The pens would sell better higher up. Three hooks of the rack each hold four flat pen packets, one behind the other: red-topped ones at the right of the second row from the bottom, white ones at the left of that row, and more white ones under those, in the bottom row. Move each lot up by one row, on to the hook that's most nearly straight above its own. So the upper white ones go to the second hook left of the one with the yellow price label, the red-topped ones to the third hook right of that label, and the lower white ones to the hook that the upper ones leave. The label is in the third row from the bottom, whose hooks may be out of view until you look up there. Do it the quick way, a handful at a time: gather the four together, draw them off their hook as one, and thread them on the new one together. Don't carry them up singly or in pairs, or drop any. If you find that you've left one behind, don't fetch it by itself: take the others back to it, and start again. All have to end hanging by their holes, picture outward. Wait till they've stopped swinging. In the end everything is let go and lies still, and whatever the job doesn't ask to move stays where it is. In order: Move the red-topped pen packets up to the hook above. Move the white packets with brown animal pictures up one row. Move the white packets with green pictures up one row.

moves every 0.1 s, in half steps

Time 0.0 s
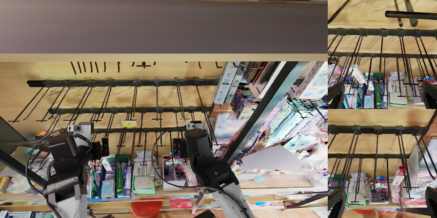C547 R529645341499557582600497504098 L435638338495551586600500506098

R507494490504496499494 L511506497500506500500
R515490481508492497494 L523512494501512501500
R533476457517482494483 L554530488503530500500
R547466440524474493486 L585538482507548501500
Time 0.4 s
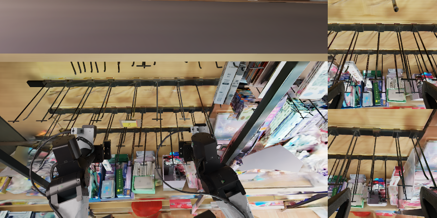C547 R534642337498552585600495506082 L439643336500553585600499500098

R543464436525468491484 L610542478511562500494
R526470442524462490490 L621546478513568498494
R506484453518460490488 L634558479511572497493
R491494461511456491493 L643566479513572498495
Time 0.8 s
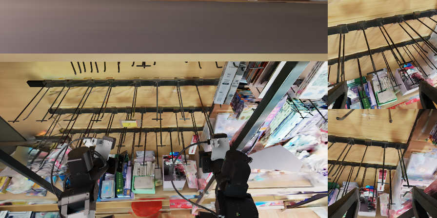C547 R545635328497540592599489508066 L455651333525548584596500472091

R481490465514456494491 L645578485511566497494
R478480468517456497494 L641584486508556497500
R471470469521456495492 L633592492506546494495
R470460474525458494495 L622598498504536496500
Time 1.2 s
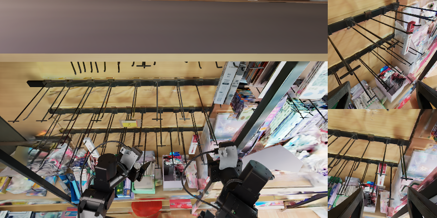C547 R549638321489540591598490517054 L483666332559539571576504435083

R473452482528460491495 L613606504500528497495
R479454488527464490500 L609612505496526499500
R483456497527470487500 L599608507494524500495
R486460503525478483500 L593602504494522500500
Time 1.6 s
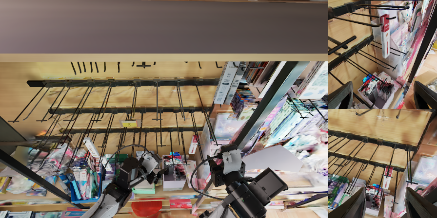C547 R548636319479536591596491526050 L502680333571535561563504423077

R487468502520486486500 L596600501496524501495
R489476500513492493500 L599596501497526500500
R492480500511494497500 L600600500497528500495
R492482500508496500500 L603596503500528500500
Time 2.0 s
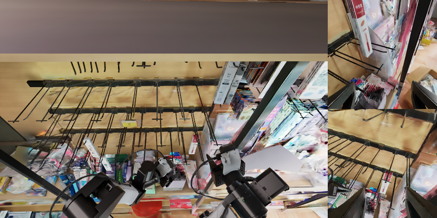C547 R547633319476531592594483531050 L520701334580536548550504413070

R493486499506498500500 L599566521507528493500
R496490499 L593546537511530489500
R499496499 L575526564520528483500
L564514584527530478500
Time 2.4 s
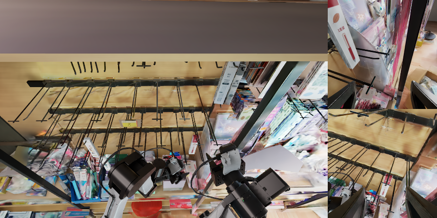C547 R546631319475529592593482531050 L534710341588527539539506408069

L540504605531524474500
L523500617531520471500
L511498592524516476500
L505500564515514481500
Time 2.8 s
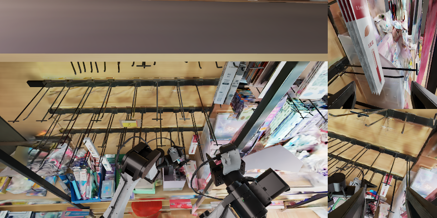C547 R546631319475529592593482531050 L538711360593509537535516408069

L503498528507512490500
L503498514503508494500
L500496506501506496500
L500498508
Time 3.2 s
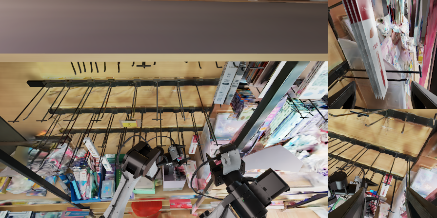C547 R546632319475529592593482531050 L539710361594506534533516407069

L500498508
L499500510
L497500509
L497500506
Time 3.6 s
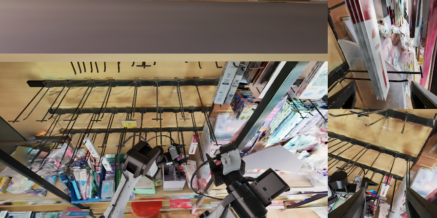C547 R546632319475529592593482531050 L539710362594504533532516407069

hold
hold
hold
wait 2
L511500505
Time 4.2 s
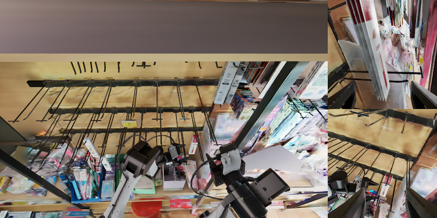C547 R546632319475529592593482531050 L539710363594504533531516407069

L524502510
L543504513
L557506513
L560506510
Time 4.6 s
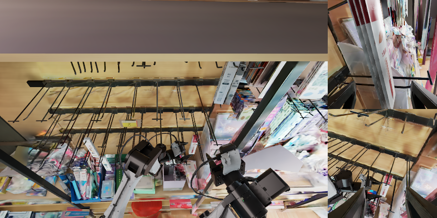C547 R546632319475529592593482531050 L543710366595503532531517406069

L554504508
L533506509499496501476
L519508512499496501476
L512508514497496503476
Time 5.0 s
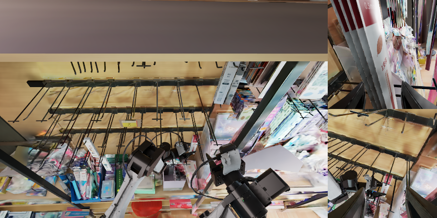C547 R546632319475529592593482531050 L548710368595503531530517406046

L509508514497496503486
L507504507499496501482
L509504503499498501488
L506508500499498501494
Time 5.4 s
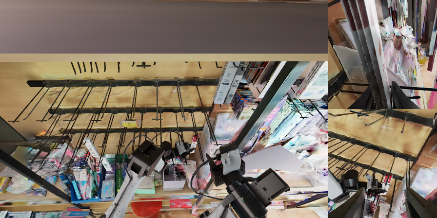C547 R546632319475529592593482531050 L549710369595503531530517406021

L506506500
L507508498
L507506498
L506504500499498501480
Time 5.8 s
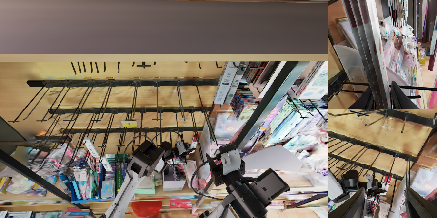C547 R546632319475529592593482531050 L549710370595503532531517407017

L503504500499498501480
L500508494499500504487
L501508493500500503487
L501506493500500503487
L501508493
L501506493
L501506493
L501506493
L501506493
L501506493
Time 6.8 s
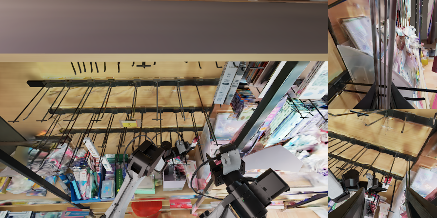C547 R546632319475529592593482531050 L549710371594503534533517407014

L501504493
L501504493
L500504494
L501504496
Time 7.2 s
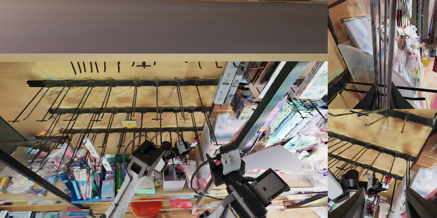C547 R546632319475529592593482531050 L549710371594503535534517407014

L501504496
L501504496
L501504496
L501504496
L501504496
L501504496
L501504496
L501504496
L501498496500502500507
L503492497
L503492489494502497500
L504492482490502496500
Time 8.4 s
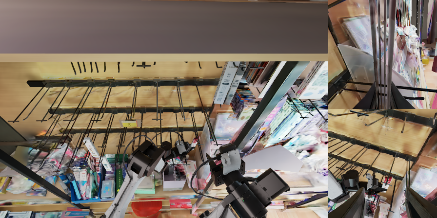C547 R546632319475529592593482531050 L549710370594503535534517407014

L505494472484502496500
L507492470480502495500
L508490466479502493500
L508488463479502493500
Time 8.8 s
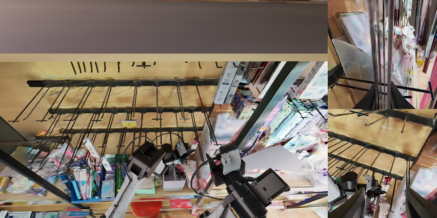C547 R546632319475529592593482531050 L549710366594506535534508406015

L509486462477502492500
L508486460479502493500
L509484462479504493500
L508482463480504495500
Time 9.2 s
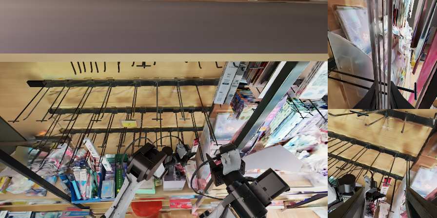C547 R546632319475529592593482531050 L549710361593508535536497407015

L508480463483504495500
L509478464484504496500
L511478466487506496500
L511476469489506495500
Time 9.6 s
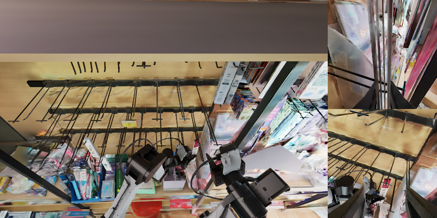C547 R546632319475529592593482531050 L549710357593511535536489408015

L512476470491506494500
L511476472494506494500
L511476472497506494500
L511478472497506494500
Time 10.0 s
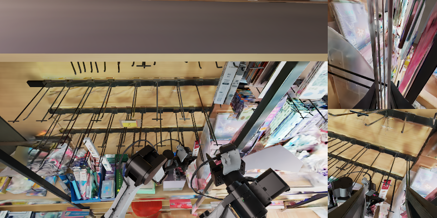C547 R546632319475529592593482531050 L549709354593512535537486408015

L511480472497506494500
L509482470499506496500
L510482476499506496500
L510484479499508496500
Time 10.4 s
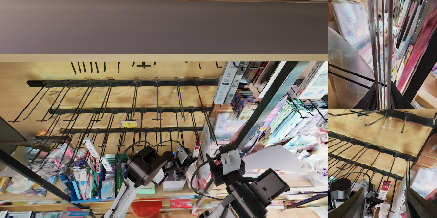C547 R546632319475529592593482531050 L549708352592512536538486408015

L510484481499508496500
L511484483499508496500
L511484483499508496500
L511484483500508494500
L511484483500508494500
L511486483499508496500
L510488487499508496500
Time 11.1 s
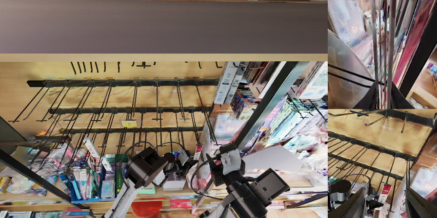C547 R546632319475529592593482531050 L551710347594514530532484407015

L503478506501502493500
L493468533504492490500
L492470540503488491500
L492476537501488493500
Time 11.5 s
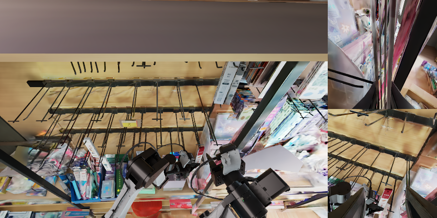C547 R546632319475529592593482531050 L552709345595514527529484406015

L496476533503490494500
L499480524503492494500
L500486514503494497500
L499490510
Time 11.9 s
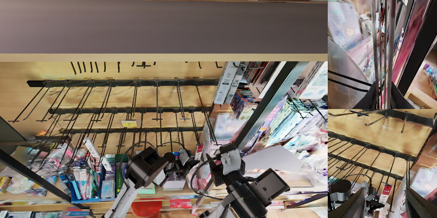C547 R546632319475529592593482531050 L551707348595511529531484406015

L500494506
L500494503
L500494503
L500494500
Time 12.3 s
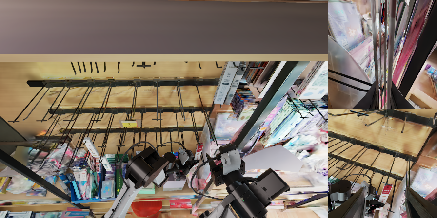C547 R546632319475529592593482531050 L551707348594512531532484407015

L500494500
L500494500
L500496500
hold
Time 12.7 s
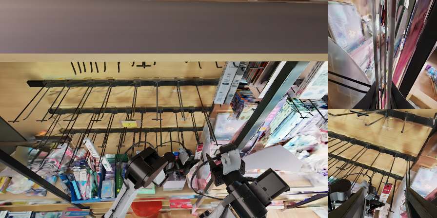C547 R546632319475529592593482531050 L551706349594511531532484407015

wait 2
L500502486
L502502472
L500506439
L501512409
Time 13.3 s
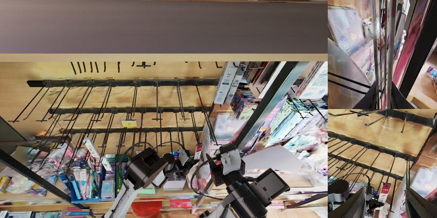C547 R546632319475529592593482531050 L550705346594509533534486407015

L503508405496502504500
L503496422496502504500
L495458456500498503500
L491430478501496504500
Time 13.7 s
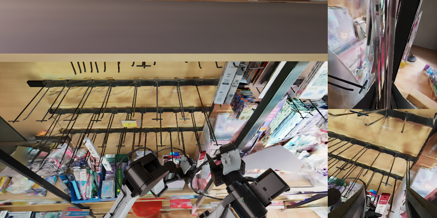C547 R546632319475530592593482531050 L551702336594510531532486406015

L487396487504496504500
L487374490507498504500
L486362492511500505500
L489360492514500505500
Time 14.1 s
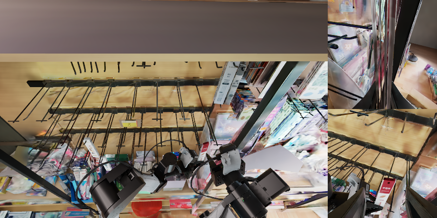C547 R546632319475530592593482531050 L549679335593515533535487407015

L493358502517500503500
L494360509517498500500
L496396516514498500500
L499426518511498500500
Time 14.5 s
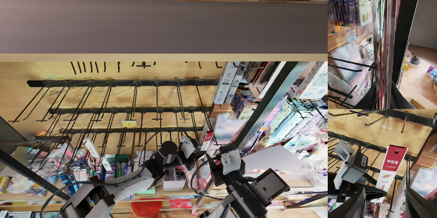C547 R546632319475530592593482531050 L547656336593512535536493407015

L503468534507498501500
L506490545
L508504544
L513524535
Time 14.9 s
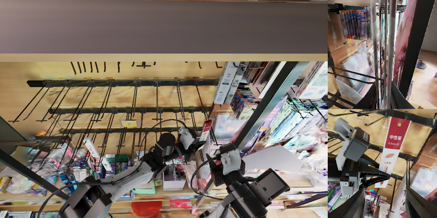C547 R546632319475530592593482531050 L546649343592508539540496408015

L514536522494506506500
L516532518494508506500
L516528512496508504500
L516526507496506504500
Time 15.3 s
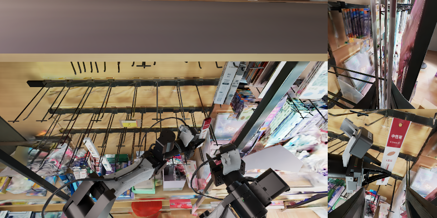C547 R546632319475530592593482531050 L546650345592509539539496408015

L516528501496506504500
L516528501496506504500
L516528501496506504500
L516528501496506504500
L513524501496506504500
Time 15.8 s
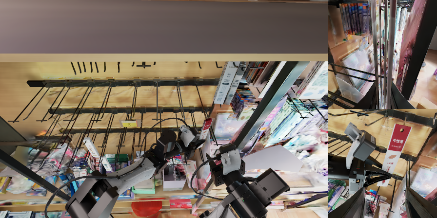C547 R546632319475530592593482531050 L547652346592510538539495408015

L508510497
L506500497
hold
hold
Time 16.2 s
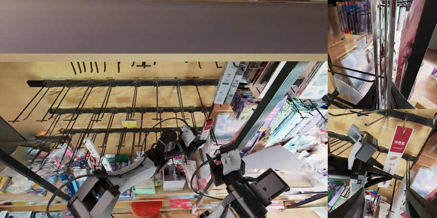C547 R546632319475530592593482531050 L548653346593511536537495407015

L500504500
L500506500
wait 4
L499500504
L494500509499500499500
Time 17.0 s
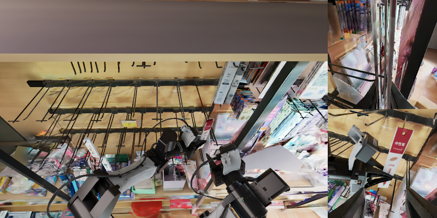C547 R546632319475530592593482531050 L548654346593512536537495407015

L496500510497498497500
L496502513
L497500511
L497496509
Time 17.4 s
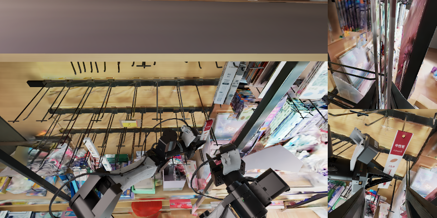C547 R546632319475530592593482531050 L548655346593512536536494407015

L496492507
L496490507
L496490507
L496490507
L496492507
L497494506
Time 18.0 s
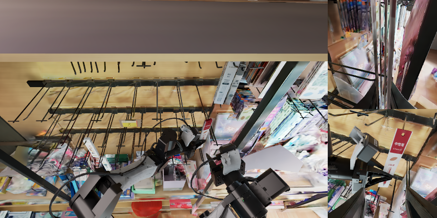C547 R546632319475530592593482531050 L548654347593511536537493407015

L497498503
hold
hold
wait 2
L500500500496500499500
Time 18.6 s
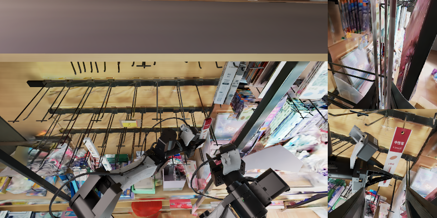C547 R546632319475530592593482531050 L547654347592511536537493407015

L500500500491500497500
L500500500487500496500
L501500499486500495500
L501500499486500495500
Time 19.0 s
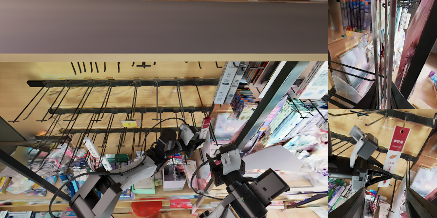C547 R546632319475530592593482531050 L547654348592511536538488408015

L501500499483500495500
L500502500487498496500
L500502503491496497500
L499502504493496499500
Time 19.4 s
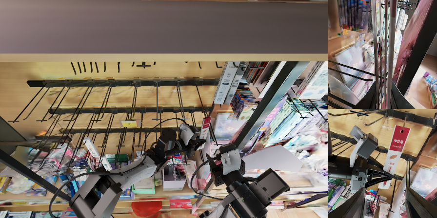C547 R546632319475530592593482531050 L548654346593510534535483408015

L499502504494496500500
L499502504494496500500
L497502506
L499502504
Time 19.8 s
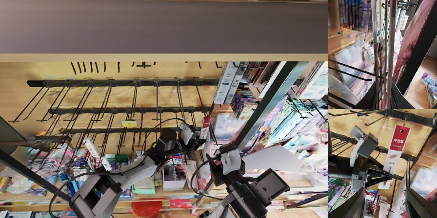C547 R546632319475530592593482531050 L548654347593511534536481409015

L499502504
hold
hold
hold
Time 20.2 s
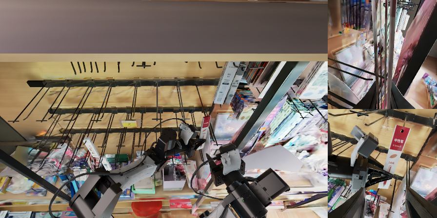C547 R546632319475530592593482531050 L548654347593511535537480409015

hold
L501500501
L501500504
L502504510504500501500
L502506516507502501500
L500508520511502503500
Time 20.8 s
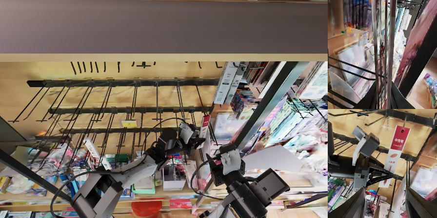C547 R546632319475530592593482531050 L548655349592512537538481410015

L499508521513504504500
L500504514511504503500
L499504513510502504500
L499506513510500504500
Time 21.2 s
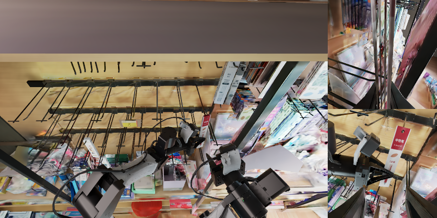C547 R546632319475530592593482531050 L548655349593511535536482409015

L499504513510500504500
L499504513510500504500
L499504513510500504500
L499504513509498503500
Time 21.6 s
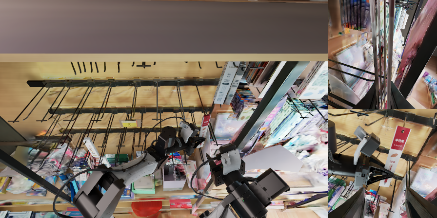C547 R546632319475530592593482531050 L548655349594511533535482408015

L499504513509496503500
L497504511509496503500
L497504511509496503500
L497504511509496503500
L497506511509496503500
L497504511507496504500
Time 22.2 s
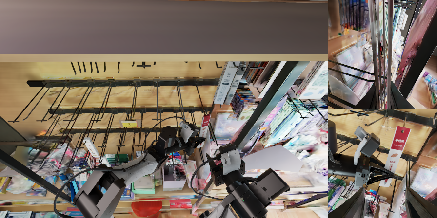C547 R546632319475530592593482531050 L548655349594511533534483408015

L496506513506496503500
L496504513506496503500
L500502506504494499500
L504500499501492496500
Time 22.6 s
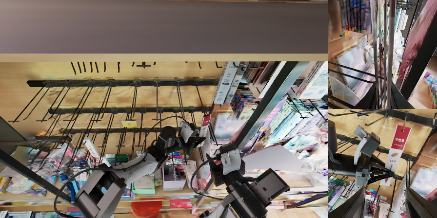C547 R546632319475530592593482531050 L548654351593510535536485408015

L504504499500494497500
L504502487494500497500
L507502484494504497500
L505502486496506496500
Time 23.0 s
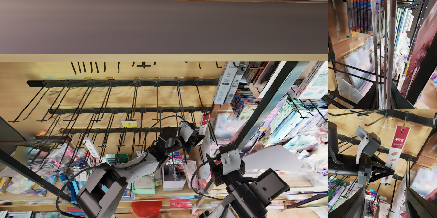C547 R546632319475530592593482531050 L548655353592509539540488409015

L505502489496506496500
L505504489494506497500
L504502487494506497500
L503500486494506497500
L504500484494506497500
L504500484494506497500
L504500484494508497500
L504500484494508497500
L503500486494506497500
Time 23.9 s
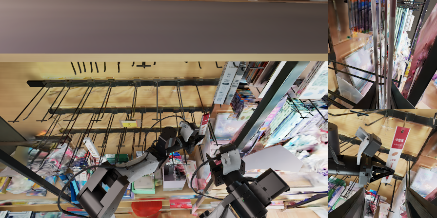C547 R546632319475530592593482531050 L548655353592509539540488409015

L504500487496506499500
L503500489496504499500
L503500489
L503500489
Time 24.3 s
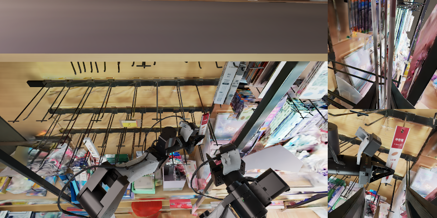C547 R546632319475530592593482531050 L548655353592509539540487409015

L503500489
L501500490
L501500490
L501500490
L501500490
L500500492
L500500492
L498500493
L498500493
L500500494
L500500494
L499502496
L499502496
L500502494
L500502494
L500502494
L500502494
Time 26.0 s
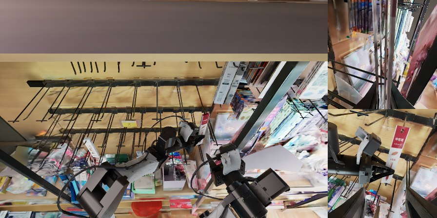C547 R546632319475530592593482531050 L548655353592508539540486409015

L496504518517502503490
L495506543535502507490
L495508548541504509514
L488514569543494513506
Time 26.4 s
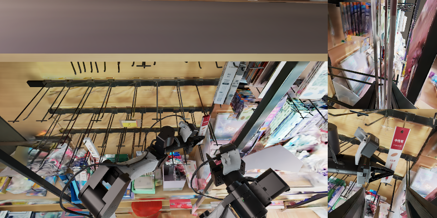C547 R546632319475530592593482531050 L547656353594506533533494406020

L494514561530492507500
L502512549523494497500
L505512541513500496500
L502520541506504500500
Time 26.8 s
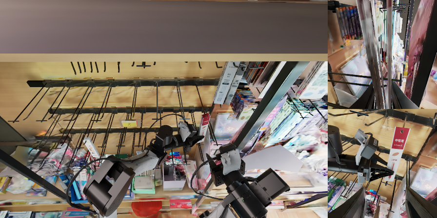C547 R546632319475530592593482531050 L548657354596502527527499404020

L501516542504506501500
L502502541507508498500
L505498538507510498500
L505502538507512498500
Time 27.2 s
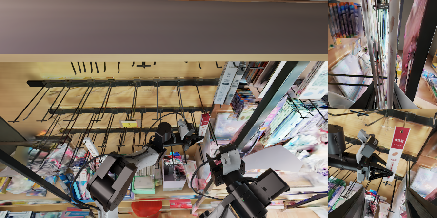C547 R546632319475530592593482531050 L548657354599502516516497401020

L502504538506510500500
L502508538506508500500
L494508538506500500514
L484510540507492501514
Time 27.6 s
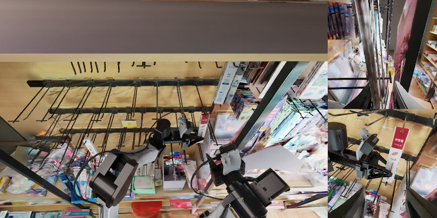C547 R546632319475530592593482531050 L547657353600501506506495400030

L465510542507474501513
L448510542510460501507
L444504535510454501508
L445488536514450500505
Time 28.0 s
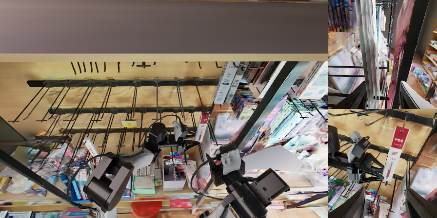C547 R546632319475530592593482531050 L541659351599503511512493401043

L458484509514452503500
L469492481511454505500
L479492452511456508500
L489494434511458508500
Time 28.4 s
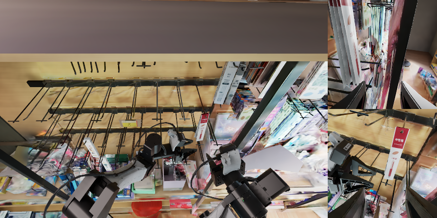C547 R546632319475530592593482531050 L537658338597505522523492403044

R486508503501496501500 L472492457513458510505
R472516503500492503500 L456494485513454510505
R446532507497488509500 L421490515513450513500
R435542507495486514500 L396488530512450514500
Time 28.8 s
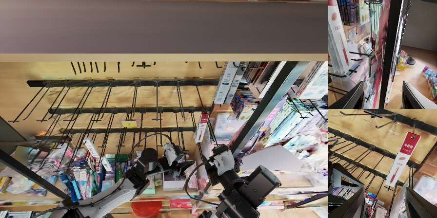C547 R540633321467526591588474539050 L530657327594510533533492406049

R432554507488490524500 L368478533512448514500
R444558509482498527500 L345472539513446515500
R449560515482502524500 L338472535512446517500
R456558519483506520500 L339468531513448518500
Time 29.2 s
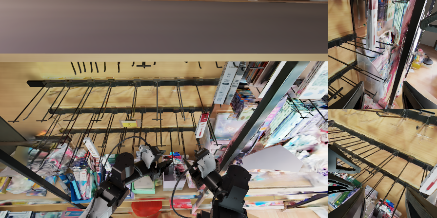C547 R525641320449524583581482555050 L505654327583517553555491417049

R449566523486506517500 L342468522510450518500
R441570529489504514500 L342458517513450518500
R424578532489498514500 L345438511517448517500
R414584537490496513500 L347426505522448518500
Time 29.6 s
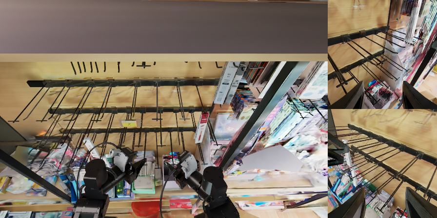C547 R509651323436521574574489567050 L477652327563523574578490438049

R400592537487492510500 L354430498520446519500
R393600533486488506500 L361432494520446522500
R394596526487488504500 L368434489517446525500
R397592520490486502500 L368436489515446525500
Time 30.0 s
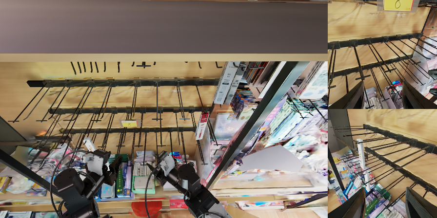C547 R488665328425518564564495576050 L454645324534522591594492467049

R397588514493486502500 L367438488512446528500
R397586512494484500500 L364444488507446527500
R393590507494484497505 L360450487500444525500
R388586503497482500505 L356454485498442523500
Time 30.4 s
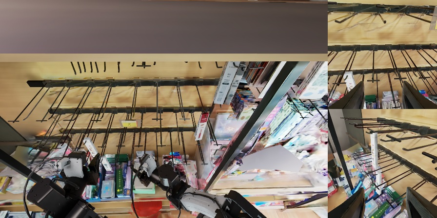C547 R469680330418519554554496584053 L435638321503520598600497497049

R376580505500482500506 L357456484495442523500
R366568509504482501500 L355458482493440521500
R360562509507482504505 L374466484492446517500
R360564509510482504500 L392474482492452514500
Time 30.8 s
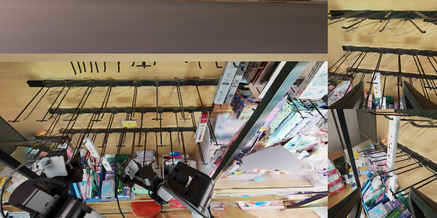C547 R451693331413519545545496589059 L421634320484519597599501516049

R362564508510480504505 L419482486492464511500
R363562506511480505500 L436484488492472511500
R381550516513480507500 L446484490493476513500
R400540526511482508500 L450484491492478514500
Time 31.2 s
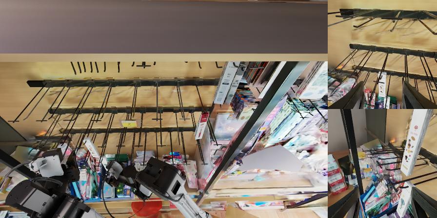C547 R429706334409516537537494593063 L417634319478520595597500523049

R426522554511484511500 L452484489492480514500
R443512576512486514500 L453484491492480514500
R465506602512490514500 L460490492493482513500
R479506613509492514500 L472496492493486510500
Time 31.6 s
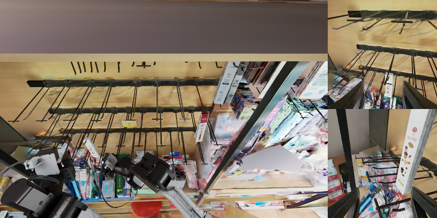C547 R419709349406507532532491594063 L413632319471521594596504528049

R486506587507490510500 L482498493496490507500
R485506558506490508500 L490498496499496504500
R486506523503490506500 L496502499
R487506504501494501500
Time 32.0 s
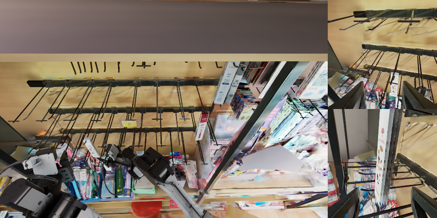C547 R417710359405502530529490595063 L411631318468521592595507531049

R491508497
R494504500
R493504502
R493504502
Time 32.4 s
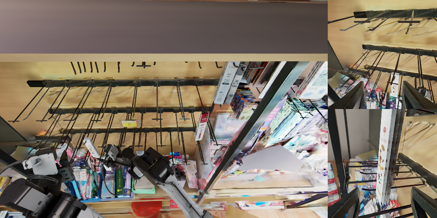C547 R417710359404502529529490595063 L411631318468521592595507532049

R496504501
R497506500
R499504499
hold
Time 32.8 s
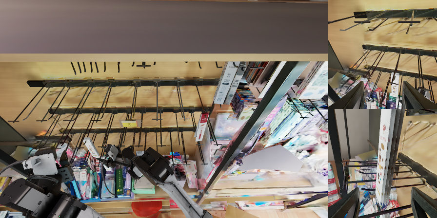C547 R417710359404502529529490595063 L411631318468521592595508532049

hold
hold
hold
hold
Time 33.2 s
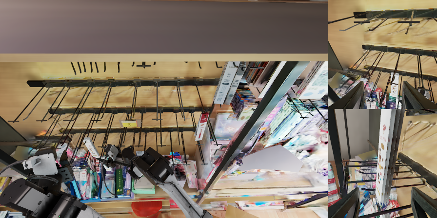C547 R417710359404502529529490595063 L411631318468521592595507531049

hold
hold
hold
R487500504
R473500507
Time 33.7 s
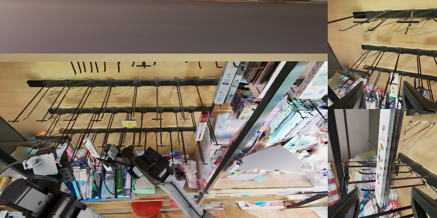C547 R416710360404502529529490595063 L411631318468521593595507531049

R459500513
R448500514
R445500508
R452500504
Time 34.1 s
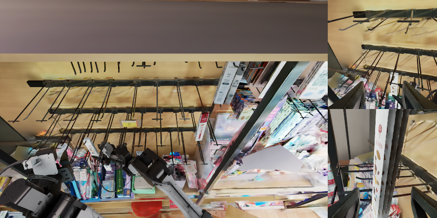C547 R408710363404502528527490596063 L411632318468521593595507531049

R472500506501502501481
R487502507500504500481
R497502509500504500478
R499502510500504500486
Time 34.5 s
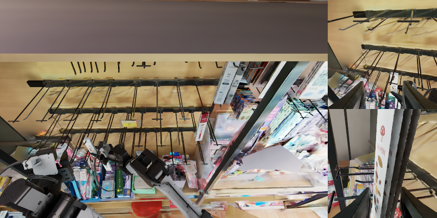C547 R405710363404502527527490596035 L411632318468521593595507531049

R500502508500504500482
R500504508500504500488
R500504506500504500494
R500504506
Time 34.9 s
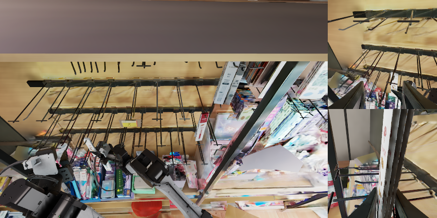C547 R405710363404501527527490596020 L411632318468521593595507531049

R503504506
R503502506
R503502506499504499480
R501502504500502500480
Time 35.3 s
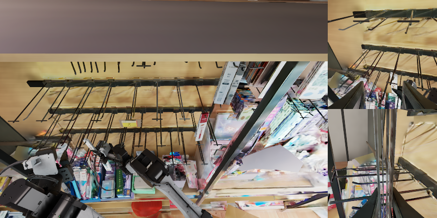C547 R405710365404501529529490595015 L411632318468521593595507531049

R501506499499500499486
R500506497499498499486
R500506497499498499486
R500504497
R500504497
R500504497
R501504499
R501504499
R500504497
R500504497
R500504497
R500504497
R500504497
R500504497
R500504497
hold
R500498497500500500507
R500492497
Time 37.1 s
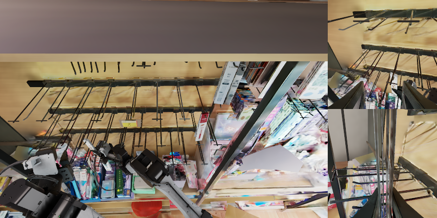C547 R405710364404501529529490595015 L411632318468521593595507531049

R497492489497500503500
R494492480492500506500
R492490470487500507500
R492490462482500507500
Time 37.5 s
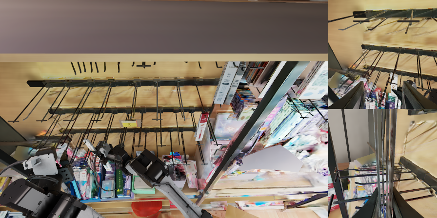C547 R405710364404500529529493596015 L411632318468521593595507531049

R492488459479502507500
R489484456479502507500
R489482456479502507500
R491480455479502507500
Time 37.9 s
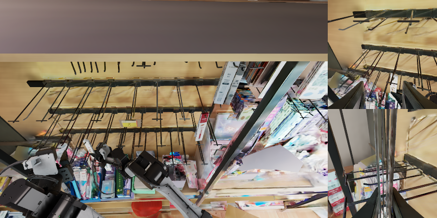C547 R405710359405501530530504595015 L411632318468521593595507531049

R491480455479500505500
R492478456480500503500
R492476456483500503500
R494474458483500503500
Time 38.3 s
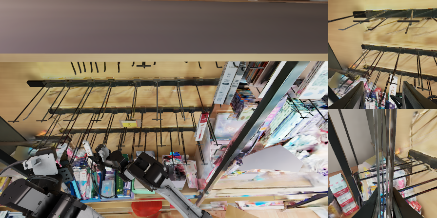C547 R405709354405504530530514594015 L411632318468521593595507531049

R492474459486500503500
R492472459486500503500
R492472462489500503500
R491470463493498504500
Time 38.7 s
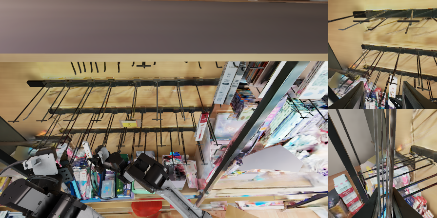C547 R405709351405506531531521593015 L411632318468521593595507531049

R491470463
R491468463
R491468461499498504500
R491468458
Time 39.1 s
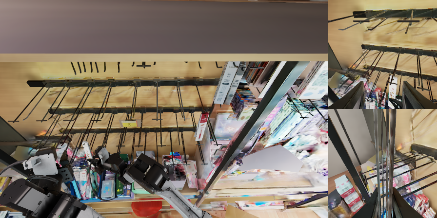C547 R405709350406507532533523592015 L411632318468521593595507531049

R489470456501496504500
R489470453501494504500
R489472459503494503500
R488474461504492504500
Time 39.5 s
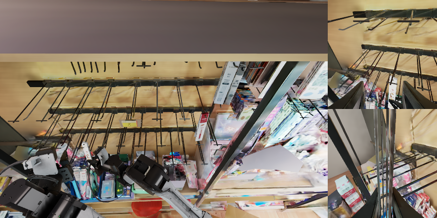C547 R405708348406507533534524591015 L411632318468521593595507531049

R488474463504492504500
R487474465504492504500
R487474465504492504500
R487474465504492504500
R488476469504492504500
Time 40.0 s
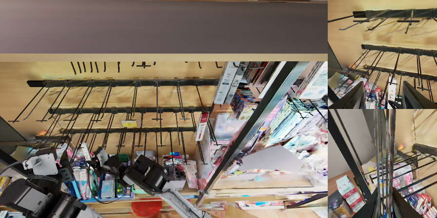C547 R405707346405507532533524591015 L411632318468521593595507531049

R491480478503494503500
R494486489
R499480507
R506472531503508506500
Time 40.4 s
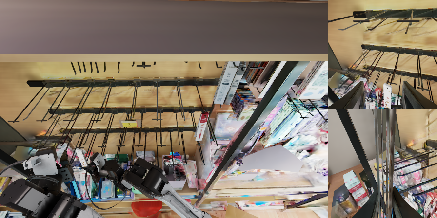C547 R403708339404508525527524593015 L411632318468521593595507531049

R506472534503510506500
R506474531503508506500
R505474530503508506500
R502476524503506506500
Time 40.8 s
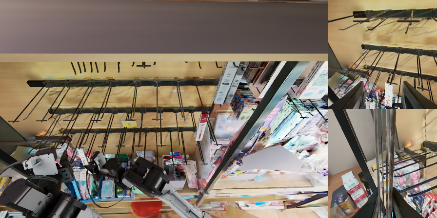C547 R404707341404508527528523593015 L411632318468521593595507531049

R497480514501504504500
R497486506
R499492501
hold
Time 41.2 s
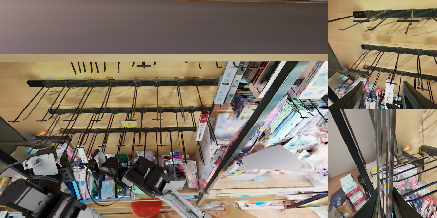C547 R403705343404506528529523593015 L411632318468521593595507531049

hold
hold
R500502486
R500504472
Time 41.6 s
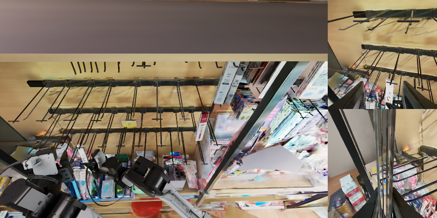C547 R403705343404506529530523593015 L411632318468521593595507531049

R500506439
R504512407
R505508399
R507498415498498493500
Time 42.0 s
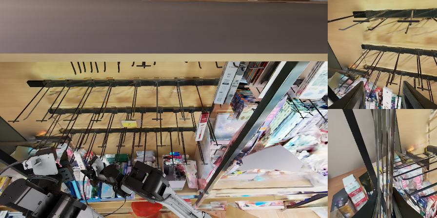C547 R404703331404505528528522593015 L411632318468521593595507531049

R521464456500502492500
R529436481503506489500
R539400491504504484500
R544378492507502484500
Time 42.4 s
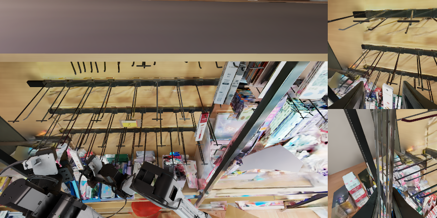C547 R407689328405512530532521592015 L411632318468521593595507531049

R548366494508502483500
R549368498510502481500
R547390506508502483500
R537398511510502487500
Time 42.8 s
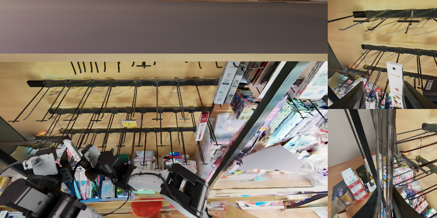C547 R415665328407521531535515593015 L411632318468521593595507531049

R520426522510500493500
R510448530508500497500
R499484547506498497500
R494508555503498497500
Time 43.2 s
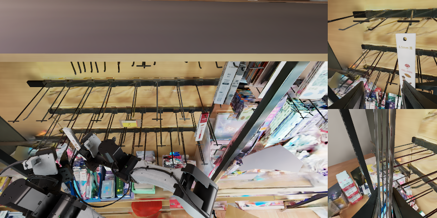C547 R418652334408518536538510592015 L411632318468521593595507531049

R488518544
R484540531496492496500
R481554523491492492500
R485554527490496493500
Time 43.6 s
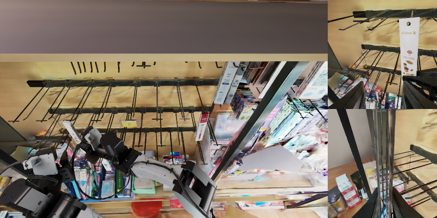C547 R417649338407515533535509593015 L411632318468521593595507531049

R488552524490498493500
R492556523490500493500
R493556524490502490500
R493556524490504490500
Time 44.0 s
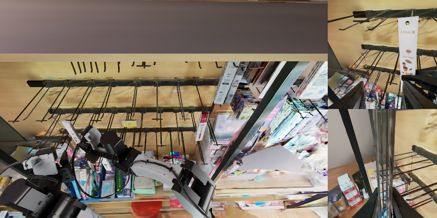C547 R417649338406515531533509594015 L411632318468521593595507531049

R493556524491504492500
R493556524491504492500
R496554521491504492500
R502542518490506493500
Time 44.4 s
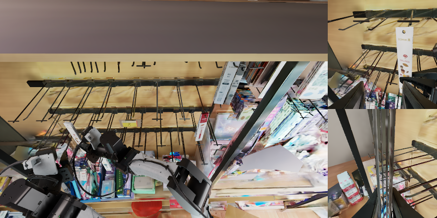C547 R416653340407517531533510594015 L411632318468521593595507531049

R502518507494504497500
R497496489
R493492482501494501500
R493492482503494500500
R496492485
R496492487
R497492489
R497492489
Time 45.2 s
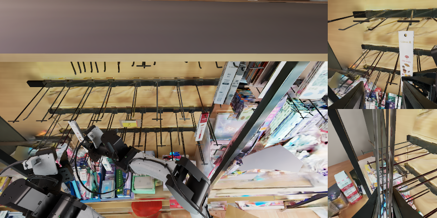C547 R417657343408520534537513592015 L411632318468521593595507531049

R498492490
R498492493
R501492496
R501492496
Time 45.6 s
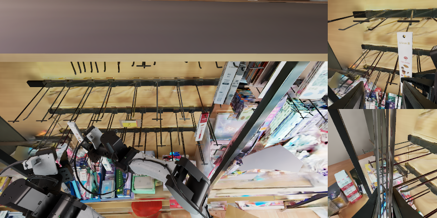C547 R417657342408521534537512592015 L411632318468521593595507531049

R500492497
R500492497
R500492497
R501492499
R501494499
R501496499
hold
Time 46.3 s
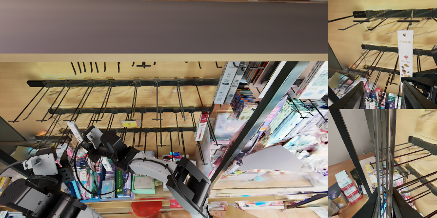C547 R417656342408520533536512593015 L411632318468521593595507531049

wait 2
R497502509499500501500
R496502516
R495504517497502503500
R493504521
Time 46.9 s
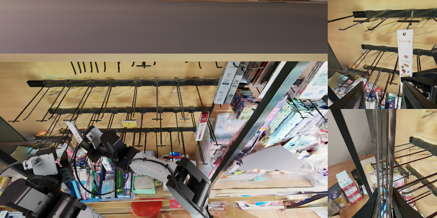C547 R417655341408520533535512593015 L411632318468521593595507531049

R495508520
R495510520
R495514517
R495514517
R495514517
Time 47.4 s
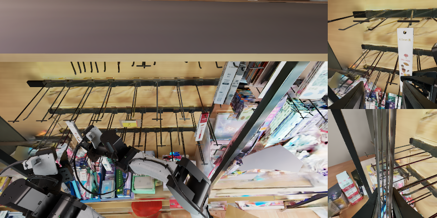C547 R416654342407519533535512593015 L411632318468521593595507531049

R495514517
R495518517
R497522514494502497500
R500516511
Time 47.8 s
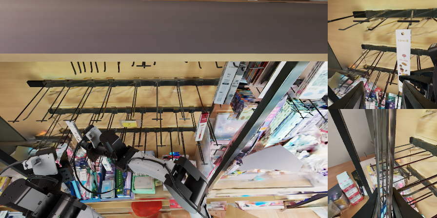C547 R415656343407519533535513593015 L411632318468521593595507531049

R503504508
R501498504
hold
hold
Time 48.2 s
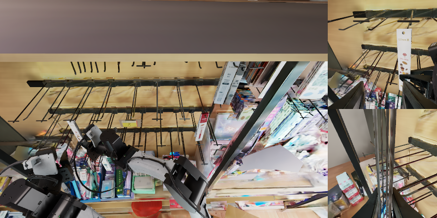C547 R415656344408519533536514592015 L411632318468521593595507531049

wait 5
R501500501503500500500
R503500503
hold
hold
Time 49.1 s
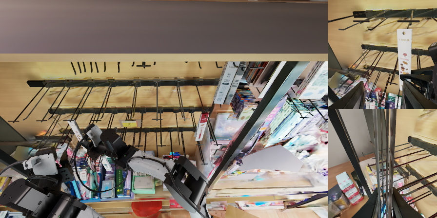C547 R416656344408519533536514592015 L411632318468521593595507531049

hold
hold
hold
hold
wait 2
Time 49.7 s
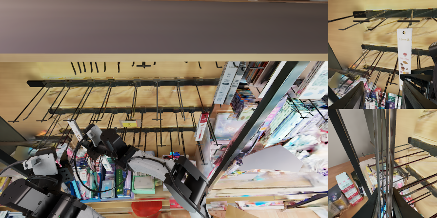C547 R416656344408519533536513592015 L411632318468521593595507531049

hold
R501504499
R501504499496500501500
R501504499493502502500
R501506499490502502500
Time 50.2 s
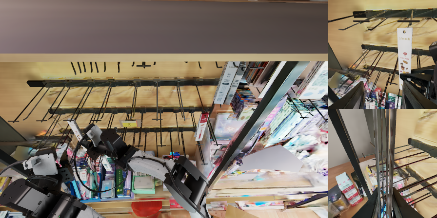C547 R416655344407518533536513592015 L411632318468521593595507531049

R501506499486502503500
R501506499485502504500
R501506499485504504500
R501506499487502504500
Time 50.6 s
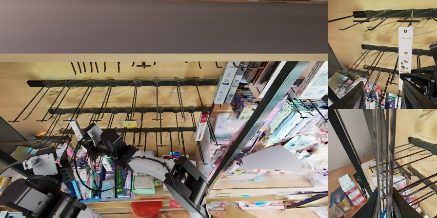C547 R416655344407518533536518592015 L411632318468521593595507531049

R503508500490502502500
R503508500492502500500
R504510501493502499500
R504510501493504499500
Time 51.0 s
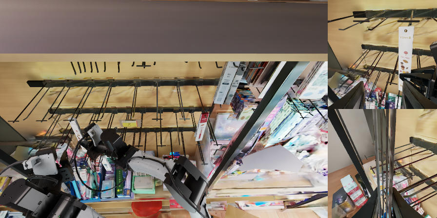C547 R415655343407518532535520591015 L411632318468521593595507531049

R504510501494504500500
R503508503
R503504503
R501500504
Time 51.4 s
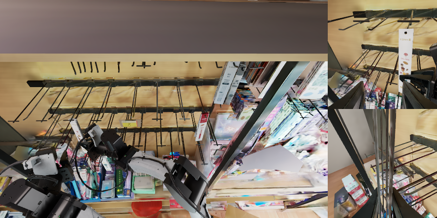C547 R416656343407518532535522591015 L411632318468521593595507531049

hold
hold
hold
hold
hold
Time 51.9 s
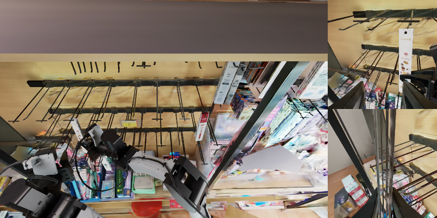C547 R416656344407519533536523590015 L411632318468521593595507531049

hold
R500500503
R499500504497500500500
R500502511501500499500
R500504517504500499500
R499508524506498497500
R500510531510498496500
R500510528508498497500
R497506517506496497500
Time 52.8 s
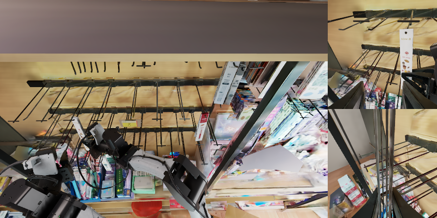C547 R417657347408519534538520590015 L411632318468521593595507531049

R494502509
R494502506
R494502506
R494502506
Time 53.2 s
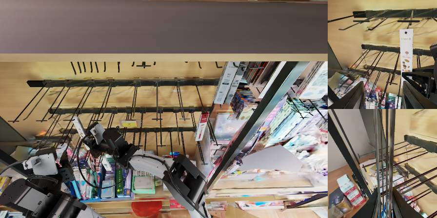C547 R417658347408519535538519590015 L411632318468521593595507531049

R494500503
R493498496
R493498493
R494498492
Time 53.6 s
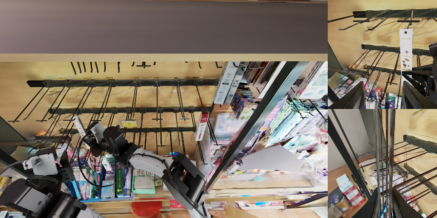C547 R417658349408519534538519591015 L411632318468521593595507531049

R494496492
R496496493
R496498493
R497502517518498498490
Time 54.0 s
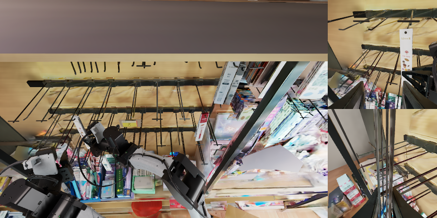C547 R417658349408519534538518591015 L411632318468521593595507531049

R499506538537496497490
R491508547541500506514
R484508543538502515505
R486506531523498514500
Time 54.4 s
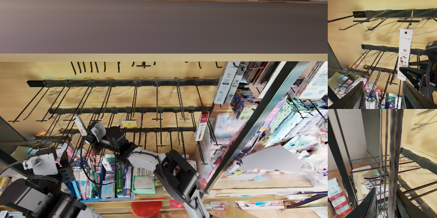C547 R414659355407507535536503593023 L411632318468521593595507531049

R496504527511492511500
R505492521506486508500
R504486515503482506500
R502488507501478504500
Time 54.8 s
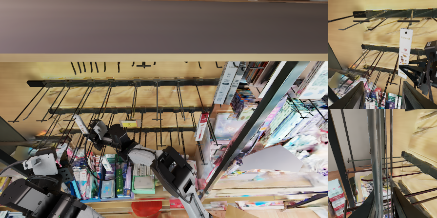C547 R413660358404502528528500596019 L411632318468521593595507531049

R500492503501474501500
R506500500500478500509 L497512500
R513502498500484500509 L496526501497500500500
R530500495499494501514 L492564500496502499500
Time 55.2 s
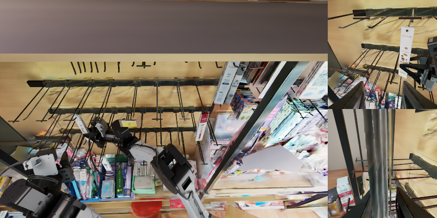C547 R413659358401501517517500599030 L410634318468521592595506531049

R544498495499504501509 L489592500494504500500
R562500488499514499511 L489620500493506502500
R575484480500520500507 L492630503493510504500
R563480455500524500506 L493634504493512504500
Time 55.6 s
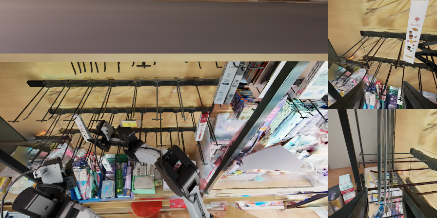C547 R421662355402504519519502598044 L406654319469525592595507530049

R546478436501524499500 L494634503492512506500
R532470406501526499500 L494628503492512503500
R521470375503526497500 L494624503492512500500
R520490394501524499500 L499592501494510500500
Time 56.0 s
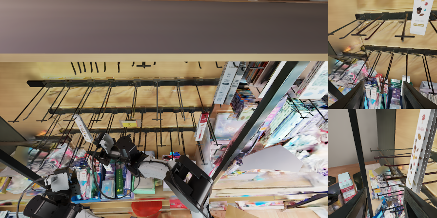C547 R424661337403507524525501597045 L403675319472529591596509527049

R523506430501526499500 L504566501496510501500
R524550476499524496500 L507530501499508504500
R524582498498520493500 L509514503500508503500
R516622504497514492500 L509506503501506501500
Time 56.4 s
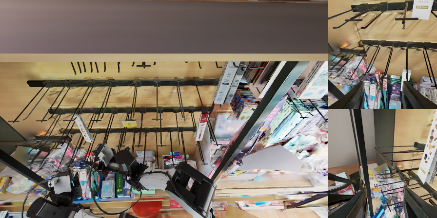C547 R425666331405505530530499595045 L403681319473530591596510525049

R510670501494510486500 L509504503
R508696497491506480500 L510504501
R510692496491504480500 L510504501
R508678494494504483500 L507502501
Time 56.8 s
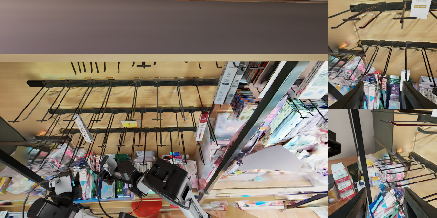C547 R424696332406513531531500595045 L404681319474530592597509524049

R508672494494504486500 L504500501
R507670496496504485506
R503658500498502487506
R500650503501502487509
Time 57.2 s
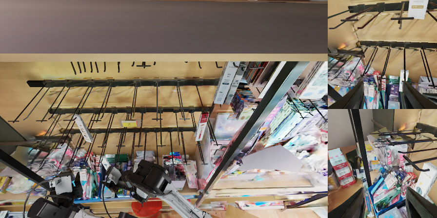C547 R425727331407522530531500595053 L404681319475530592597509523049

R503650503503502489506
R504648504503502489509
R507644504504502487506
R506612520506502494506
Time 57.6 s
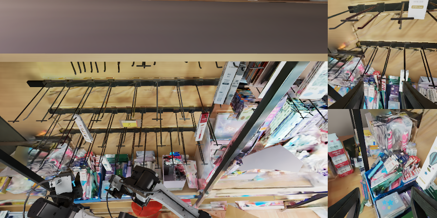C547 R425754331409529529529497596063 L404681319475529592597510523049

R503582534509500503500
R501542568512500514500
R504520596514500522500
R505504616517498528500
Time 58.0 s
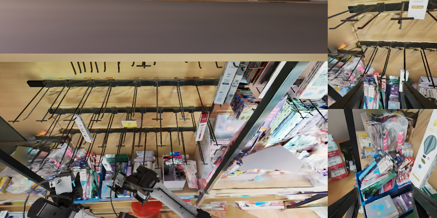C547 R424763343407519531530493595066 L404681319475529592597510523049

R503498617517494531500
R504498588513494524500
R504500559507492518500
R500504523502494510500
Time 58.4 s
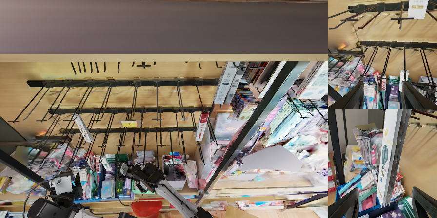C547 R423762359405503530530488595066 L404681319475529592597510523049

R501506504496496504500
R506506497494498500500
R506504500494502500500
R506504503494502500500
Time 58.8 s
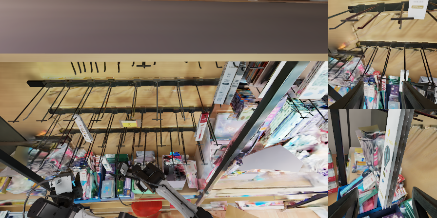C547 R423762359404501527527487596066 L404681319475529592597510523049

R507504504494504500500
R507504504494504500500
R507504504
R507504504
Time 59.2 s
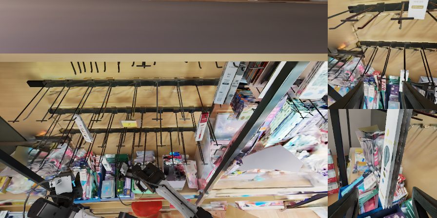C547 R423762359404501527527489596066 L404681319475529592597510523049

R506504503
R504502504
R503500503
R501498504
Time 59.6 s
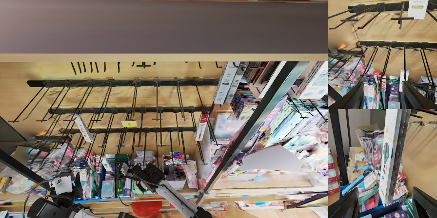C547 R423763359404502527527490596066 L404681319475529592597510523049

R501498504
R500496503
R500496503
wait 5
R486498503
R473498507
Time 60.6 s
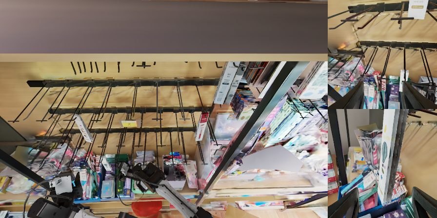C547 R423763360404502529528490595066 L404681319475529592597510523049

R454496513
R439498514
R444508507
R448510494
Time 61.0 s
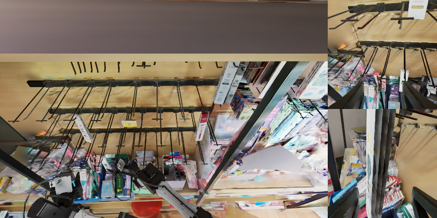C547 R416761366405501530530490595066 L404681319475529592597510523049

R463512486500496500479
R477510486500496500479
R486510489499496499477
R489512489499496499486
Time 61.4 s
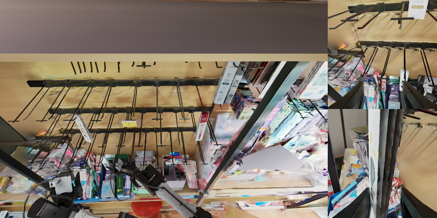C547 R414762366405501530530490595038 L404681319475529592597510523049

R489510489499496499482
R490510487499496499488
R490510487499496499494
R490510487
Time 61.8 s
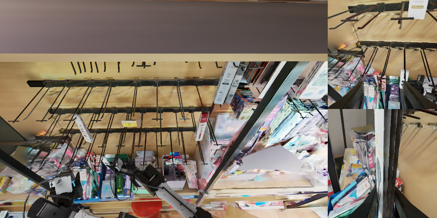C547 R414762366405501530530490595020 L404681319475529592597510523049

R491510486
R491508486
R491508486500496500480
R491502489500498500480
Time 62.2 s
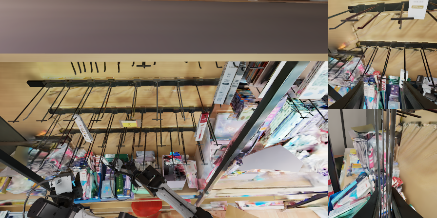C547 R413762366405501530530490595014 L404681319475529592597510523049

R496504490500498500487
R496502490501498499487
R496502490501498499487
R497502492
R497502492
R497502492
R497502492
R497502492
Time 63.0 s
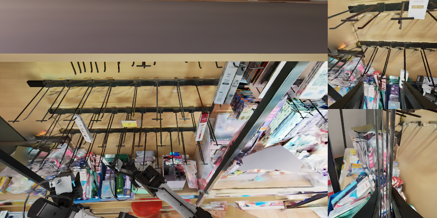C547 R413763366405501530530490595014 L404681319475530592597510523049

R497502492
R498502493
R497502494
R497502494
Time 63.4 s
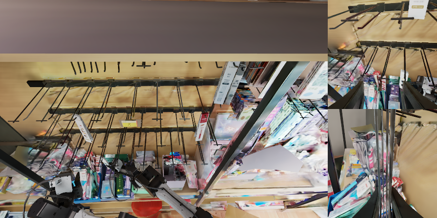C547 R413763366405501530530490595014 L404681319475530592597510523049

R499502496
R499502496
R499502496
R499502496
R499502496
R499502496
R499502496
R499502496
R499500496
hold
R499496499500498500507
R499492499
R500492489
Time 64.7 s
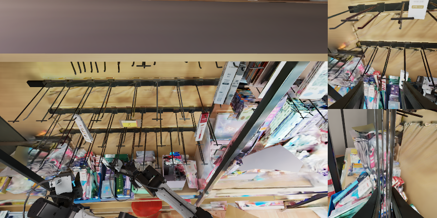C547 R413763365404502529529491595015 L404681319475530592597510523049

R501492484494500500500
R501492479490502502500
R501492479484504502500
R500490477483504503500
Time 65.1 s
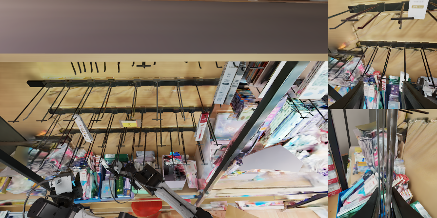C547 R413762361404505528527495596015 L404681319475530592597510523049

R500490477480504503500
R498488476480504503500
R500488475479504505500
R497488475479506505500
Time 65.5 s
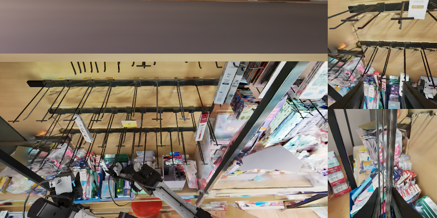C547 R414762356404508527527504596015 L404681319475530592597510523049

R498488476479506505500
R498488479480506503500
R498486482483506503500
R500486483485506504500
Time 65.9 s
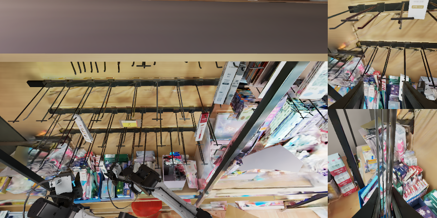C547 R414761352404511526528512595015 L404681319475530592597510523049

R498484482485506504500
R498486487487506504500
R498486493490506504500
R501486496490506504500
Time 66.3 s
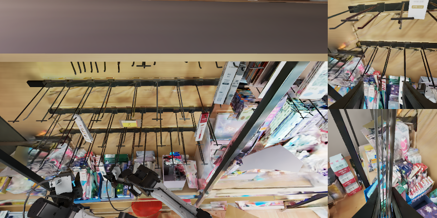C547 R413760347404513525527517595015 L404681319475530592597510523049

R500484494493506504500
R500478506493510507500
R501458534497516511500
R501452548497520514500
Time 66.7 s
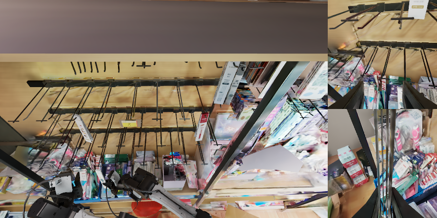C547 R414765338404519518522520596015 L404681319475530592597510523049

R499446550500522517500
R494438552502522518500
R494442558500522517500
R495442565500524517500
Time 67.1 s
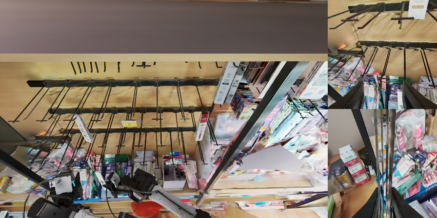C547 R414765335403519517521520596015 L404681319475530592597510523049

R495440568500524517500
R495440568500524517500
R495440568500524517500
R495446565500522514500
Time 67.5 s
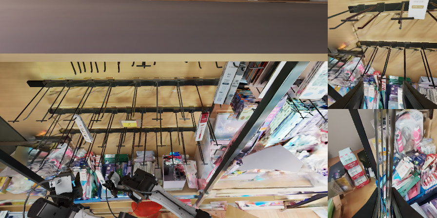C547 R414764336403517519522521595015 L404681319475530592597510523049

R495454554502518513500
R499468544503514508500
R502484530501510504500
R502496513
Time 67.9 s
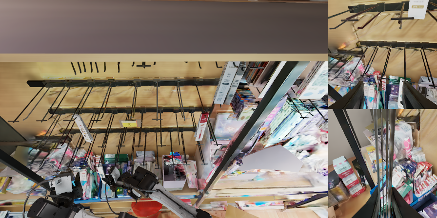C547 R413758343404512527529522593015 L404681319475530592597510523049

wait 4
R499502496
R499502496
R500502497
R500502497
R500502497
R500502497
R500504483
R500504469
R503506436
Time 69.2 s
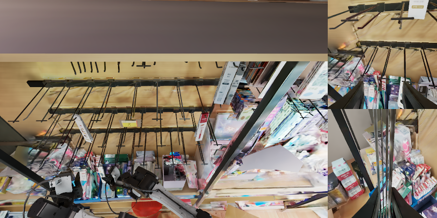C547 R413757343404510528529521593015 L404681319475530592597510523049

R504514404
R500502402
R499488421
R498446462
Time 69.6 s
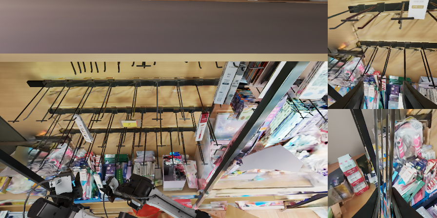C547 R413757328404512525527520594015 L404681319475530592597510523049

R496414487499506499500
R489374495499506499500
R484356493499506499500
R486346489499504499500
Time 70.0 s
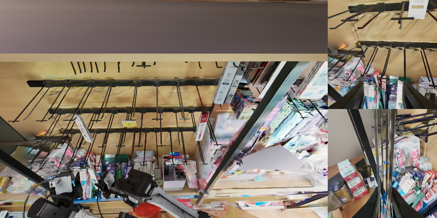C547 R412738329405512528530520593015 L404681319475530592597510523049

R487350487499504496500
R493374487497504494500
R496388487
R497430503499502499500
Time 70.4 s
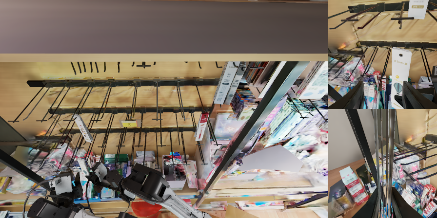C547 R408709329405511530531519593015 L404681319475530592597510523049

R497462517499502499500
R496498538500504500500
R492504557503504503500
R495506559501504504500
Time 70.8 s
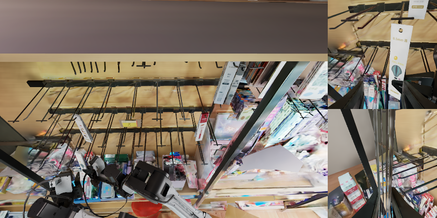C547 R406700335405506532533518593015 L404681319475530592597510523049

R499532547496502499500
R500556525489498495500
R505560527484502493500
R510560527484504493500
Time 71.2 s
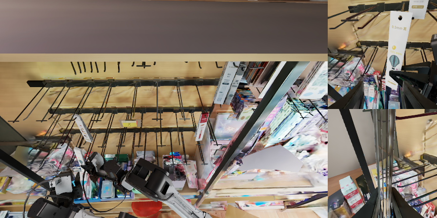C547 R404698337404503529529518594015 L404681319475530592597510523049

R513560527486506492500
R513560527486508492500
R515560528486508492500
R515560528486508492500
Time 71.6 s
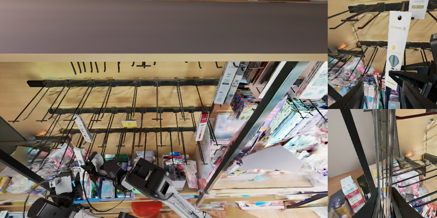C547 R404698337404503528528518594015 L404681319475530592597510523049

R515560528486508492500
R516556527487510490500
R517548525489510492500
R517532525491510494500
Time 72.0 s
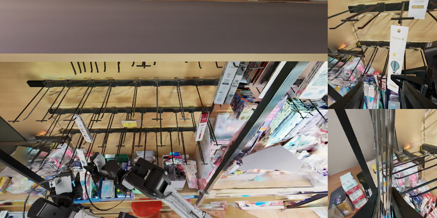C547 R406706341405509531533523592015 L404681319475530592597510523049

R510508513497506500500
R488486475504494501500
R485486472504494501500
R490486476504494501500
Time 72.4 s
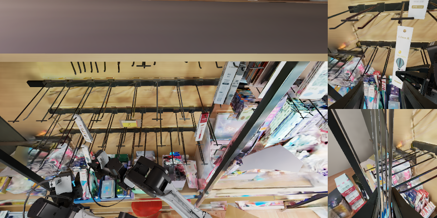C547 R407707344407510534536524590015 L404681319475530592597510523049

R490486479504494501500
R493488482504494501500
R493486485504494501500
R494486486504494501500
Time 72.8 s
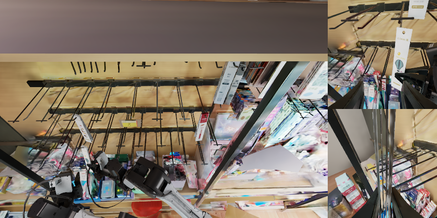C547 R407708343406510534535524590015 L404681319475530592597510523049

R496486490504496501500
R497486494
R497484497
R497484497
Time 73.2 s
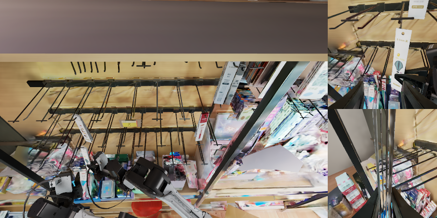C547 R407708342406510533535523591015 L404681319475530592597510523049

R497486497
R497488497
R499494499
hold
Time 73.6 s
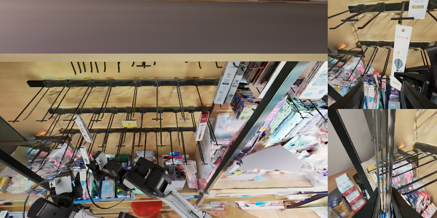C547 R406706342406509533534523591015 L404681319475530592597510523049

hold
hold
R499502507497496494500
R497502517497494489500
R496498521497496492500
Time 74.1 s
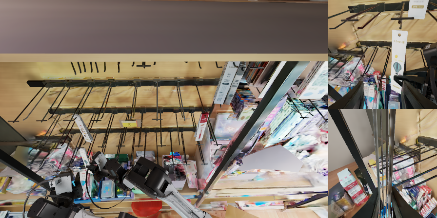C547 R406708340406515530533523592015 L404681319475530592597510523049

R493484524
R496480527
R499482527
R499486527
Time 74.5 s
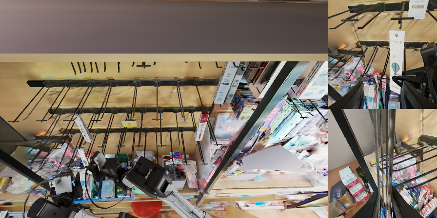C547 R405708340405516528531523592015 L404681319475530592597510523049

R500486528
R500486528
R502490521
R500496511
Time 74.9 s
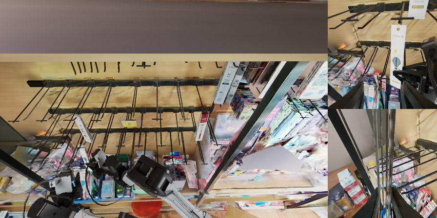C547 R405706343406514530532523592015 L404681319475530592597510523049

hold
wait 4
R503502500
R504502501500502503500
R504502501
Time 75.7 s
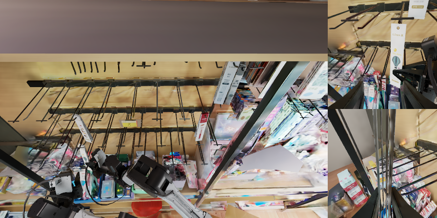C547 R405705344406513530532523592015 L404681319475530592597510523049

R504504501
R504508501
R504508501
R504510501
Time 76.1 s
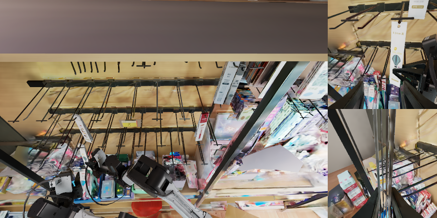C547 R405705344405512530532522592015 L404681319475530592597510523049

R506510500
R506512500
R506514500
R506514500
R504514499
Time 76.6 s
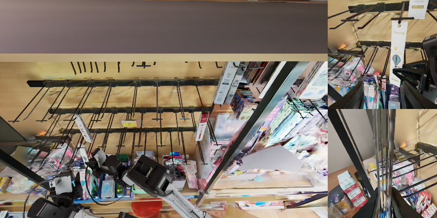C547 R405705343405512530532522592015 L404681319475530592597510523049

R504512499
R503510500
R501508501
R501506501
R501506501
R500506500
R500506500
R500506500
R500506500
R500504500
R500506500
R500504500
R500504500
R500504500494500500500
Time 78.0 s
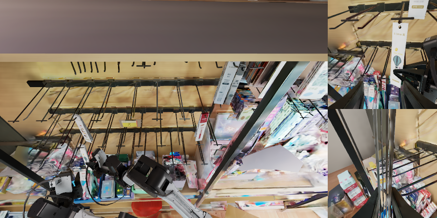C547 R406705344405512530532523592015 L404681319475530592597510523049

R500504500490500502500
R500504500489500503500
R500502500486502503500
R500502500486502503500
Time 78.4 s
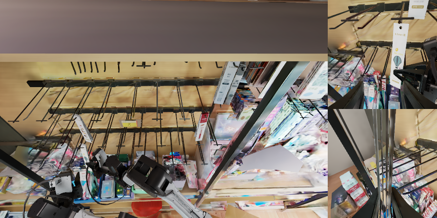C547 R406706343405513530532528591015 L404681319475530592597510523049

R500500500485502504500
R500500500486502503500
R500500503489504503500
R501500504490504502500
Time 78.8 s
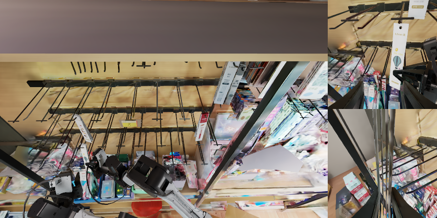C547 R405706343405513529531532589015 L404681319475530592597510523049

R501500504493504502500
R501500504
R501500504
R501500504
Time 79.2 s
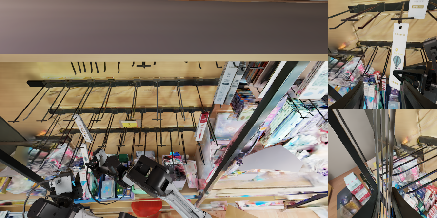C547 R405706343405513529531533589015 L404681319475530592597510523049

R501500504
R503500506
R503500506
hold
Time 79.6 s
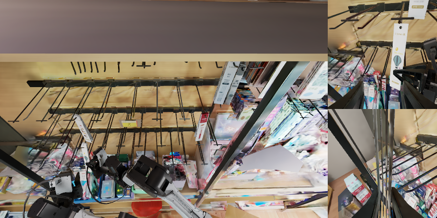C547 R406706343406513530533536587015 L404681319475530592597510523049

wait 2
R499498501
R497498506
R497502511507498498500
R497504517510496498500
R498506523511496497500
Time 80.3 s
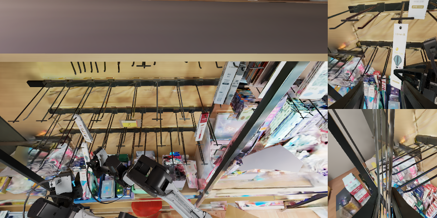C547 R406707345406514531534533588015 L404681319475530592597510523049

R498508525511496497500
R495502514510494498500
R490498502507494501500
R489498497504494501500
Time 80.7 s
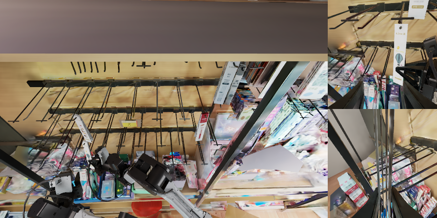C547 R407708348407514533536530589015 L404681319475530592597510523049

R490498496504494501500
R490498496504494501500
R490498496504494501500
R491496494501494501500
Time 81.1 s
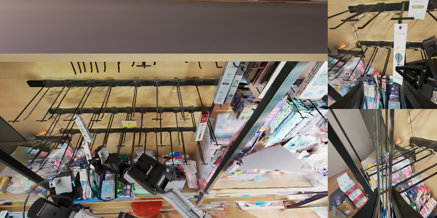C547 R407708348407514533536530589015 L404681319475530592597510523049

R491496492501494501500
R494496492501494501500
R496496493
R496496493
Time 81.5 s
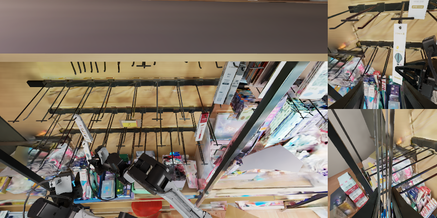C547 R406708348406513532534529589015 L404681319475530592597510523049

R494496494
R494496494
R496496493
R496496493
R499498496
hold
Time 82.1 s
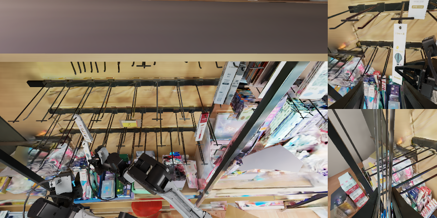C547 R406708348406513531534530589015 L404681319475530592597510523049

hold
hold
hold
hold
hold
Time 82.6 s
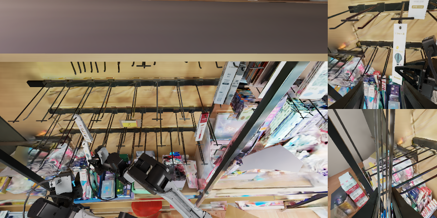C547 R406708348406513531533529590015 L404681319475530592597510523049

R500504523518500498490
R501510545534500497490
R495512548540500499514
R492512548535502504505
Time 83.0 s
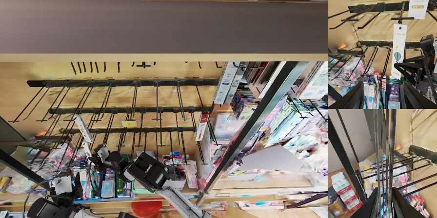C547 R405708353405506531532515594020 L404681319475530592597510523049

R499512541527500504500
R509520537520496500500
R515520531511490497500
R513514527507486496500
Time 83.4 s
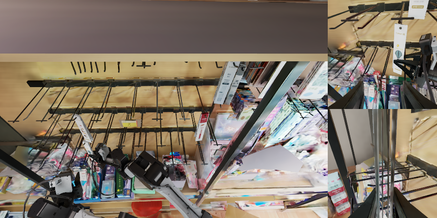C547 R405709358404500527527504596019 L404681319475530592597510523049

R509512517503480497500
R507514510501478496500
R507522507500476494500
R507524507498476493500
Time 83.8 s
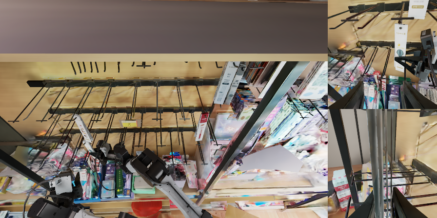C547 R404708360401499515515500599019 L404681319475530592597510523049

R511522505497480494508
R516520504497484497508
R524520504496496496512
R533522504494506494508
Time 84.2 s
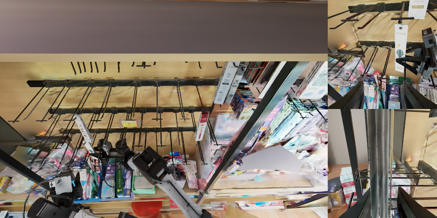C547 R406708360400499507507498600032 L404681319475530592597510523049

R554522505493522496511
R568514507493534496507
R561490506494538497506
R547462504499538501500
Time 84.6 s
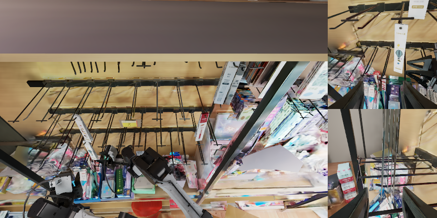C547 R415715356401503515515500599043 L404681319475530592597510523049

R531462463499534499500
R520468422497530497500
R508470385497526494505
R507472375497526494505
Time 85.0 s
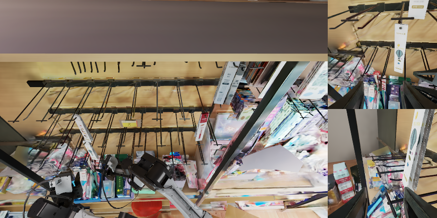C547 R418713339403506523523500597047 L404681319475530592597510523049

R513472415497528497500
R516474454499528499500
R517478494497526500500
R517478514499522501500
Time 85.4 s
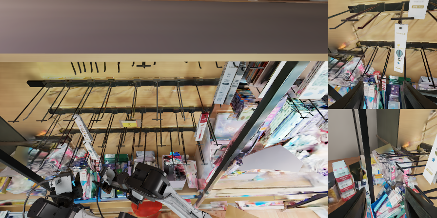C547 R418713328405508529529499596048 L404681319475530592597510523049

R513476518499516501500
R511474511497512503500
R510476510497510503500
R511476508499510501500
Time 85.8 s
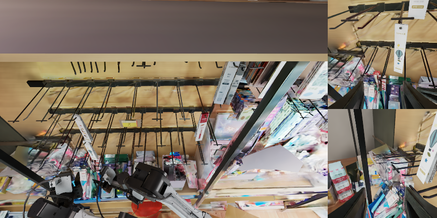C547 R419711330406507532532499595048 L404681319475530592597510523049

R507480507497508503500
R504492504497506500500
hold
R500506497
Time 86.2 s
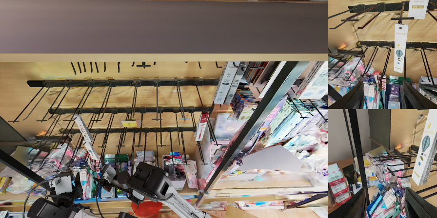C547 R420710331407507536536499593048 L404681319475530592597510523049

R499502496
R499500496
hold
hold
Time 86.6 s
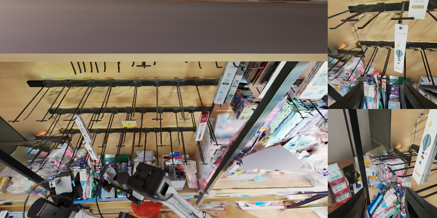C547 R420710330407507536536500593048 L404681319475530592597510523049

hold
hold
hold
hold
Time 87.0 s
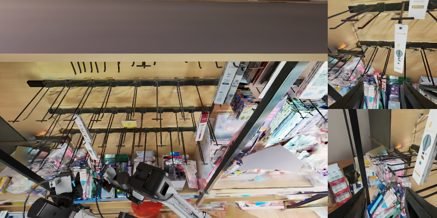C547 R420710330407507536536500593048 L404681319475530592597510523049

hold
hold
hold
hold
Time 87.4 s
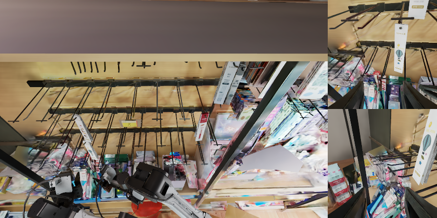C547 R420710330407507536536500593048 L404681319475530592597510523049

hold
hold
hold
hold
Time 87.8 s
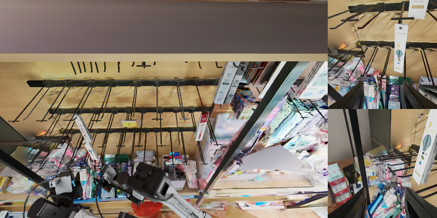C547 R420710330407507536536500593048 L404681319475530592597510523049

done
